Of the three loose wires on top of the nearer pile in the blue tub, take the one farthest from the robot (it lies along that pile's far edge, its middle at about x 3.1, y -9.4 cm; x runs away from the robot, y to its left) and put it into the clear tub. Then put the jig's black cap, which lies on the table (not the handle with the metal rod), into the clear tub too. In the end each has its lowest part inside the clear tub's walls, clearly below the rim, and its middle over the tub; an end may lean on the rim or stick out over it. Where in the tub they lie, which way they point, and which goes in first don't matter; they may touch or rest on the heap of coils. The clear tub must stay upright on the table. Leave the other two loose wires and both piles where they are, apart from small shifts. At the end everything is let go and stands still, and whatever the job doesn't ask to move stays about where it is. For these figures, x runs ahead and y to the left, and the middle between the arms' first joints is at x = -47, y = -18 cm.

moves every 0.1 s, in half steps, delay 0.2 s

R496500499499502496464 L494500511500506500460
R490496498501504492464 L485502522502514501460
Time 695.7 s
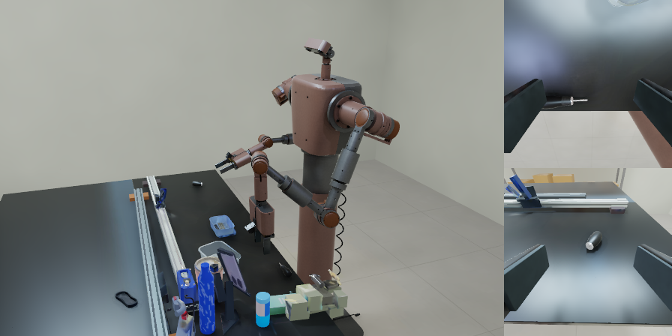C520 R456699788413537467465502594078e593670852 L510699591503600501466500594078e568676603

R480494497504506484483 L472504547504530499460
R470492495504510476500 L461504567504542499469
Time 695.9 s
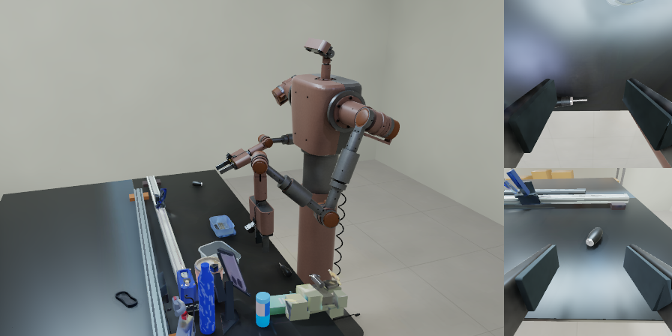C520 R456700788415541468466503594042e592672849 L509698592504600501470500595038e568676603

R462490494502512471500 L449504586504554499484
R460490494503514467500 L445504597504562499500
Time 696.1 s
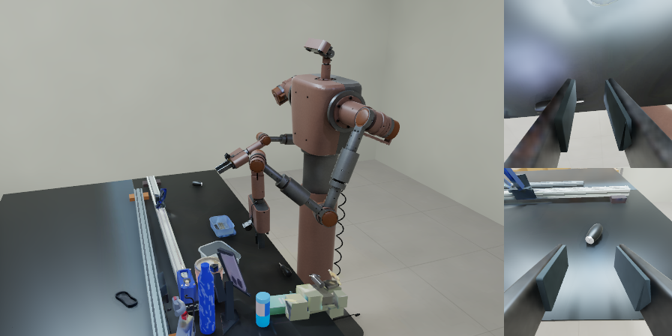C520 R453701787418550472469504595042e587677843 L506699598504600501485499599009e566675604

R456486492503514467500e370566395 L441502602506564500500
R455484490503514467500 L441502602506564500500
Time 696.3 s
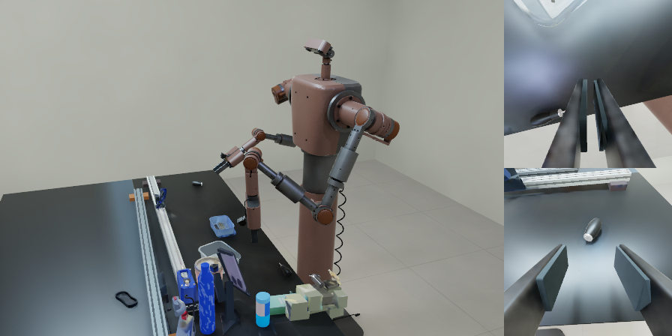C520 R450702787425562476474506596042e577684834 L500699607505600502508498600006e562673605

R455488490502514467500 L441502602506566500500
R456490492503514467500 L444502601504564499500e449460507
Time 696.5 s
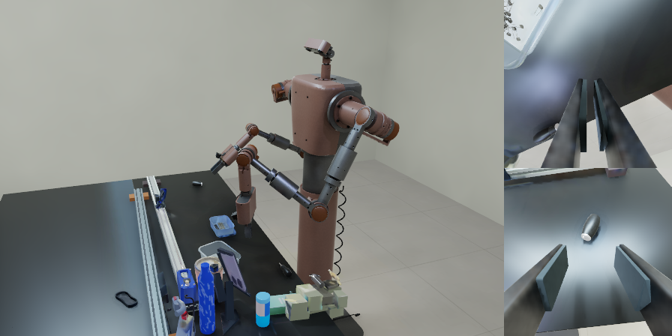C520 R447701786433571481480508598042e563689824 L495699617506600502531496595006e557670607

R456490492504514465500 L444502601504562499500e444454507
R454490492504514465500 L444502601504564499500
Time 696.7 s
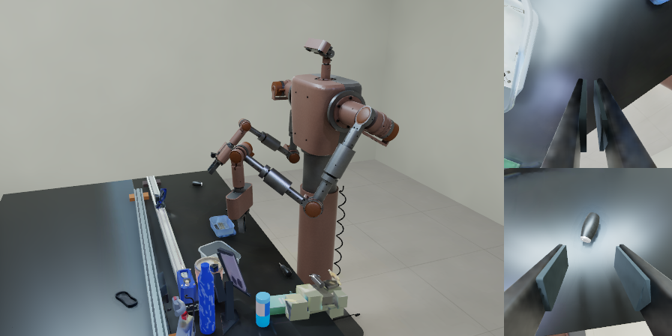C520 R444701785440578484484508598042e552691818 L490700624507600503548494587006e553668608

R455492490504514465500 L443500603504564499500
R458496491504514465500 L443500603506564500500
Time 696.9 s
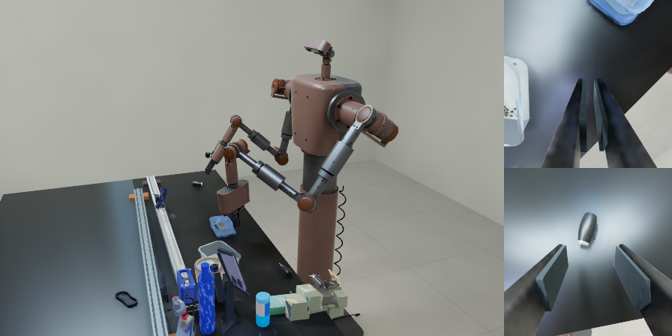C520 R440701785450586488491508599042e536691811 L485700634508600502568493573006e547663609

R460500492504514465500e385460471 L443500603506558500500e438434537
R462506494504514465500e396456475 L443502603504552499500e437428543
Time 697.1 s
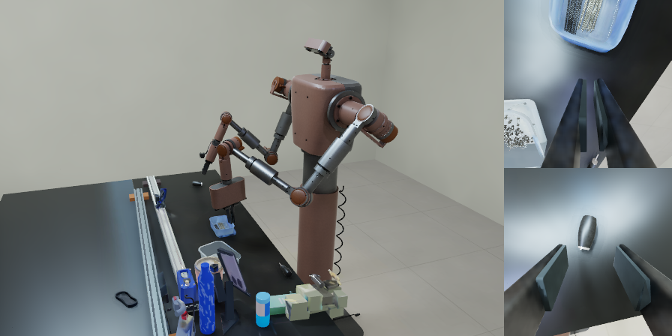C520 R436701783465593492498507600042e520687804 L478700646509600502587491549006e540656613

R467516497504514465500 L453520583502528501500
R474522497505514463500 L462540569
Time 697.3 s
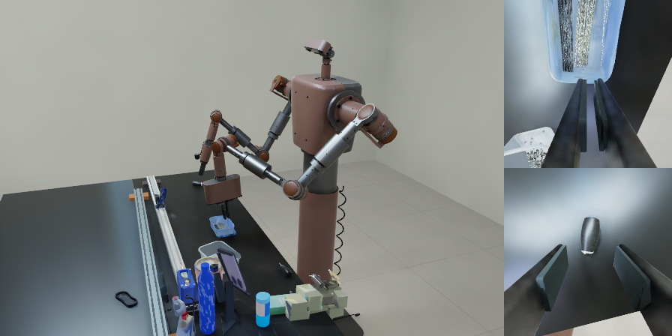C520 R433702782475597494502506600042e512685802 L474701654509600502593490536006e536652616

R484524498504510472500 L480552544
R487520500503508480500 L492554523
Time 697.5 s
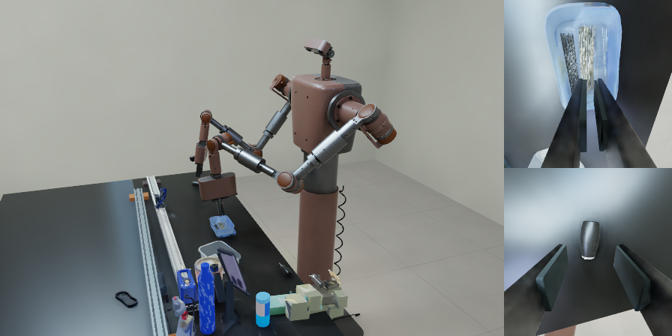C520 R431705781487599497508504600042e503680799 L469703662509600502595491528006e532648621

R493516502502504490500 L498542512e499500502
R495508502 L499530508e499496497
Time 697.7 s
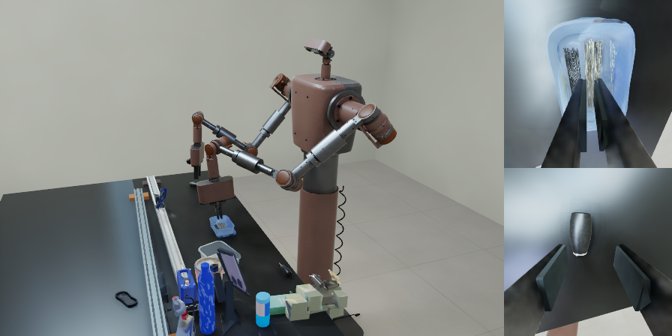C520 R430708781499600499511501599042e498677797 L467710664509600502595491529006e531648624

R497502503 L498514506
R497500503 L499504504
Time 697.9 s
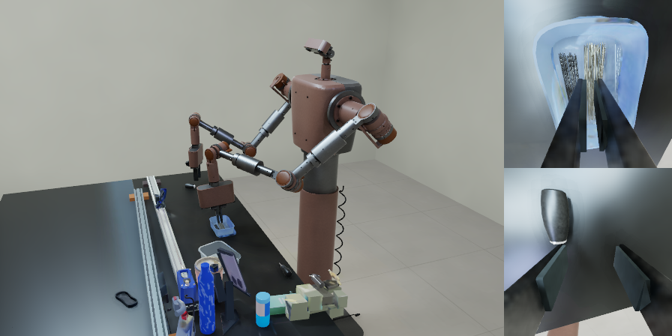C520 R429709781501600499512501599042e497676797 L467713666509600502596490528006e531648625

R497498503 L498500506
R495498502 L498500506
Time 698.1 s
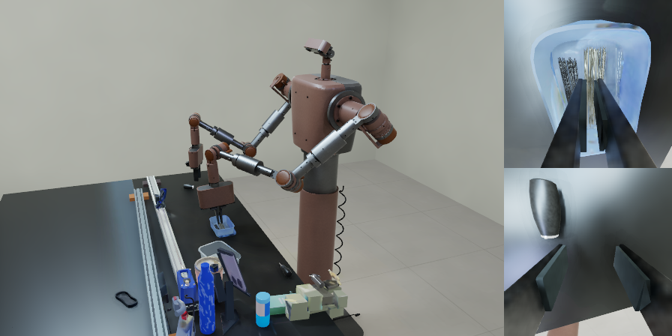C520 R429709781501600499512501599042e497676797 L467713666509600502596490528006e531648624

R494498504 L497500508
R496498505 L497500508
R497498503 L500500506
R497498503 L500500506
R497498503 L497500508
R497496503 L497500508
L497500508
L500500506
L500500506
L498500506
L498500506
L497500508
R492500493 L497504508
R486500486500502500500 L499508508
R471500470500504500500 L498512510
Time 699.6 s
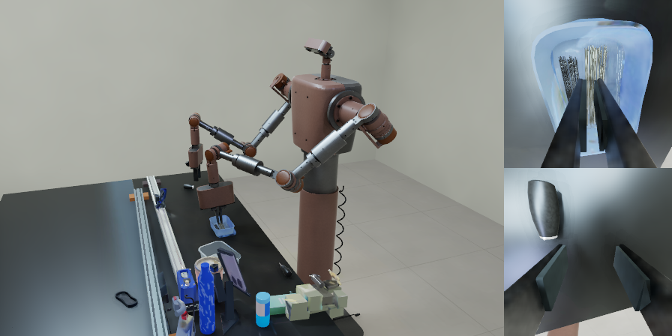C520 R429709781500600499512501599042e497676797 L467713666509600502595490528006e531648624

R458498457500506500500 L497516508
R458504457 L497516508
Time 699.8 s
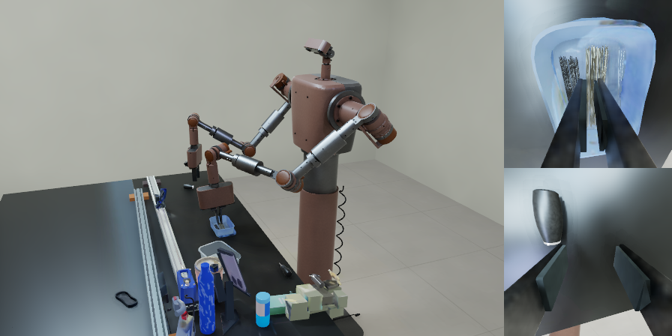C520 R427709780500600499514501599042e495675796 L467714666509600502595490528006e531648624

R464514464 L497514508
R482530480 L500510506
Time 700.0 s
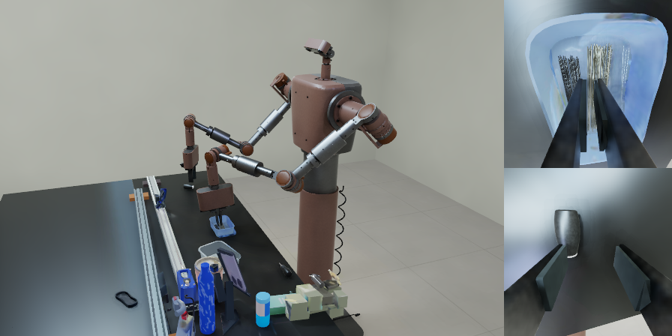C520 R422709776500600499516501599042e493673793 L467716665509600502595490529006e531648624

R495542492 L500508506
R501534498 L499506508
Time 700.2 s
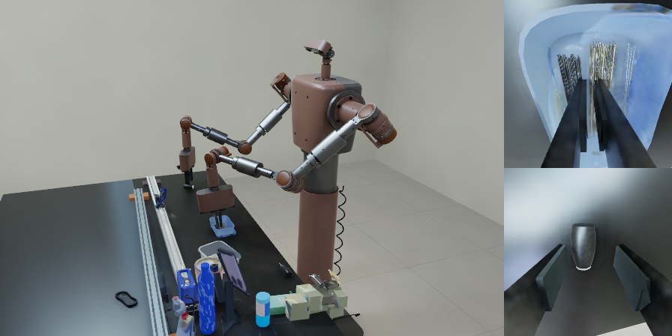C520 R419711773500600499516501599042e491671791 L467717665509600502595490529006e531648625

R501524498 L497506508
R501512498 L498506506
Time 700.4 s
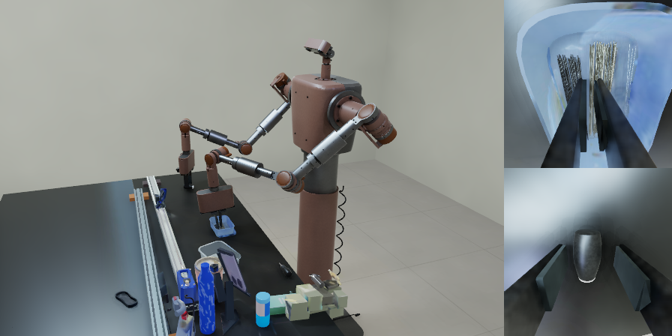C520 R419716772500600500516500599042e492671791 L467717665509600502595491529006e532649625

R502506501e498502512 L500504506
Re498502512 L499504508
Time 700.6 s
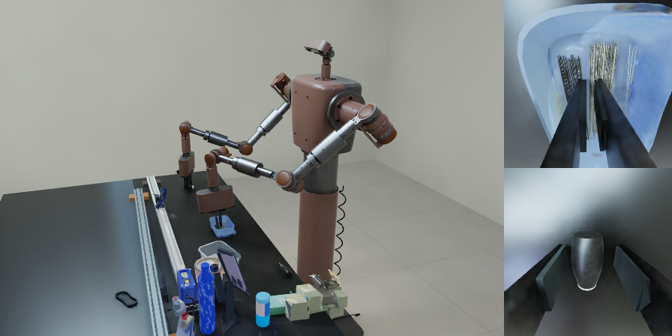C520 R419717772500600500516500599042e492672792 L466717665509600502596491528006e531649625

L499504508
L499502508
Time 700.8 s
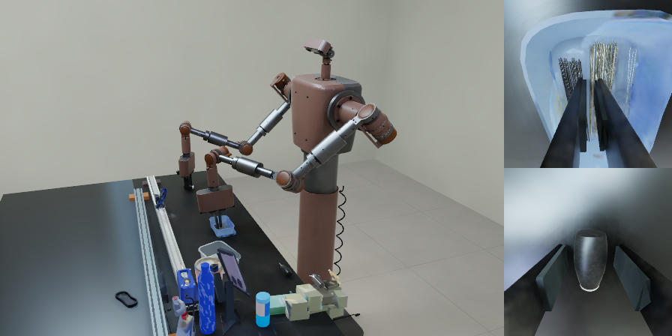C520 R419717772500600499516501599042e492672792 L466717665509600502596491528006e531649625

L499502508
L499504508
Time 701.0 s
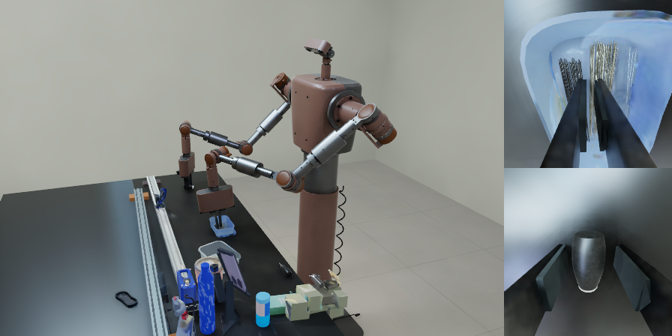C520 R419717772500600500516501599042e492672793 L466717665509600502596491528006e531649625

L499504508
L499502508
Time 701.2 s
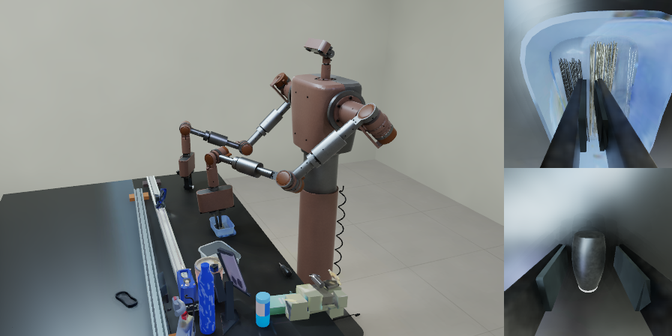C520 R419717772500600500516500599042e492672793 L466717665509600502596491528006e531648625

L499502508
L500504506
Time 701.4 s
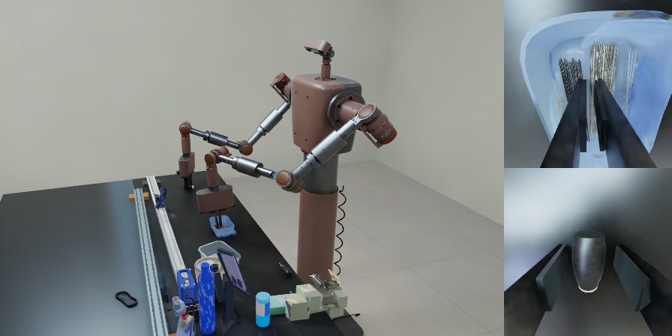C520 R419717772500600500516501599042e492672793 L466717665509600502596491528006e531648625

L500504506
L499502508
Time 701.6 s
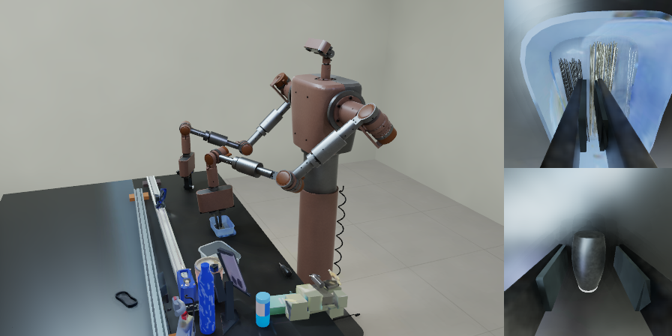C520 R419717772500600500516500599042e492672793 L466717665509600502596491528006e531648625

L499502508
L499504508
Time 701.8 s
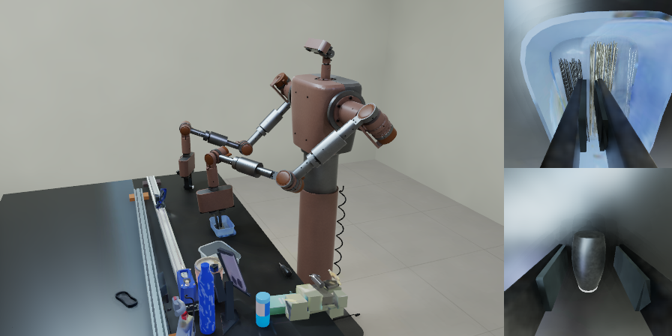C520 R419717772500600500516500599042e492672793 L466717665509600502596491528006e531648625

L501504509
R500500500500502500495 L501502509500502500495
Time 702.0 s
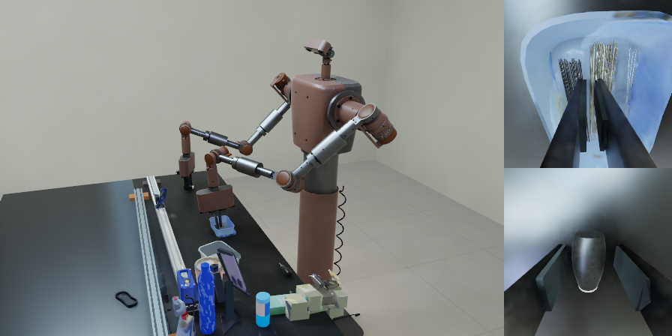C520 R419717772500600500516500599042e492672793 L466717665509600502596491528006e531648625

R500500500500502500495 L499502508500502500495
R500500500500500500495 L499502508
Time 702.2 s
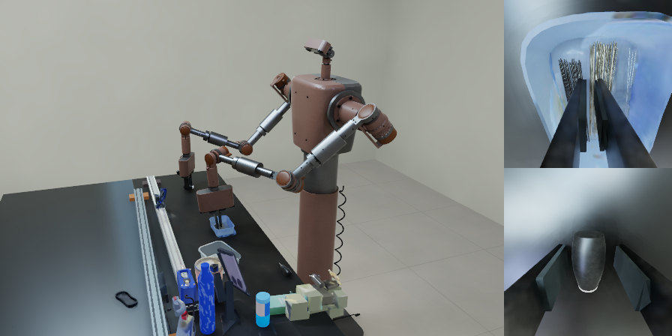C520 R419717772500600500516500599039e492672793 L467717666509600501596491528000e531648625

R500500500500500500495 L497502508
R500500500500500500495 L497502508
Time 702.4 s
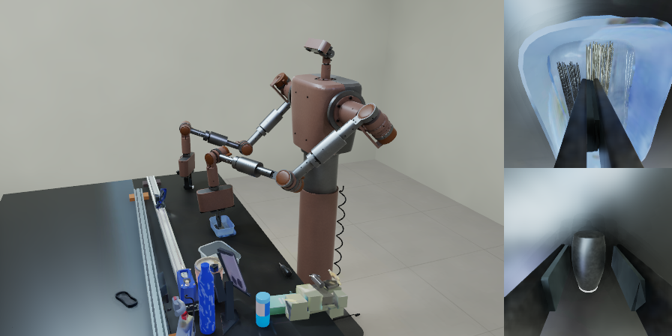C520 R419717772500600500517500599036e492672793 L467717666509600501596491527000e531648626

R500500500500500500495 L500504506502500501509
R500500500500500500495 L500504506
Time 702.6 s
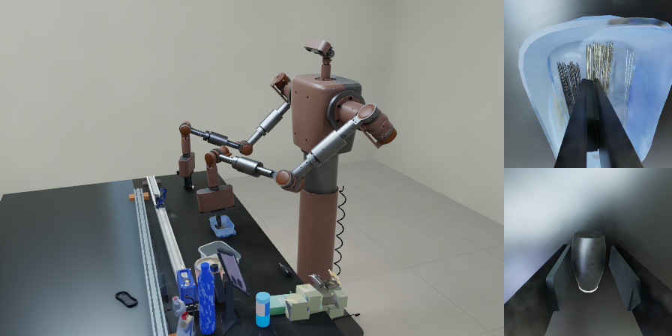C520 R419717772500600500517500599032e492672793 L466717666509600501596491527000e531648626

R500500500500500500495 L499502508
R500500500500500500495 L500502506
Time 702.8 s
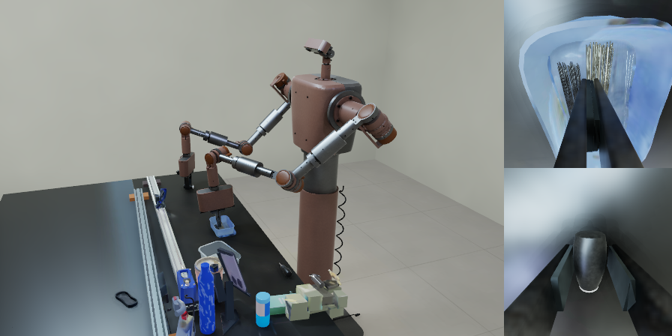C520 R419717772500600500517500599029e492672793 L466717666509600501596491527000e531648626

R500500500500500500495 L500504506
R500498500500500500495 L499502508
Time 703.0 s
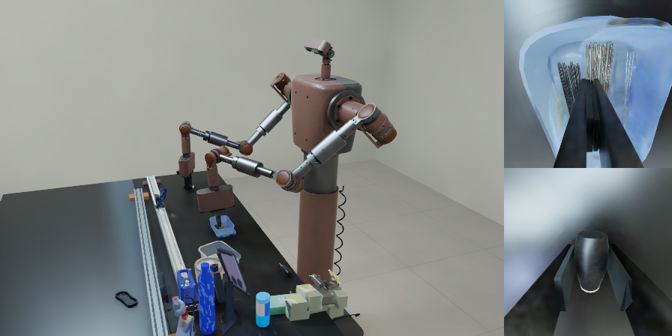C520 R419717772500600500517500599027e492672793 L466717666509600501596491527000e531648626

R500500500500500500509 L499502508
R500492500 L500492506
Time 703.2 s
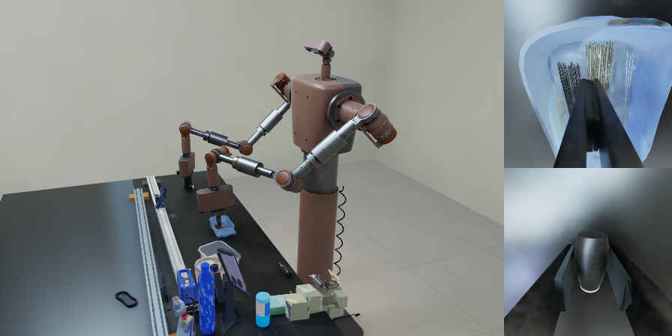C520 R419717772500600500517500599027e492672793 L466717666509600501596491527000e531648626

R500484500 L500480506
R498470499 L509458510
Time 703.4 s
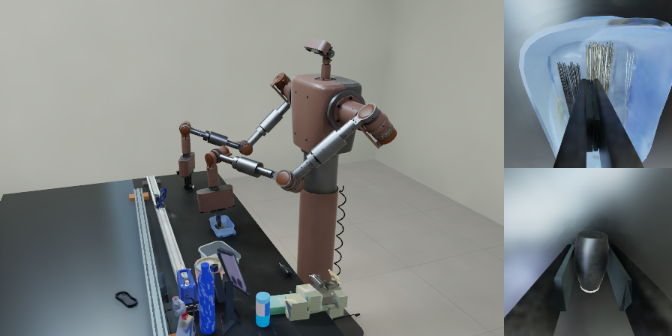C520 R419717772500600500517500599027e492672793 L466717666509600501596491527000e531648625

R498458499 L519442513
R498464499 L519454513
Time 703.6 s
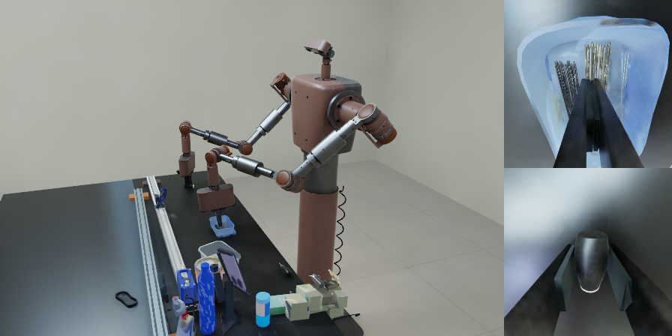C520 R419715772501600499517501599027e491671792 L468714666509600501596491527000e531648625

R498474499 L515468512
R499488502 L507484509
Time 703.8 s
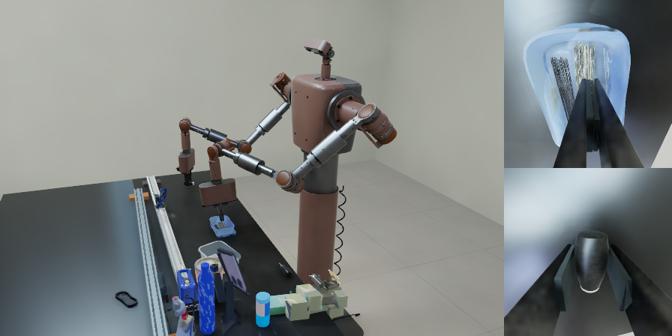C520 R419712771500600499517501599027e490671792 L470710667509600501596491527000e531648624

R499496502 L500496506
L498500506
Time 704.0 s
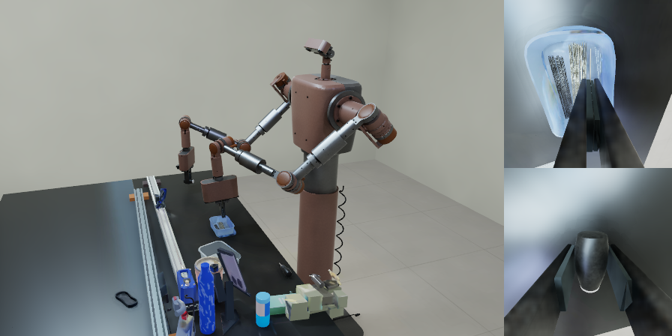C520 R419709771500600499517501599027e490670792 L471706668509600501596491526000e532648623

L499500508
L499500508
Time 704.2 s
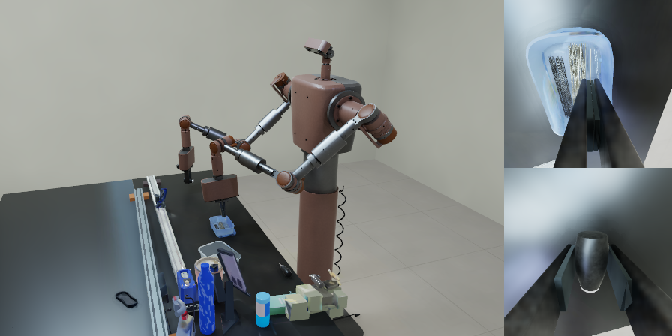C520 R419709771500600499517501599027e490670792 L471706667509600501596491526000e532648623

L498500506
L498500506
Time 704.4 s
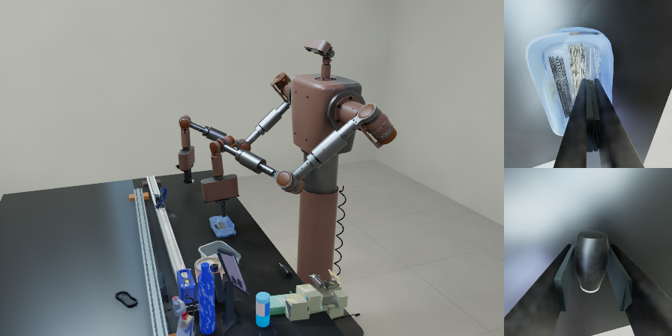C520 R419709771500600499517501599027e490670792 L471706667509600501596491526000e532648623

L497500508
L498500506
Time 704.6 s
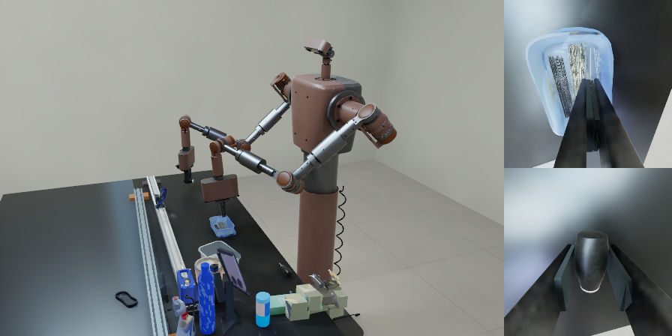C520 R419709771500600499517501599027e490670792 L471706667509600501596491526000e532648623

L500500506
L499500508
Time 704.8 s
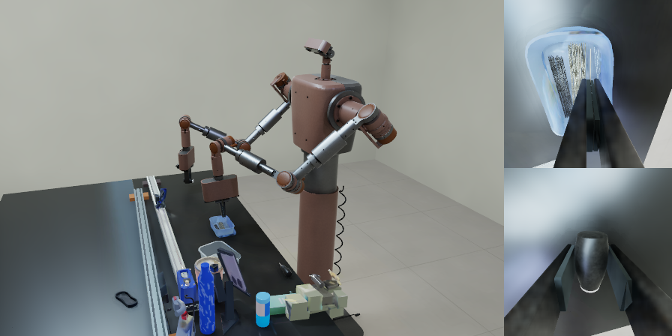C520 R419709771500600499517501599027e490670792 L471707667509600501596491527000e532648623

L497500508
L498500506
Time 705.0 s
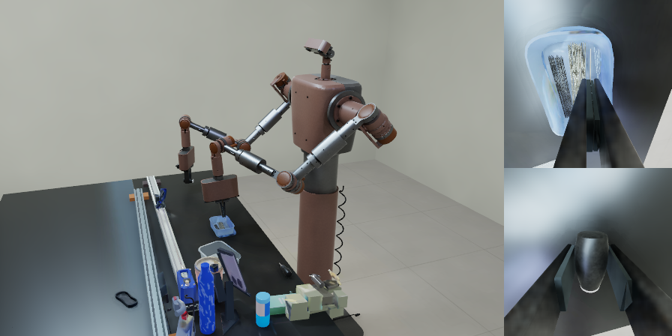C520 R419709771500600499517501599027e490670792 L471707667509600501596491527000e532648623

L498500506
L498500506
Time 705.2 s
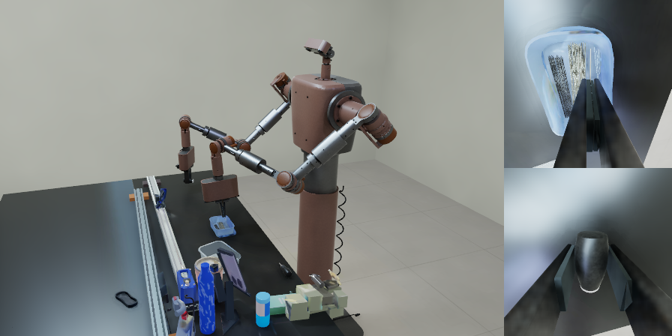C520 R419709771500600499517501599027e490670792 L471707667509600501596491527000e532648623

L499500508
L499500508
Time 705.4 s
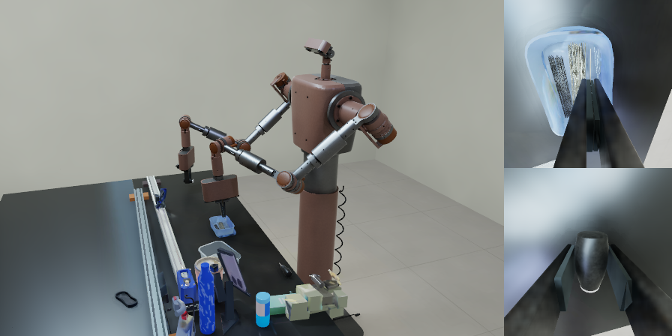C520 R419709771500600499517501599027e490670792 L471707667509600501596491527000e532648623

L499500508
L498500506
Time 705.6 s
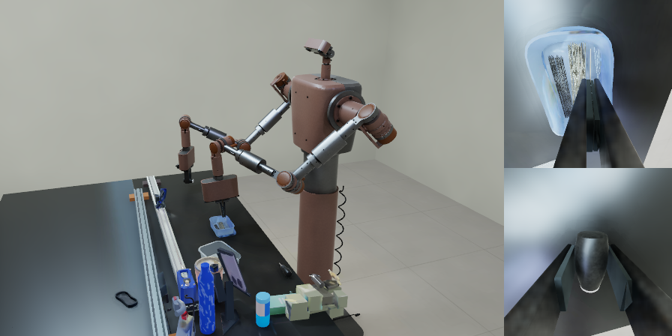C520 R419709771500600499517501599027e490670792 L471707667509600501596491527000e532648623

L498500506
L498500506
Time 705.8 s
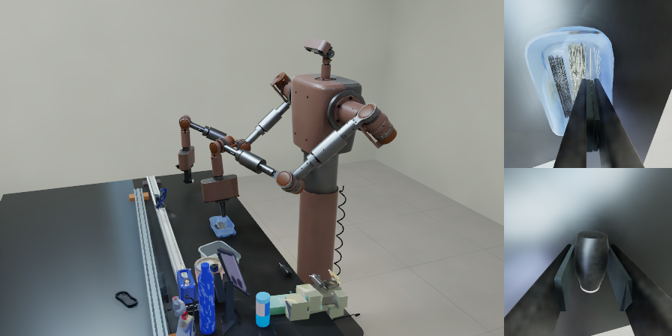C520 R419709771500600499517501599027e490670792 L471707667509600501596491527000e532648623

R501490498 L498492499
R502478494 L498486493
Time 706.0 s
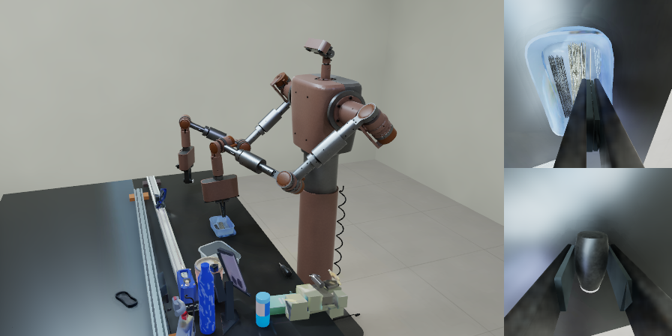C520 R419709771500600499517501599027e490670792 L471707667509600501596491527000e532648623

R513470471 L498474470500488500500
R525466449 L497466450499478502500
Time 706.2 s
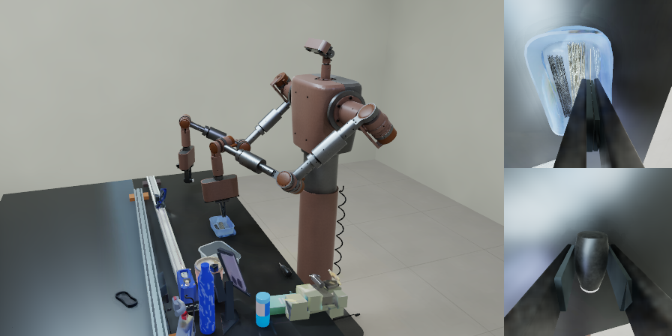C520 R419707771500600499517501599027e489669791 L471706666509600501596491527000e532648622

R541478417500518500500 L496476418499470504500
R551494395500538500500 L497488397498464506500
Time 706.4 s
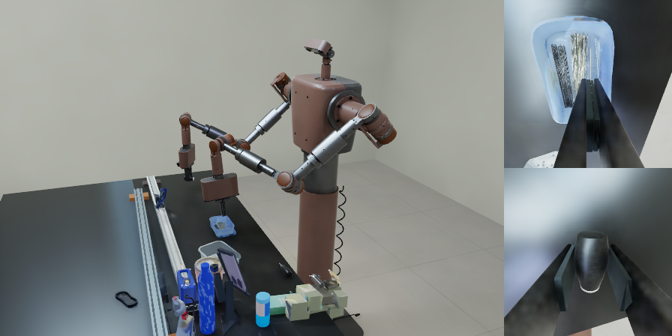C520 R422704767500600500517500599027e490669788 L471702661509600501594491534000e532648618

R562500378498546499500e542498432 L498496378498458506500
R564500377498550499500e542496439 L498500372498458506500e535504417
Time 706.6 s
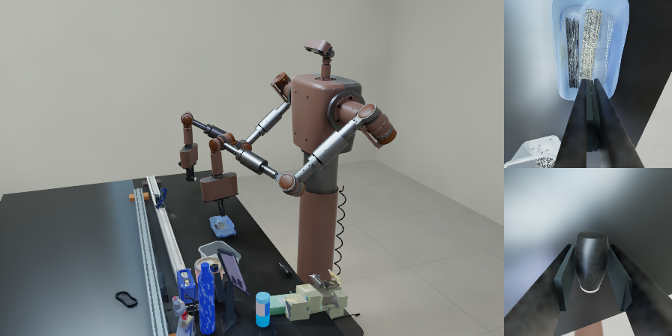C520 R425703760500600500528500596027e492668783 L471700654507600502590493543000e534649614

R564500378500550500500 L497500369496458505500e535500421
R564500377500550500500 L497500373496458505500
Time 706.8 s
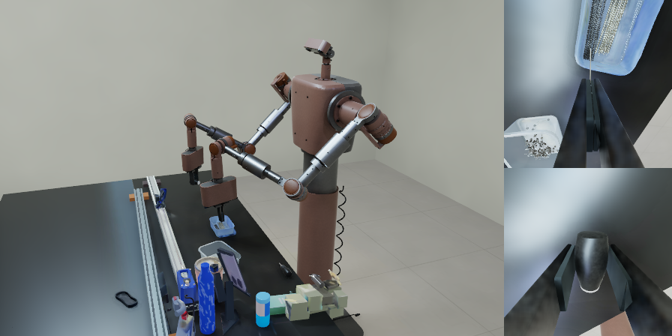C520 R431703748500600500546500589027e496668776 L471700641505600501582495557000e537650606

R566498373500550500500 L497502380498460506500
R566498373500550500500e507486475 L498504384498466506500
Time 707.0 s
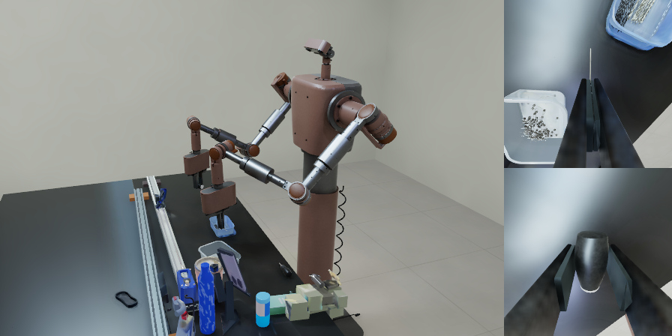C520 R437703735500600500564500577027e501667769 L471700628503600500573497569000e541650598

R564500378500550500500 L497520414499482504500
R562500384502548501500 L499538434
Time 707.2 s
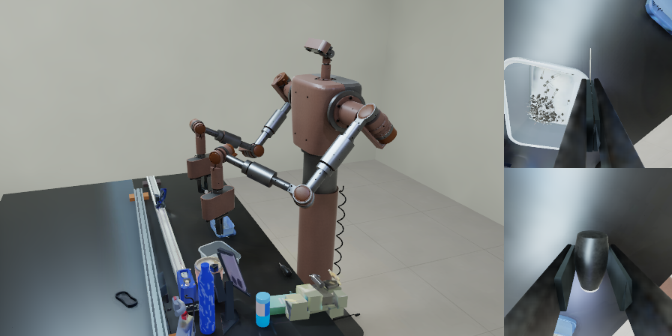C520 R446702719501600500582500558027e504665763 L470700613501600500561500580000e545650592

R554508400502530501500 L500558466
R545516412500512500500 L498570489
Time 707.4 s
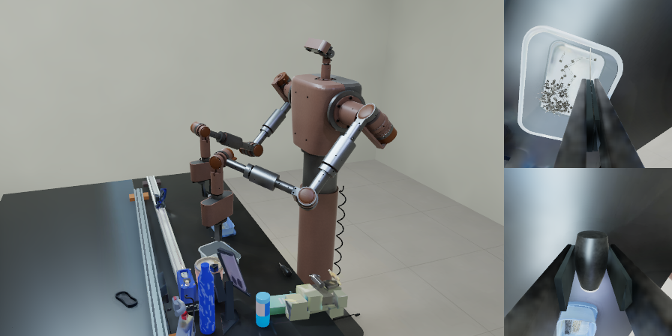C520 R452703707501600500592499539027e502663762 L470704605500600499558501581000e547651589

R530542443 L501560498
R516560468 L501546503
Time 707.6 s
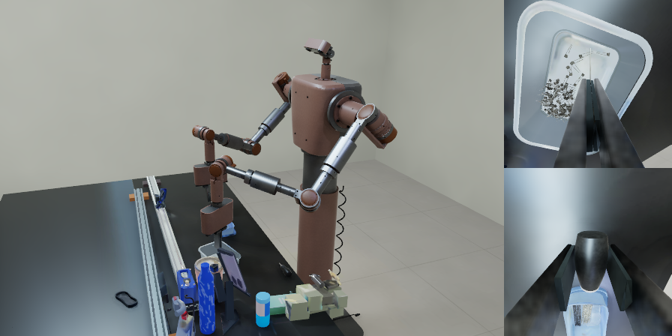C520 R456704700501600500594499535027e500661761 L470709603500600500558501581000e549652588

R507558488 L499530504
R503548497 L499522504
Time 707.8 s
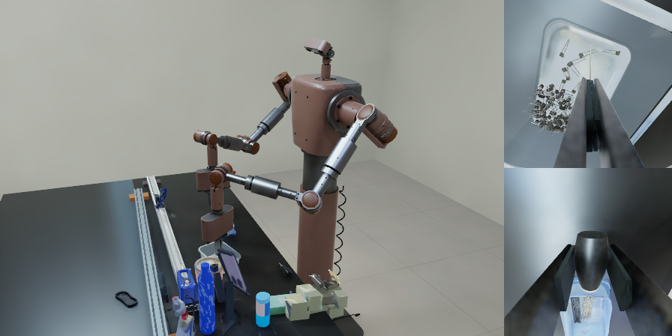C520 R459710694500600500594500534027e499660761 L470715603500600499558501582000e550654589

R502532501e488504515 L499512504
R502520501e481500517 L499504502
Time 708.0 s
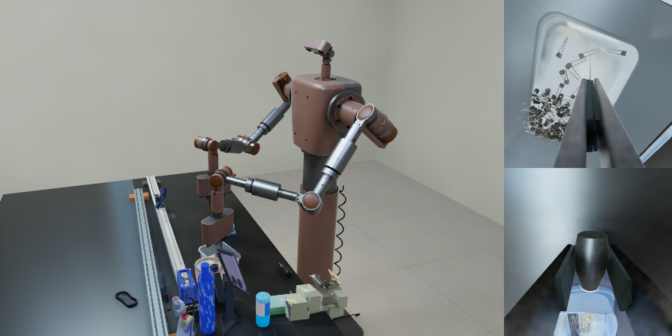C520 R459715693500600500594500534027e499661761 L470717602500600499557501582000e550654589

R499510502
R497504501 L497500503
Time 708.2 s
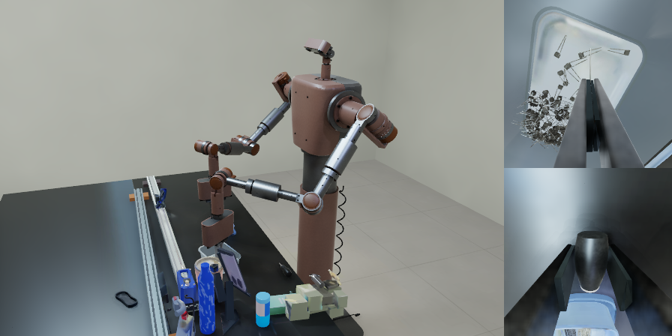C520 R460717693501600500594499534027e499661763 L471718602500600499557501582000e550654589

L497502503
L499502504
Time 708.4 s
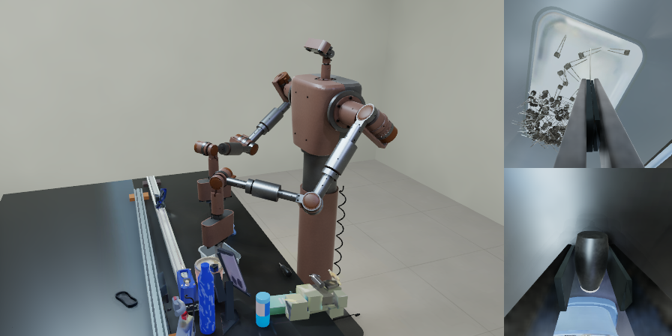C520 R460717693500600500594499535027e498661763 L471718602500600499558501582000e550654589

L499500504
L497500503
L497502503
L497500503
L498500506
L498502506
L499502504
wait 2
R502500501500500500515 L497500503500500500540
R502500501500500500516 L497500503500500500540
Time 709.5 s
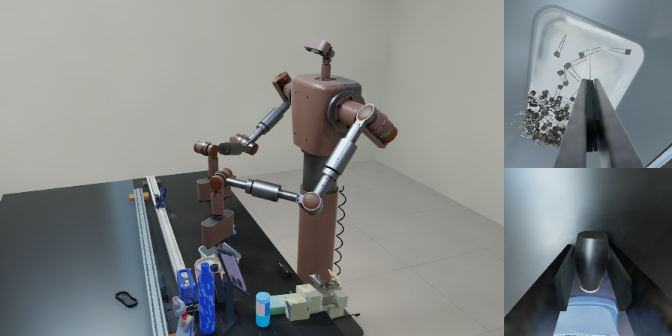C520 R460717693501600500594499535027e498661763 L471718602500600499558501582000e550654589

R500500500500500500505 L497500501500500500522
hold
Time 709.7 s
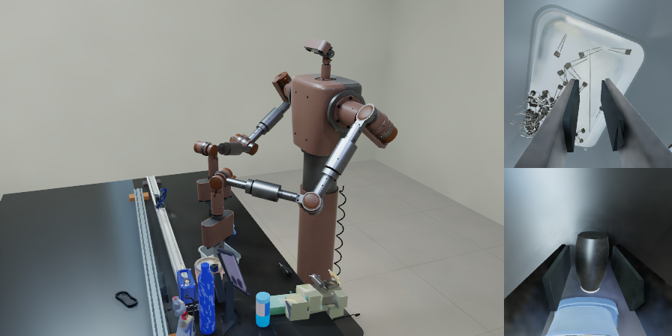C520 R459718693500600500594499534039e498661763 L471718602500600499558501582029e550654589

hold
hold
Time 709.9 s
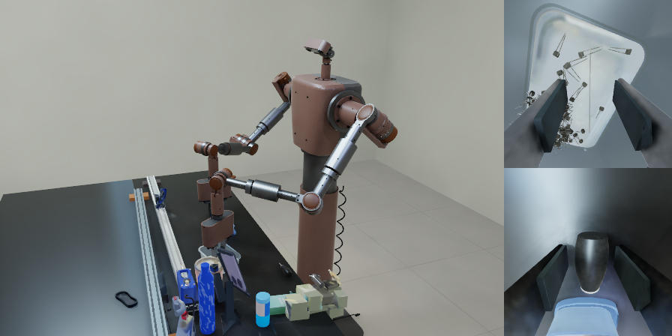C520 R459718693500600500594499534042e498661763 L471718602501600499557500582040e550654589

R500488500 L499490502
R500476500 L497478501
R500450500 L496452501
R499430502 L494430500
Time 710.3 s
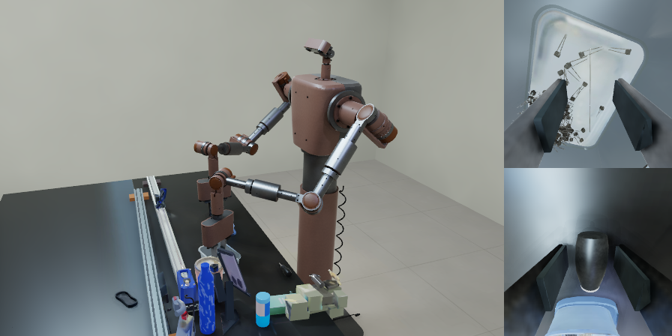C520 R459717693500600500594500534042e497661763 L470717602501600499558501582040e550654589

R493420519e465482513 L491426518502504501500
R490422539e460488528 L490434539505508504500
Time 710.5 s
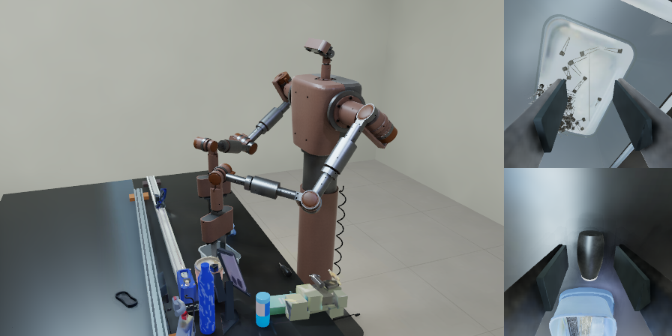C520 R459709694500600501594499534042e495659763 L470710602501600499558501581040e548652589

R478448577 L490460575508516507500
R473472603 L488482602510522508500
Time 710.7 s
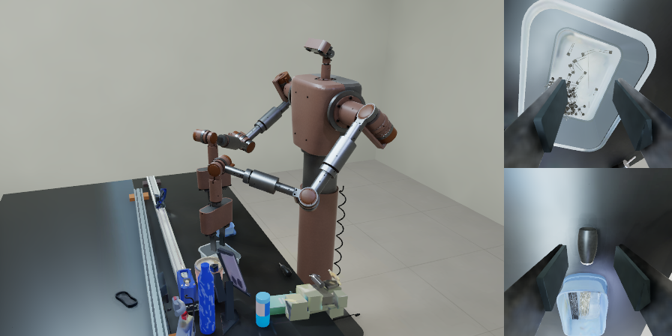C520 R459701697501600500594499534042e492658766 L469703605500600500560500580040e547650589

R470490623 L489494624510526508500
R469496631 L488498636512528509500
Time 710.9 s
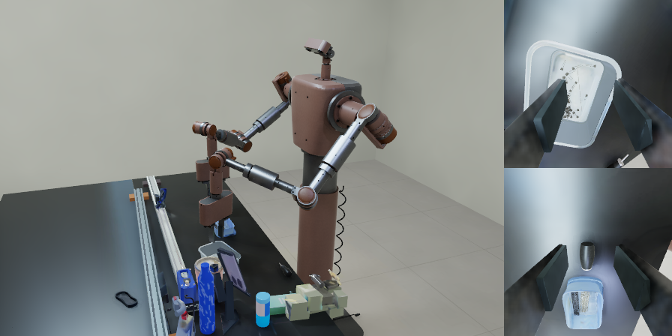C520 R456697707500600500594500535042e489661772 L468700615497600503565499576040e545650592

R471498632 L487500640512528509500
R470498628 L487502640512528509500
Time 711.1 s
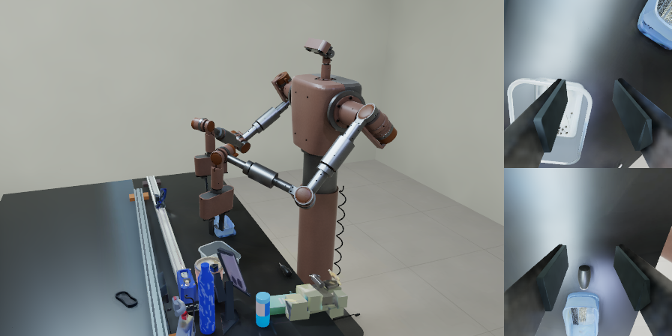C520 R453697720500600500594500535042e487664781 L466700628494600507573499569040e543652596

R475500608 L489500641514528509500
R480500591 L490500639514528509500
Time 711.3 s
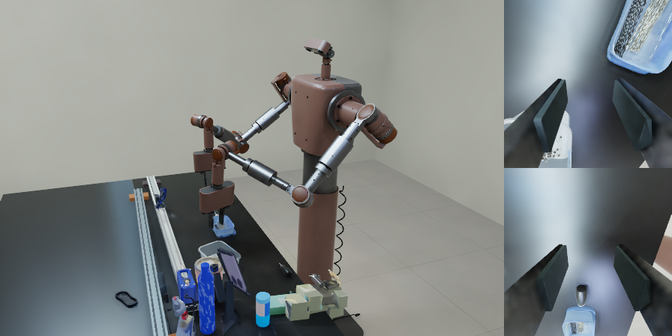C520 R450697733500600500594500535042e486667791 L465700642492599512579499561040e542653602

R487500559 L488500638512528509500
R491498535 L488500636512528509500
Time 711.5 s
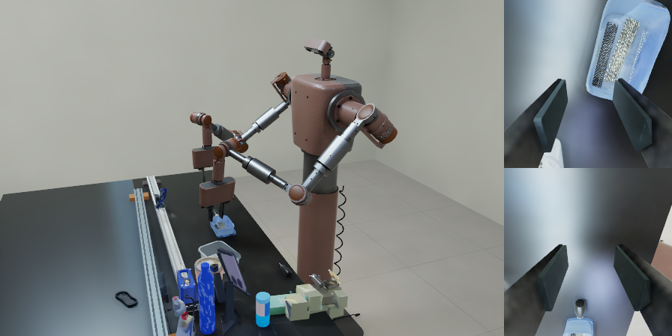C520 R448697743500600500594500535042e485669798 L464700656490598518585499552040e540654608

R496498516 L491506631511524506500
R499500504 L490512620509520505500e479486552
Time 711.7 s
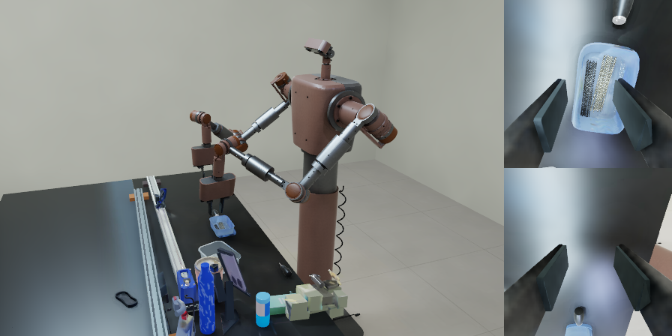C520 R447696747500600500594500534042e485669801 L462700670489597523590500543040e538654614

L492528586505512504500e485490535
L492540557
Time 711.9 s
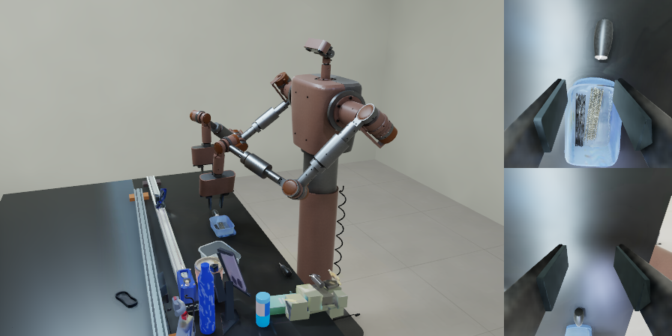C520 R447696747500600500594500534042e485669802 L461702683490596527593500536040e536653620

L495538530
L498528516
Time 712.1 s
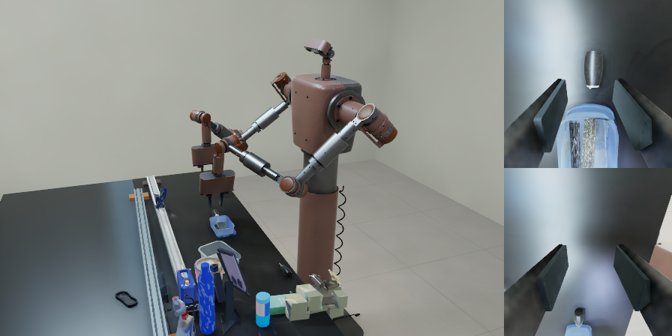C520 R447696747500600500594500534042e485670802 L460706689489595528594501535040e535653623

L500514506
L501504504
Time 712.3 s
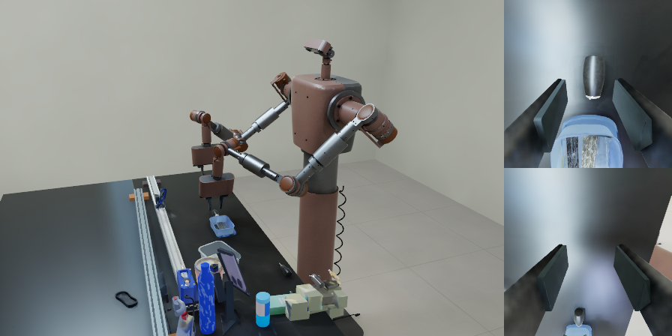C520 R447696747500600500594500534042e485670802 L460709690489595528594500535040e535653625

hold
hold
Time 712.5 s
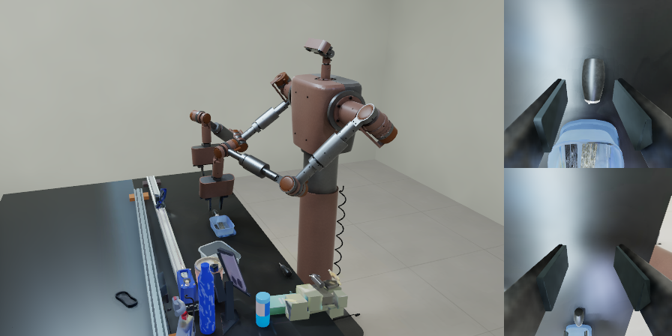C520 R447696747500600500594500534042e485670802 L460709691489595528594500535040e535654625

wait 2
L499508502
L499516504500496500500
L500530506
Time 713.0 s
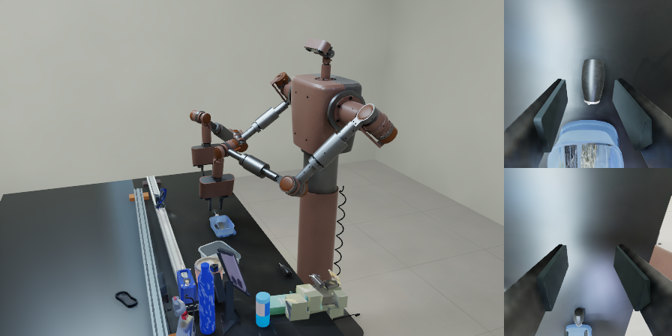C520 R447696747500600500594500534042e485670802 L460709691489595528594500535040e535654625

L501540509500494500500
L502534507
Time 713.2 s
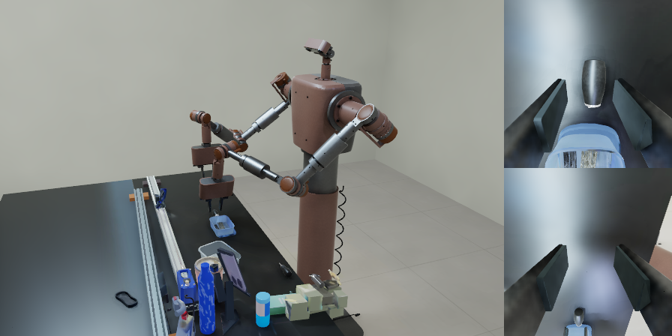C520 R447696747500600500594500534042e485670802 L460712692489595528593501536040e536655626

L502524505
L501510503
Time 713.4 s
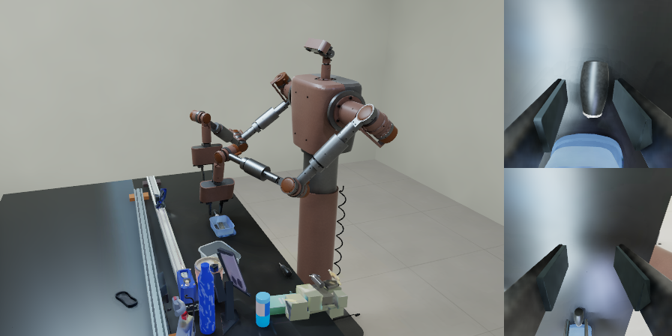C520 R447696747500600500594500534042e485670802 L460716692488595528593501537040e536656627

hold
hold
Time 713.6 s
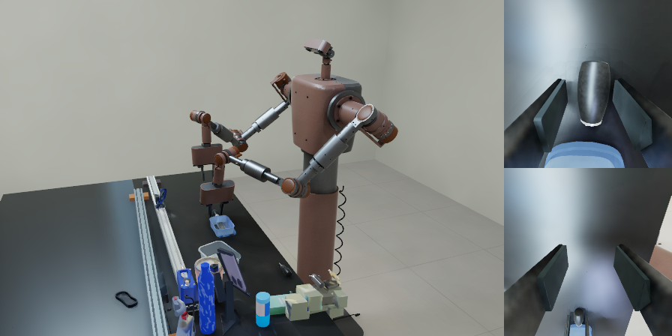C520 R447696747500600500594500534042e485670802 L460718693488595528592500538040e537656627

hold
L500500500500500500460
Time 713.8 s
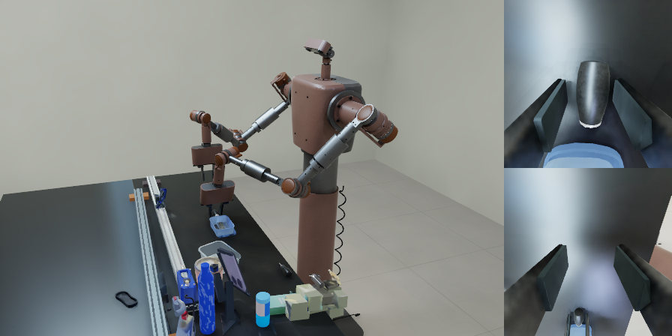C520 R447696747500600500594500534042e485670802 L460718693488595528592500538040e537656627

L500500500500500500460
L498500499500500500474
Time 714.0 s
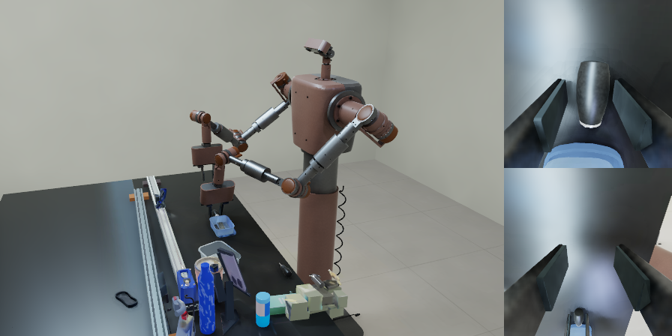C520 R447696747500600500594500534042e485670802 L460718693488595528592500538026e537656627

L500500500500500500474
L500500500500500500474
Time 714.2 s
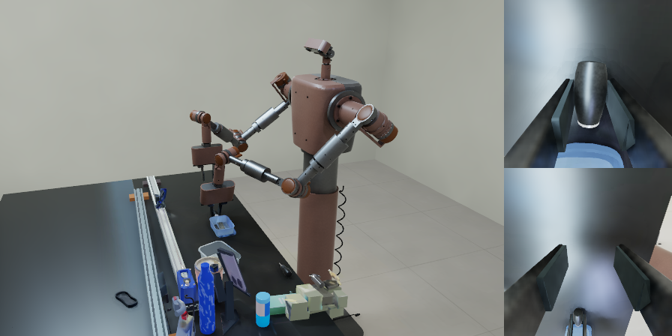C520 R447696747500600500594500534042e485670802 L460718693488595527592500538026e537656627

L500494500
L500486500
L500470500
L500458500
L497464501
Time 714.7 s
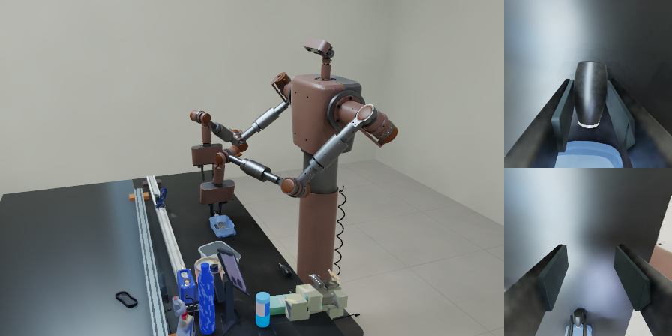C520 R447696747500600500594500534042e485670802 L460715693488596527593501538026e536656627

L497474501
L500488500
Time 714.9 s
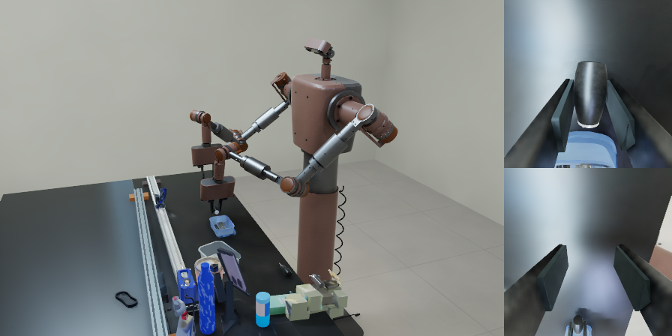C520 R447696747500600500594500534042e485670802 L460711693488596527593501537026e535655627

L500496500
hold
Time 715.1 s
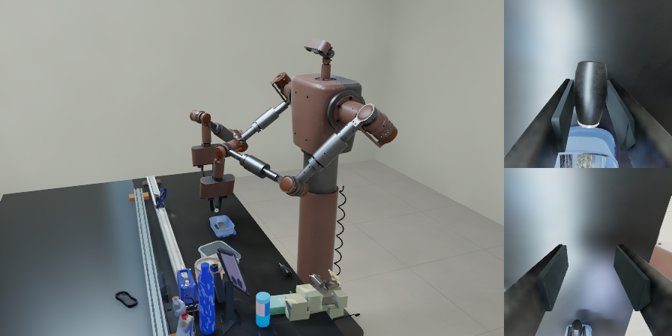C520 R447696747500600500594500534042e485670802 L460710693488596527593501537026e535654627

hold
L500488500
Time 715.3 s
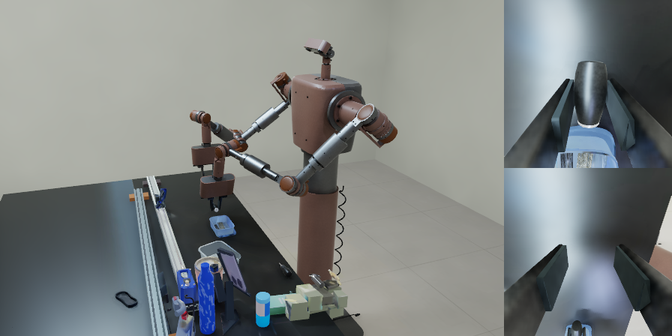C520 R447696747500600500594500534042e485670802 L460710693488596527593501537026e535654627

L501478498
L500460483
L501446468
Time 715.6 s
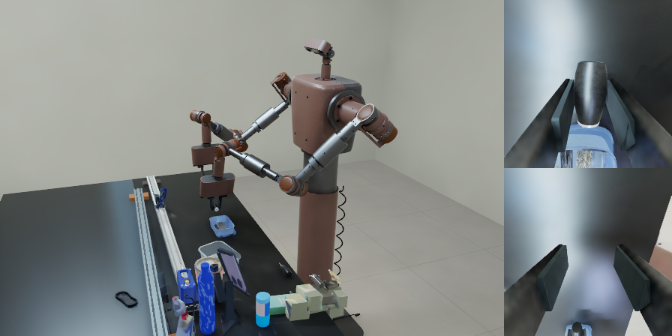C520 R447696747500600500594500534042e485670802 L460708693488596527593501537026e535653626

L502458437502498501490
L503478405500494500490
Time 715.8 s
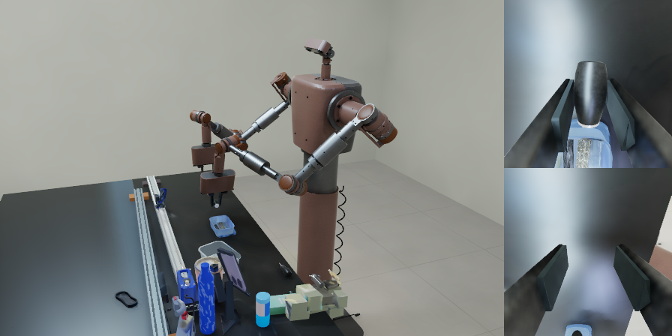C520 R447696747500600500594500534042e485670802 L461702691488595528593501537026e534652624

L507492383500490500490e523502413
L508498369500488500490e532504405
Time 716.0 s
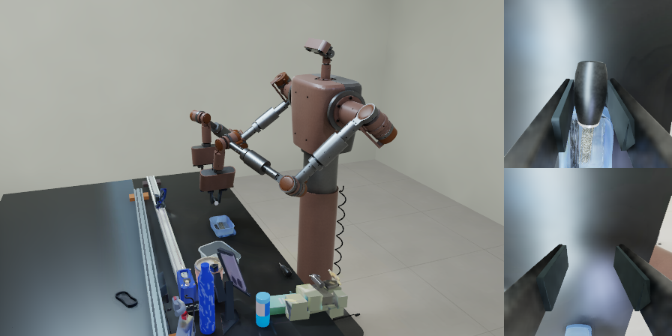C520 R447696747500600500594500534042e485670802 L461700682488595528592500539026e535652618

L507500364500488500490
L507500364500486500490
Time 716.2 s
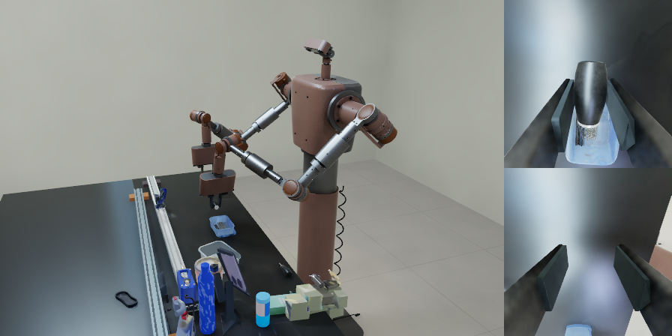C520 R447696747500600500594500534042e485670802 L462699669487595527590500543026e538653609

L508500362500486500490
L508500362500486500490
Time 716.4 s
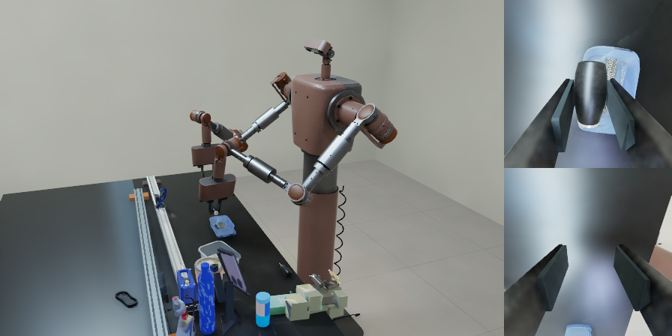C520 R447696747500600500594500534042e485670802 L462699655486595527588500547026e542653600

L508500362498486499490
L510500363498486499490
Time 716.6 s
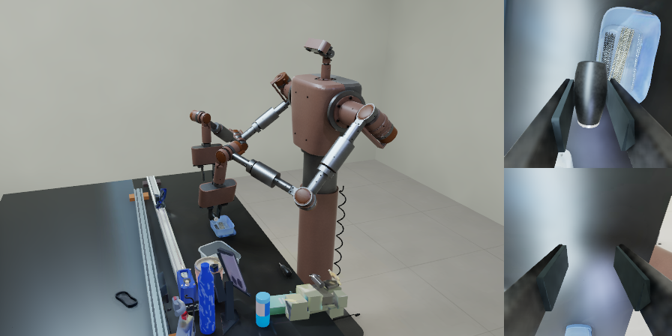C520 R447696747500600500594500534042e485670802 L463699642484595526586500551026e547653593

L509500365500486500490
L508500369500486500490
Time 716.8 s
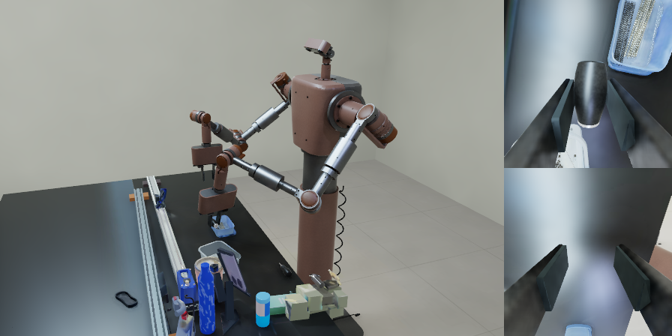C520 R447696747500600500594500534042e485670802 L464699628484595525584500555026e551652586

L508518392500492500490e533502469
L505534417e525508484
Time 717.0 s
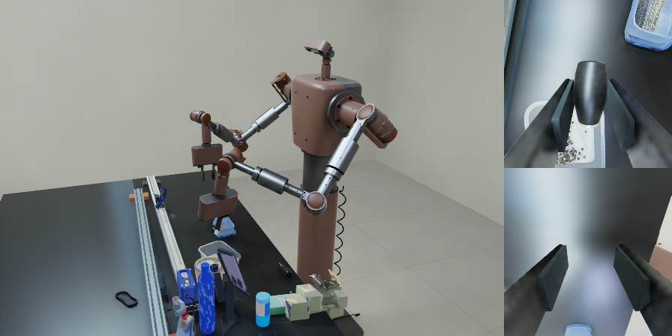C520 R447696747500600500594500534042e485670802 L465699615482595524581500558026e555651581

L503556452
L503572475
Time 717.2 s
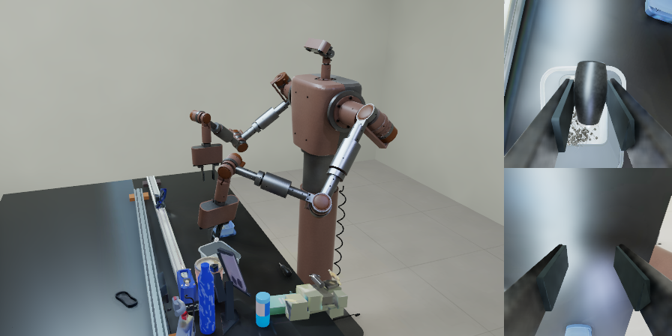C520 R447696747500600500594500534042e485670802 L465702605482595524581501559026e557652578

L503564492
L503548499
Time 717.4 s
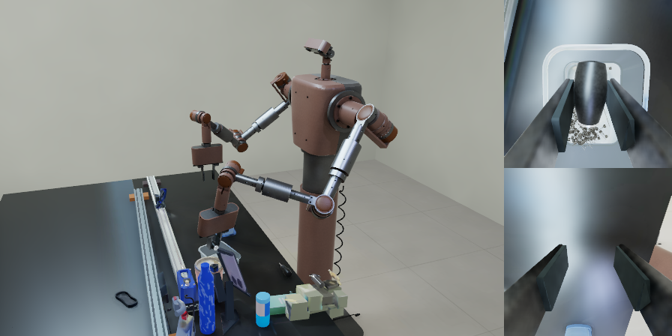C520 R447696747500600500594500534042e485670802 L465707603482595524580500559026e559653578

L502530501
L500520500
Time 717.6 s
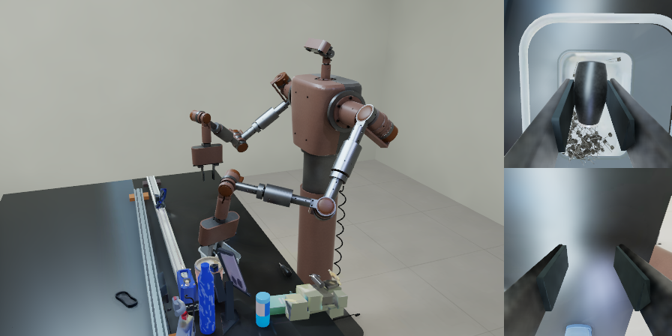C520 R447696747500600500594500534042e485670802 L466714601482595524580500560026e560655579

L500510500
L500504500
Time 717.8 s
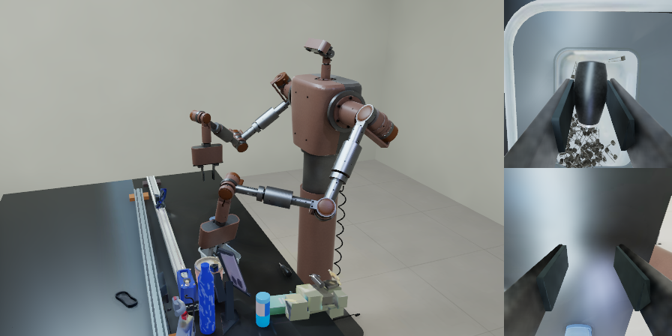C520 R447696747500600500594500534042e485670802 L466716602482595524580500560026e560655579

hold
hold
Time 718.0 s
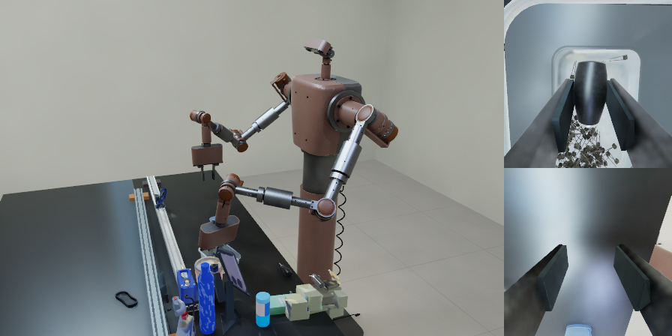C520 R447696747500600500594500534042e485670802 L466716601482595524580500560026e560656579

L500500500500500500514
L500500500500500500511
L500500500500500500508
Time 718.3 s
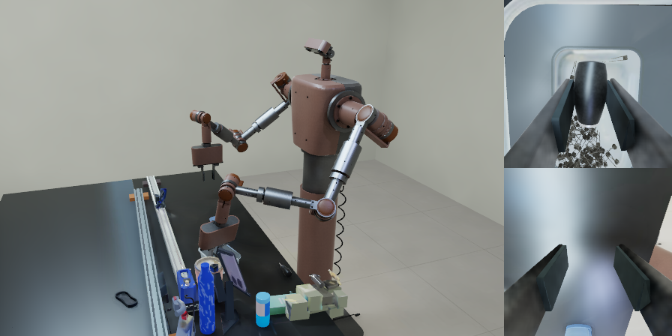C520 R447696747500600500594500534042e485670802 L466716602482595524580500560029e560656579

hold
hold
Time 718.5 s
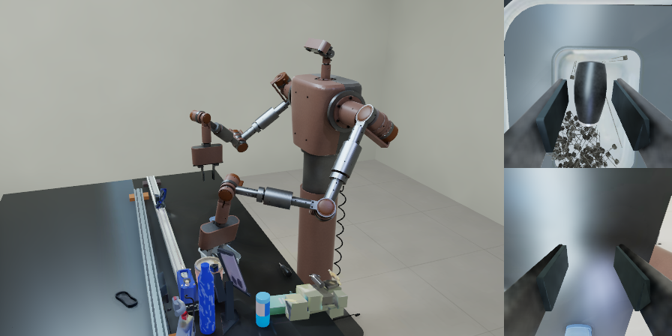C520 R447696747500600500594500534042e485670802 L466716602482595524580500560037e560656579

hold
L501490498
L501482498
L501458496
L505438493
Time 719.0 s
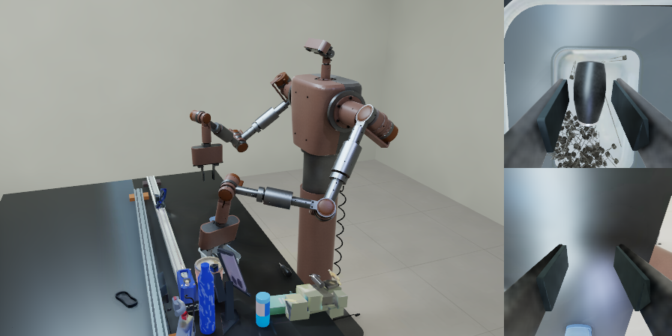C520 R447696747500600500594500534042e485670802 L466715602482595524580500559037e560655579

L503428492
L503430491
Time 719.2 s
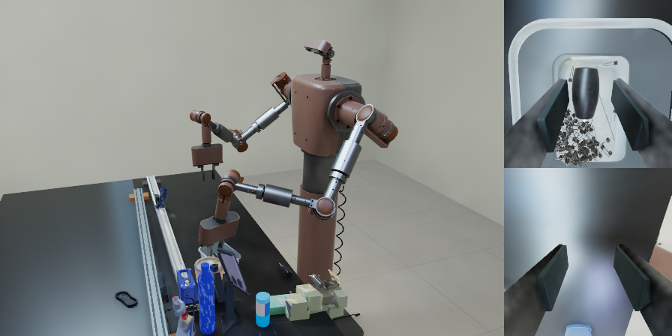C520 R447696747500600500594500534042e485670802 L466710602483595524581500559037e560654578

L502448494
L501466496
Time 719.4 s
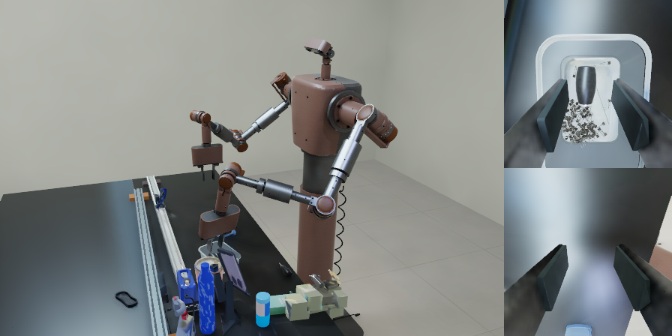C520 R447696747500600500594500534042e485670802 L467704602483595524581500559037e559652577

L501484498
L501494498
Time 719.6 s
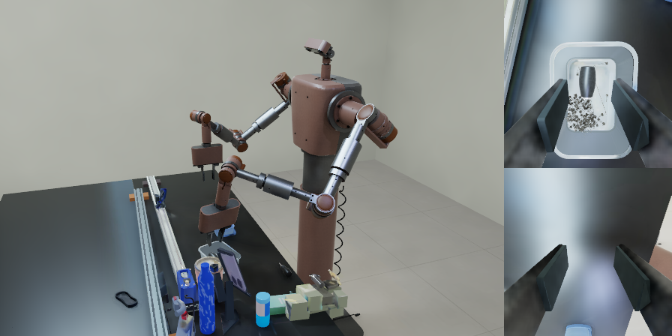C520 R447696747500600500594500534042e485670802 L467699601482595524581500559037e559650576

hold
hold
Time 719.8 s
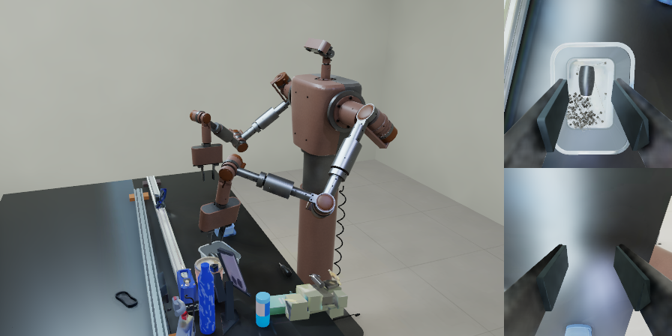C520 R447696747500600500594500534042e485670802 L467698601482595524581500559037e559650576

hold
hold
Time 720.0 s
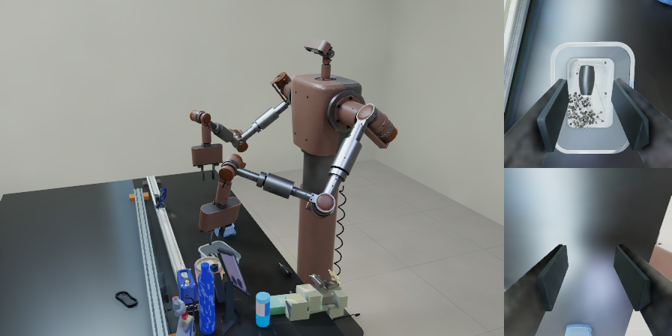C520 R447696747500600500594500534042e485670802 L467698601482595524581500559037e559650576

hold
hold
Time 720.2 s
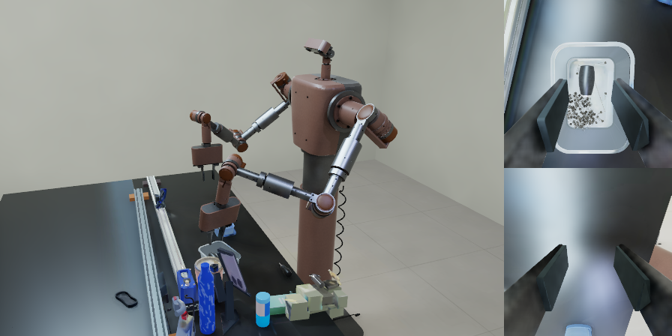C520 R447696747500600500594500534042e485670802 L467698601482595524581500559037e559650576

hold
hold
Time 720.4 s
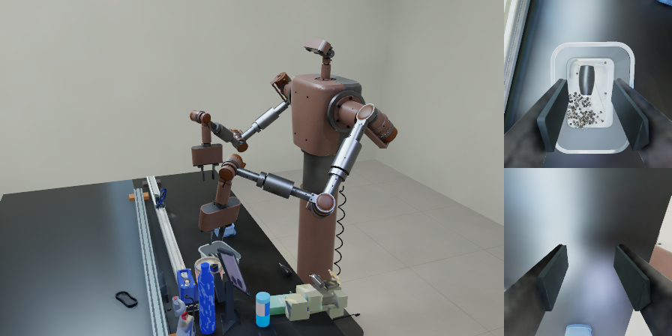C520 R447696747500600500594500534042e485670802 L467698601482595524581500559037e559650576

hold
hold
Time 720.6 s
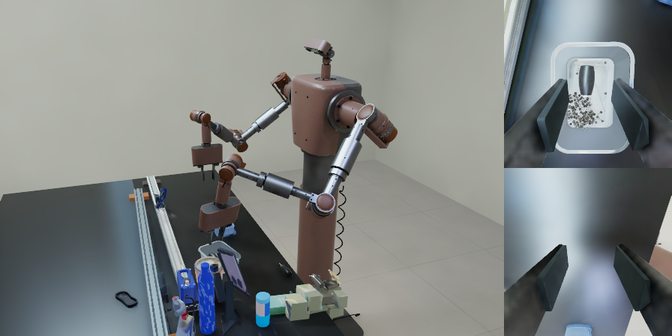C520 R447696747500600500594500534042e485670802 L467698601482595524581500559037e559650576

hold
hold
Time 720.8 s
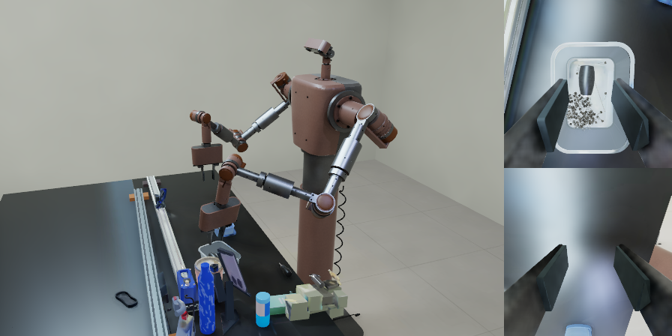C520 R447696747500600500594500534042e485670802 L467698601482595524581500559037e559650576

hold
hold
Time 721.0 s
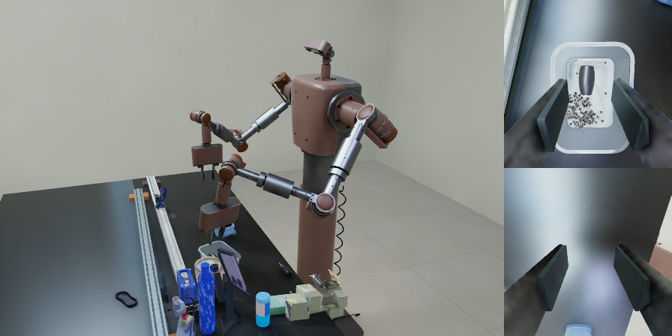C520 R447696747500600500594500534042e485670802 L467698601482595524581500559037e559650576

done
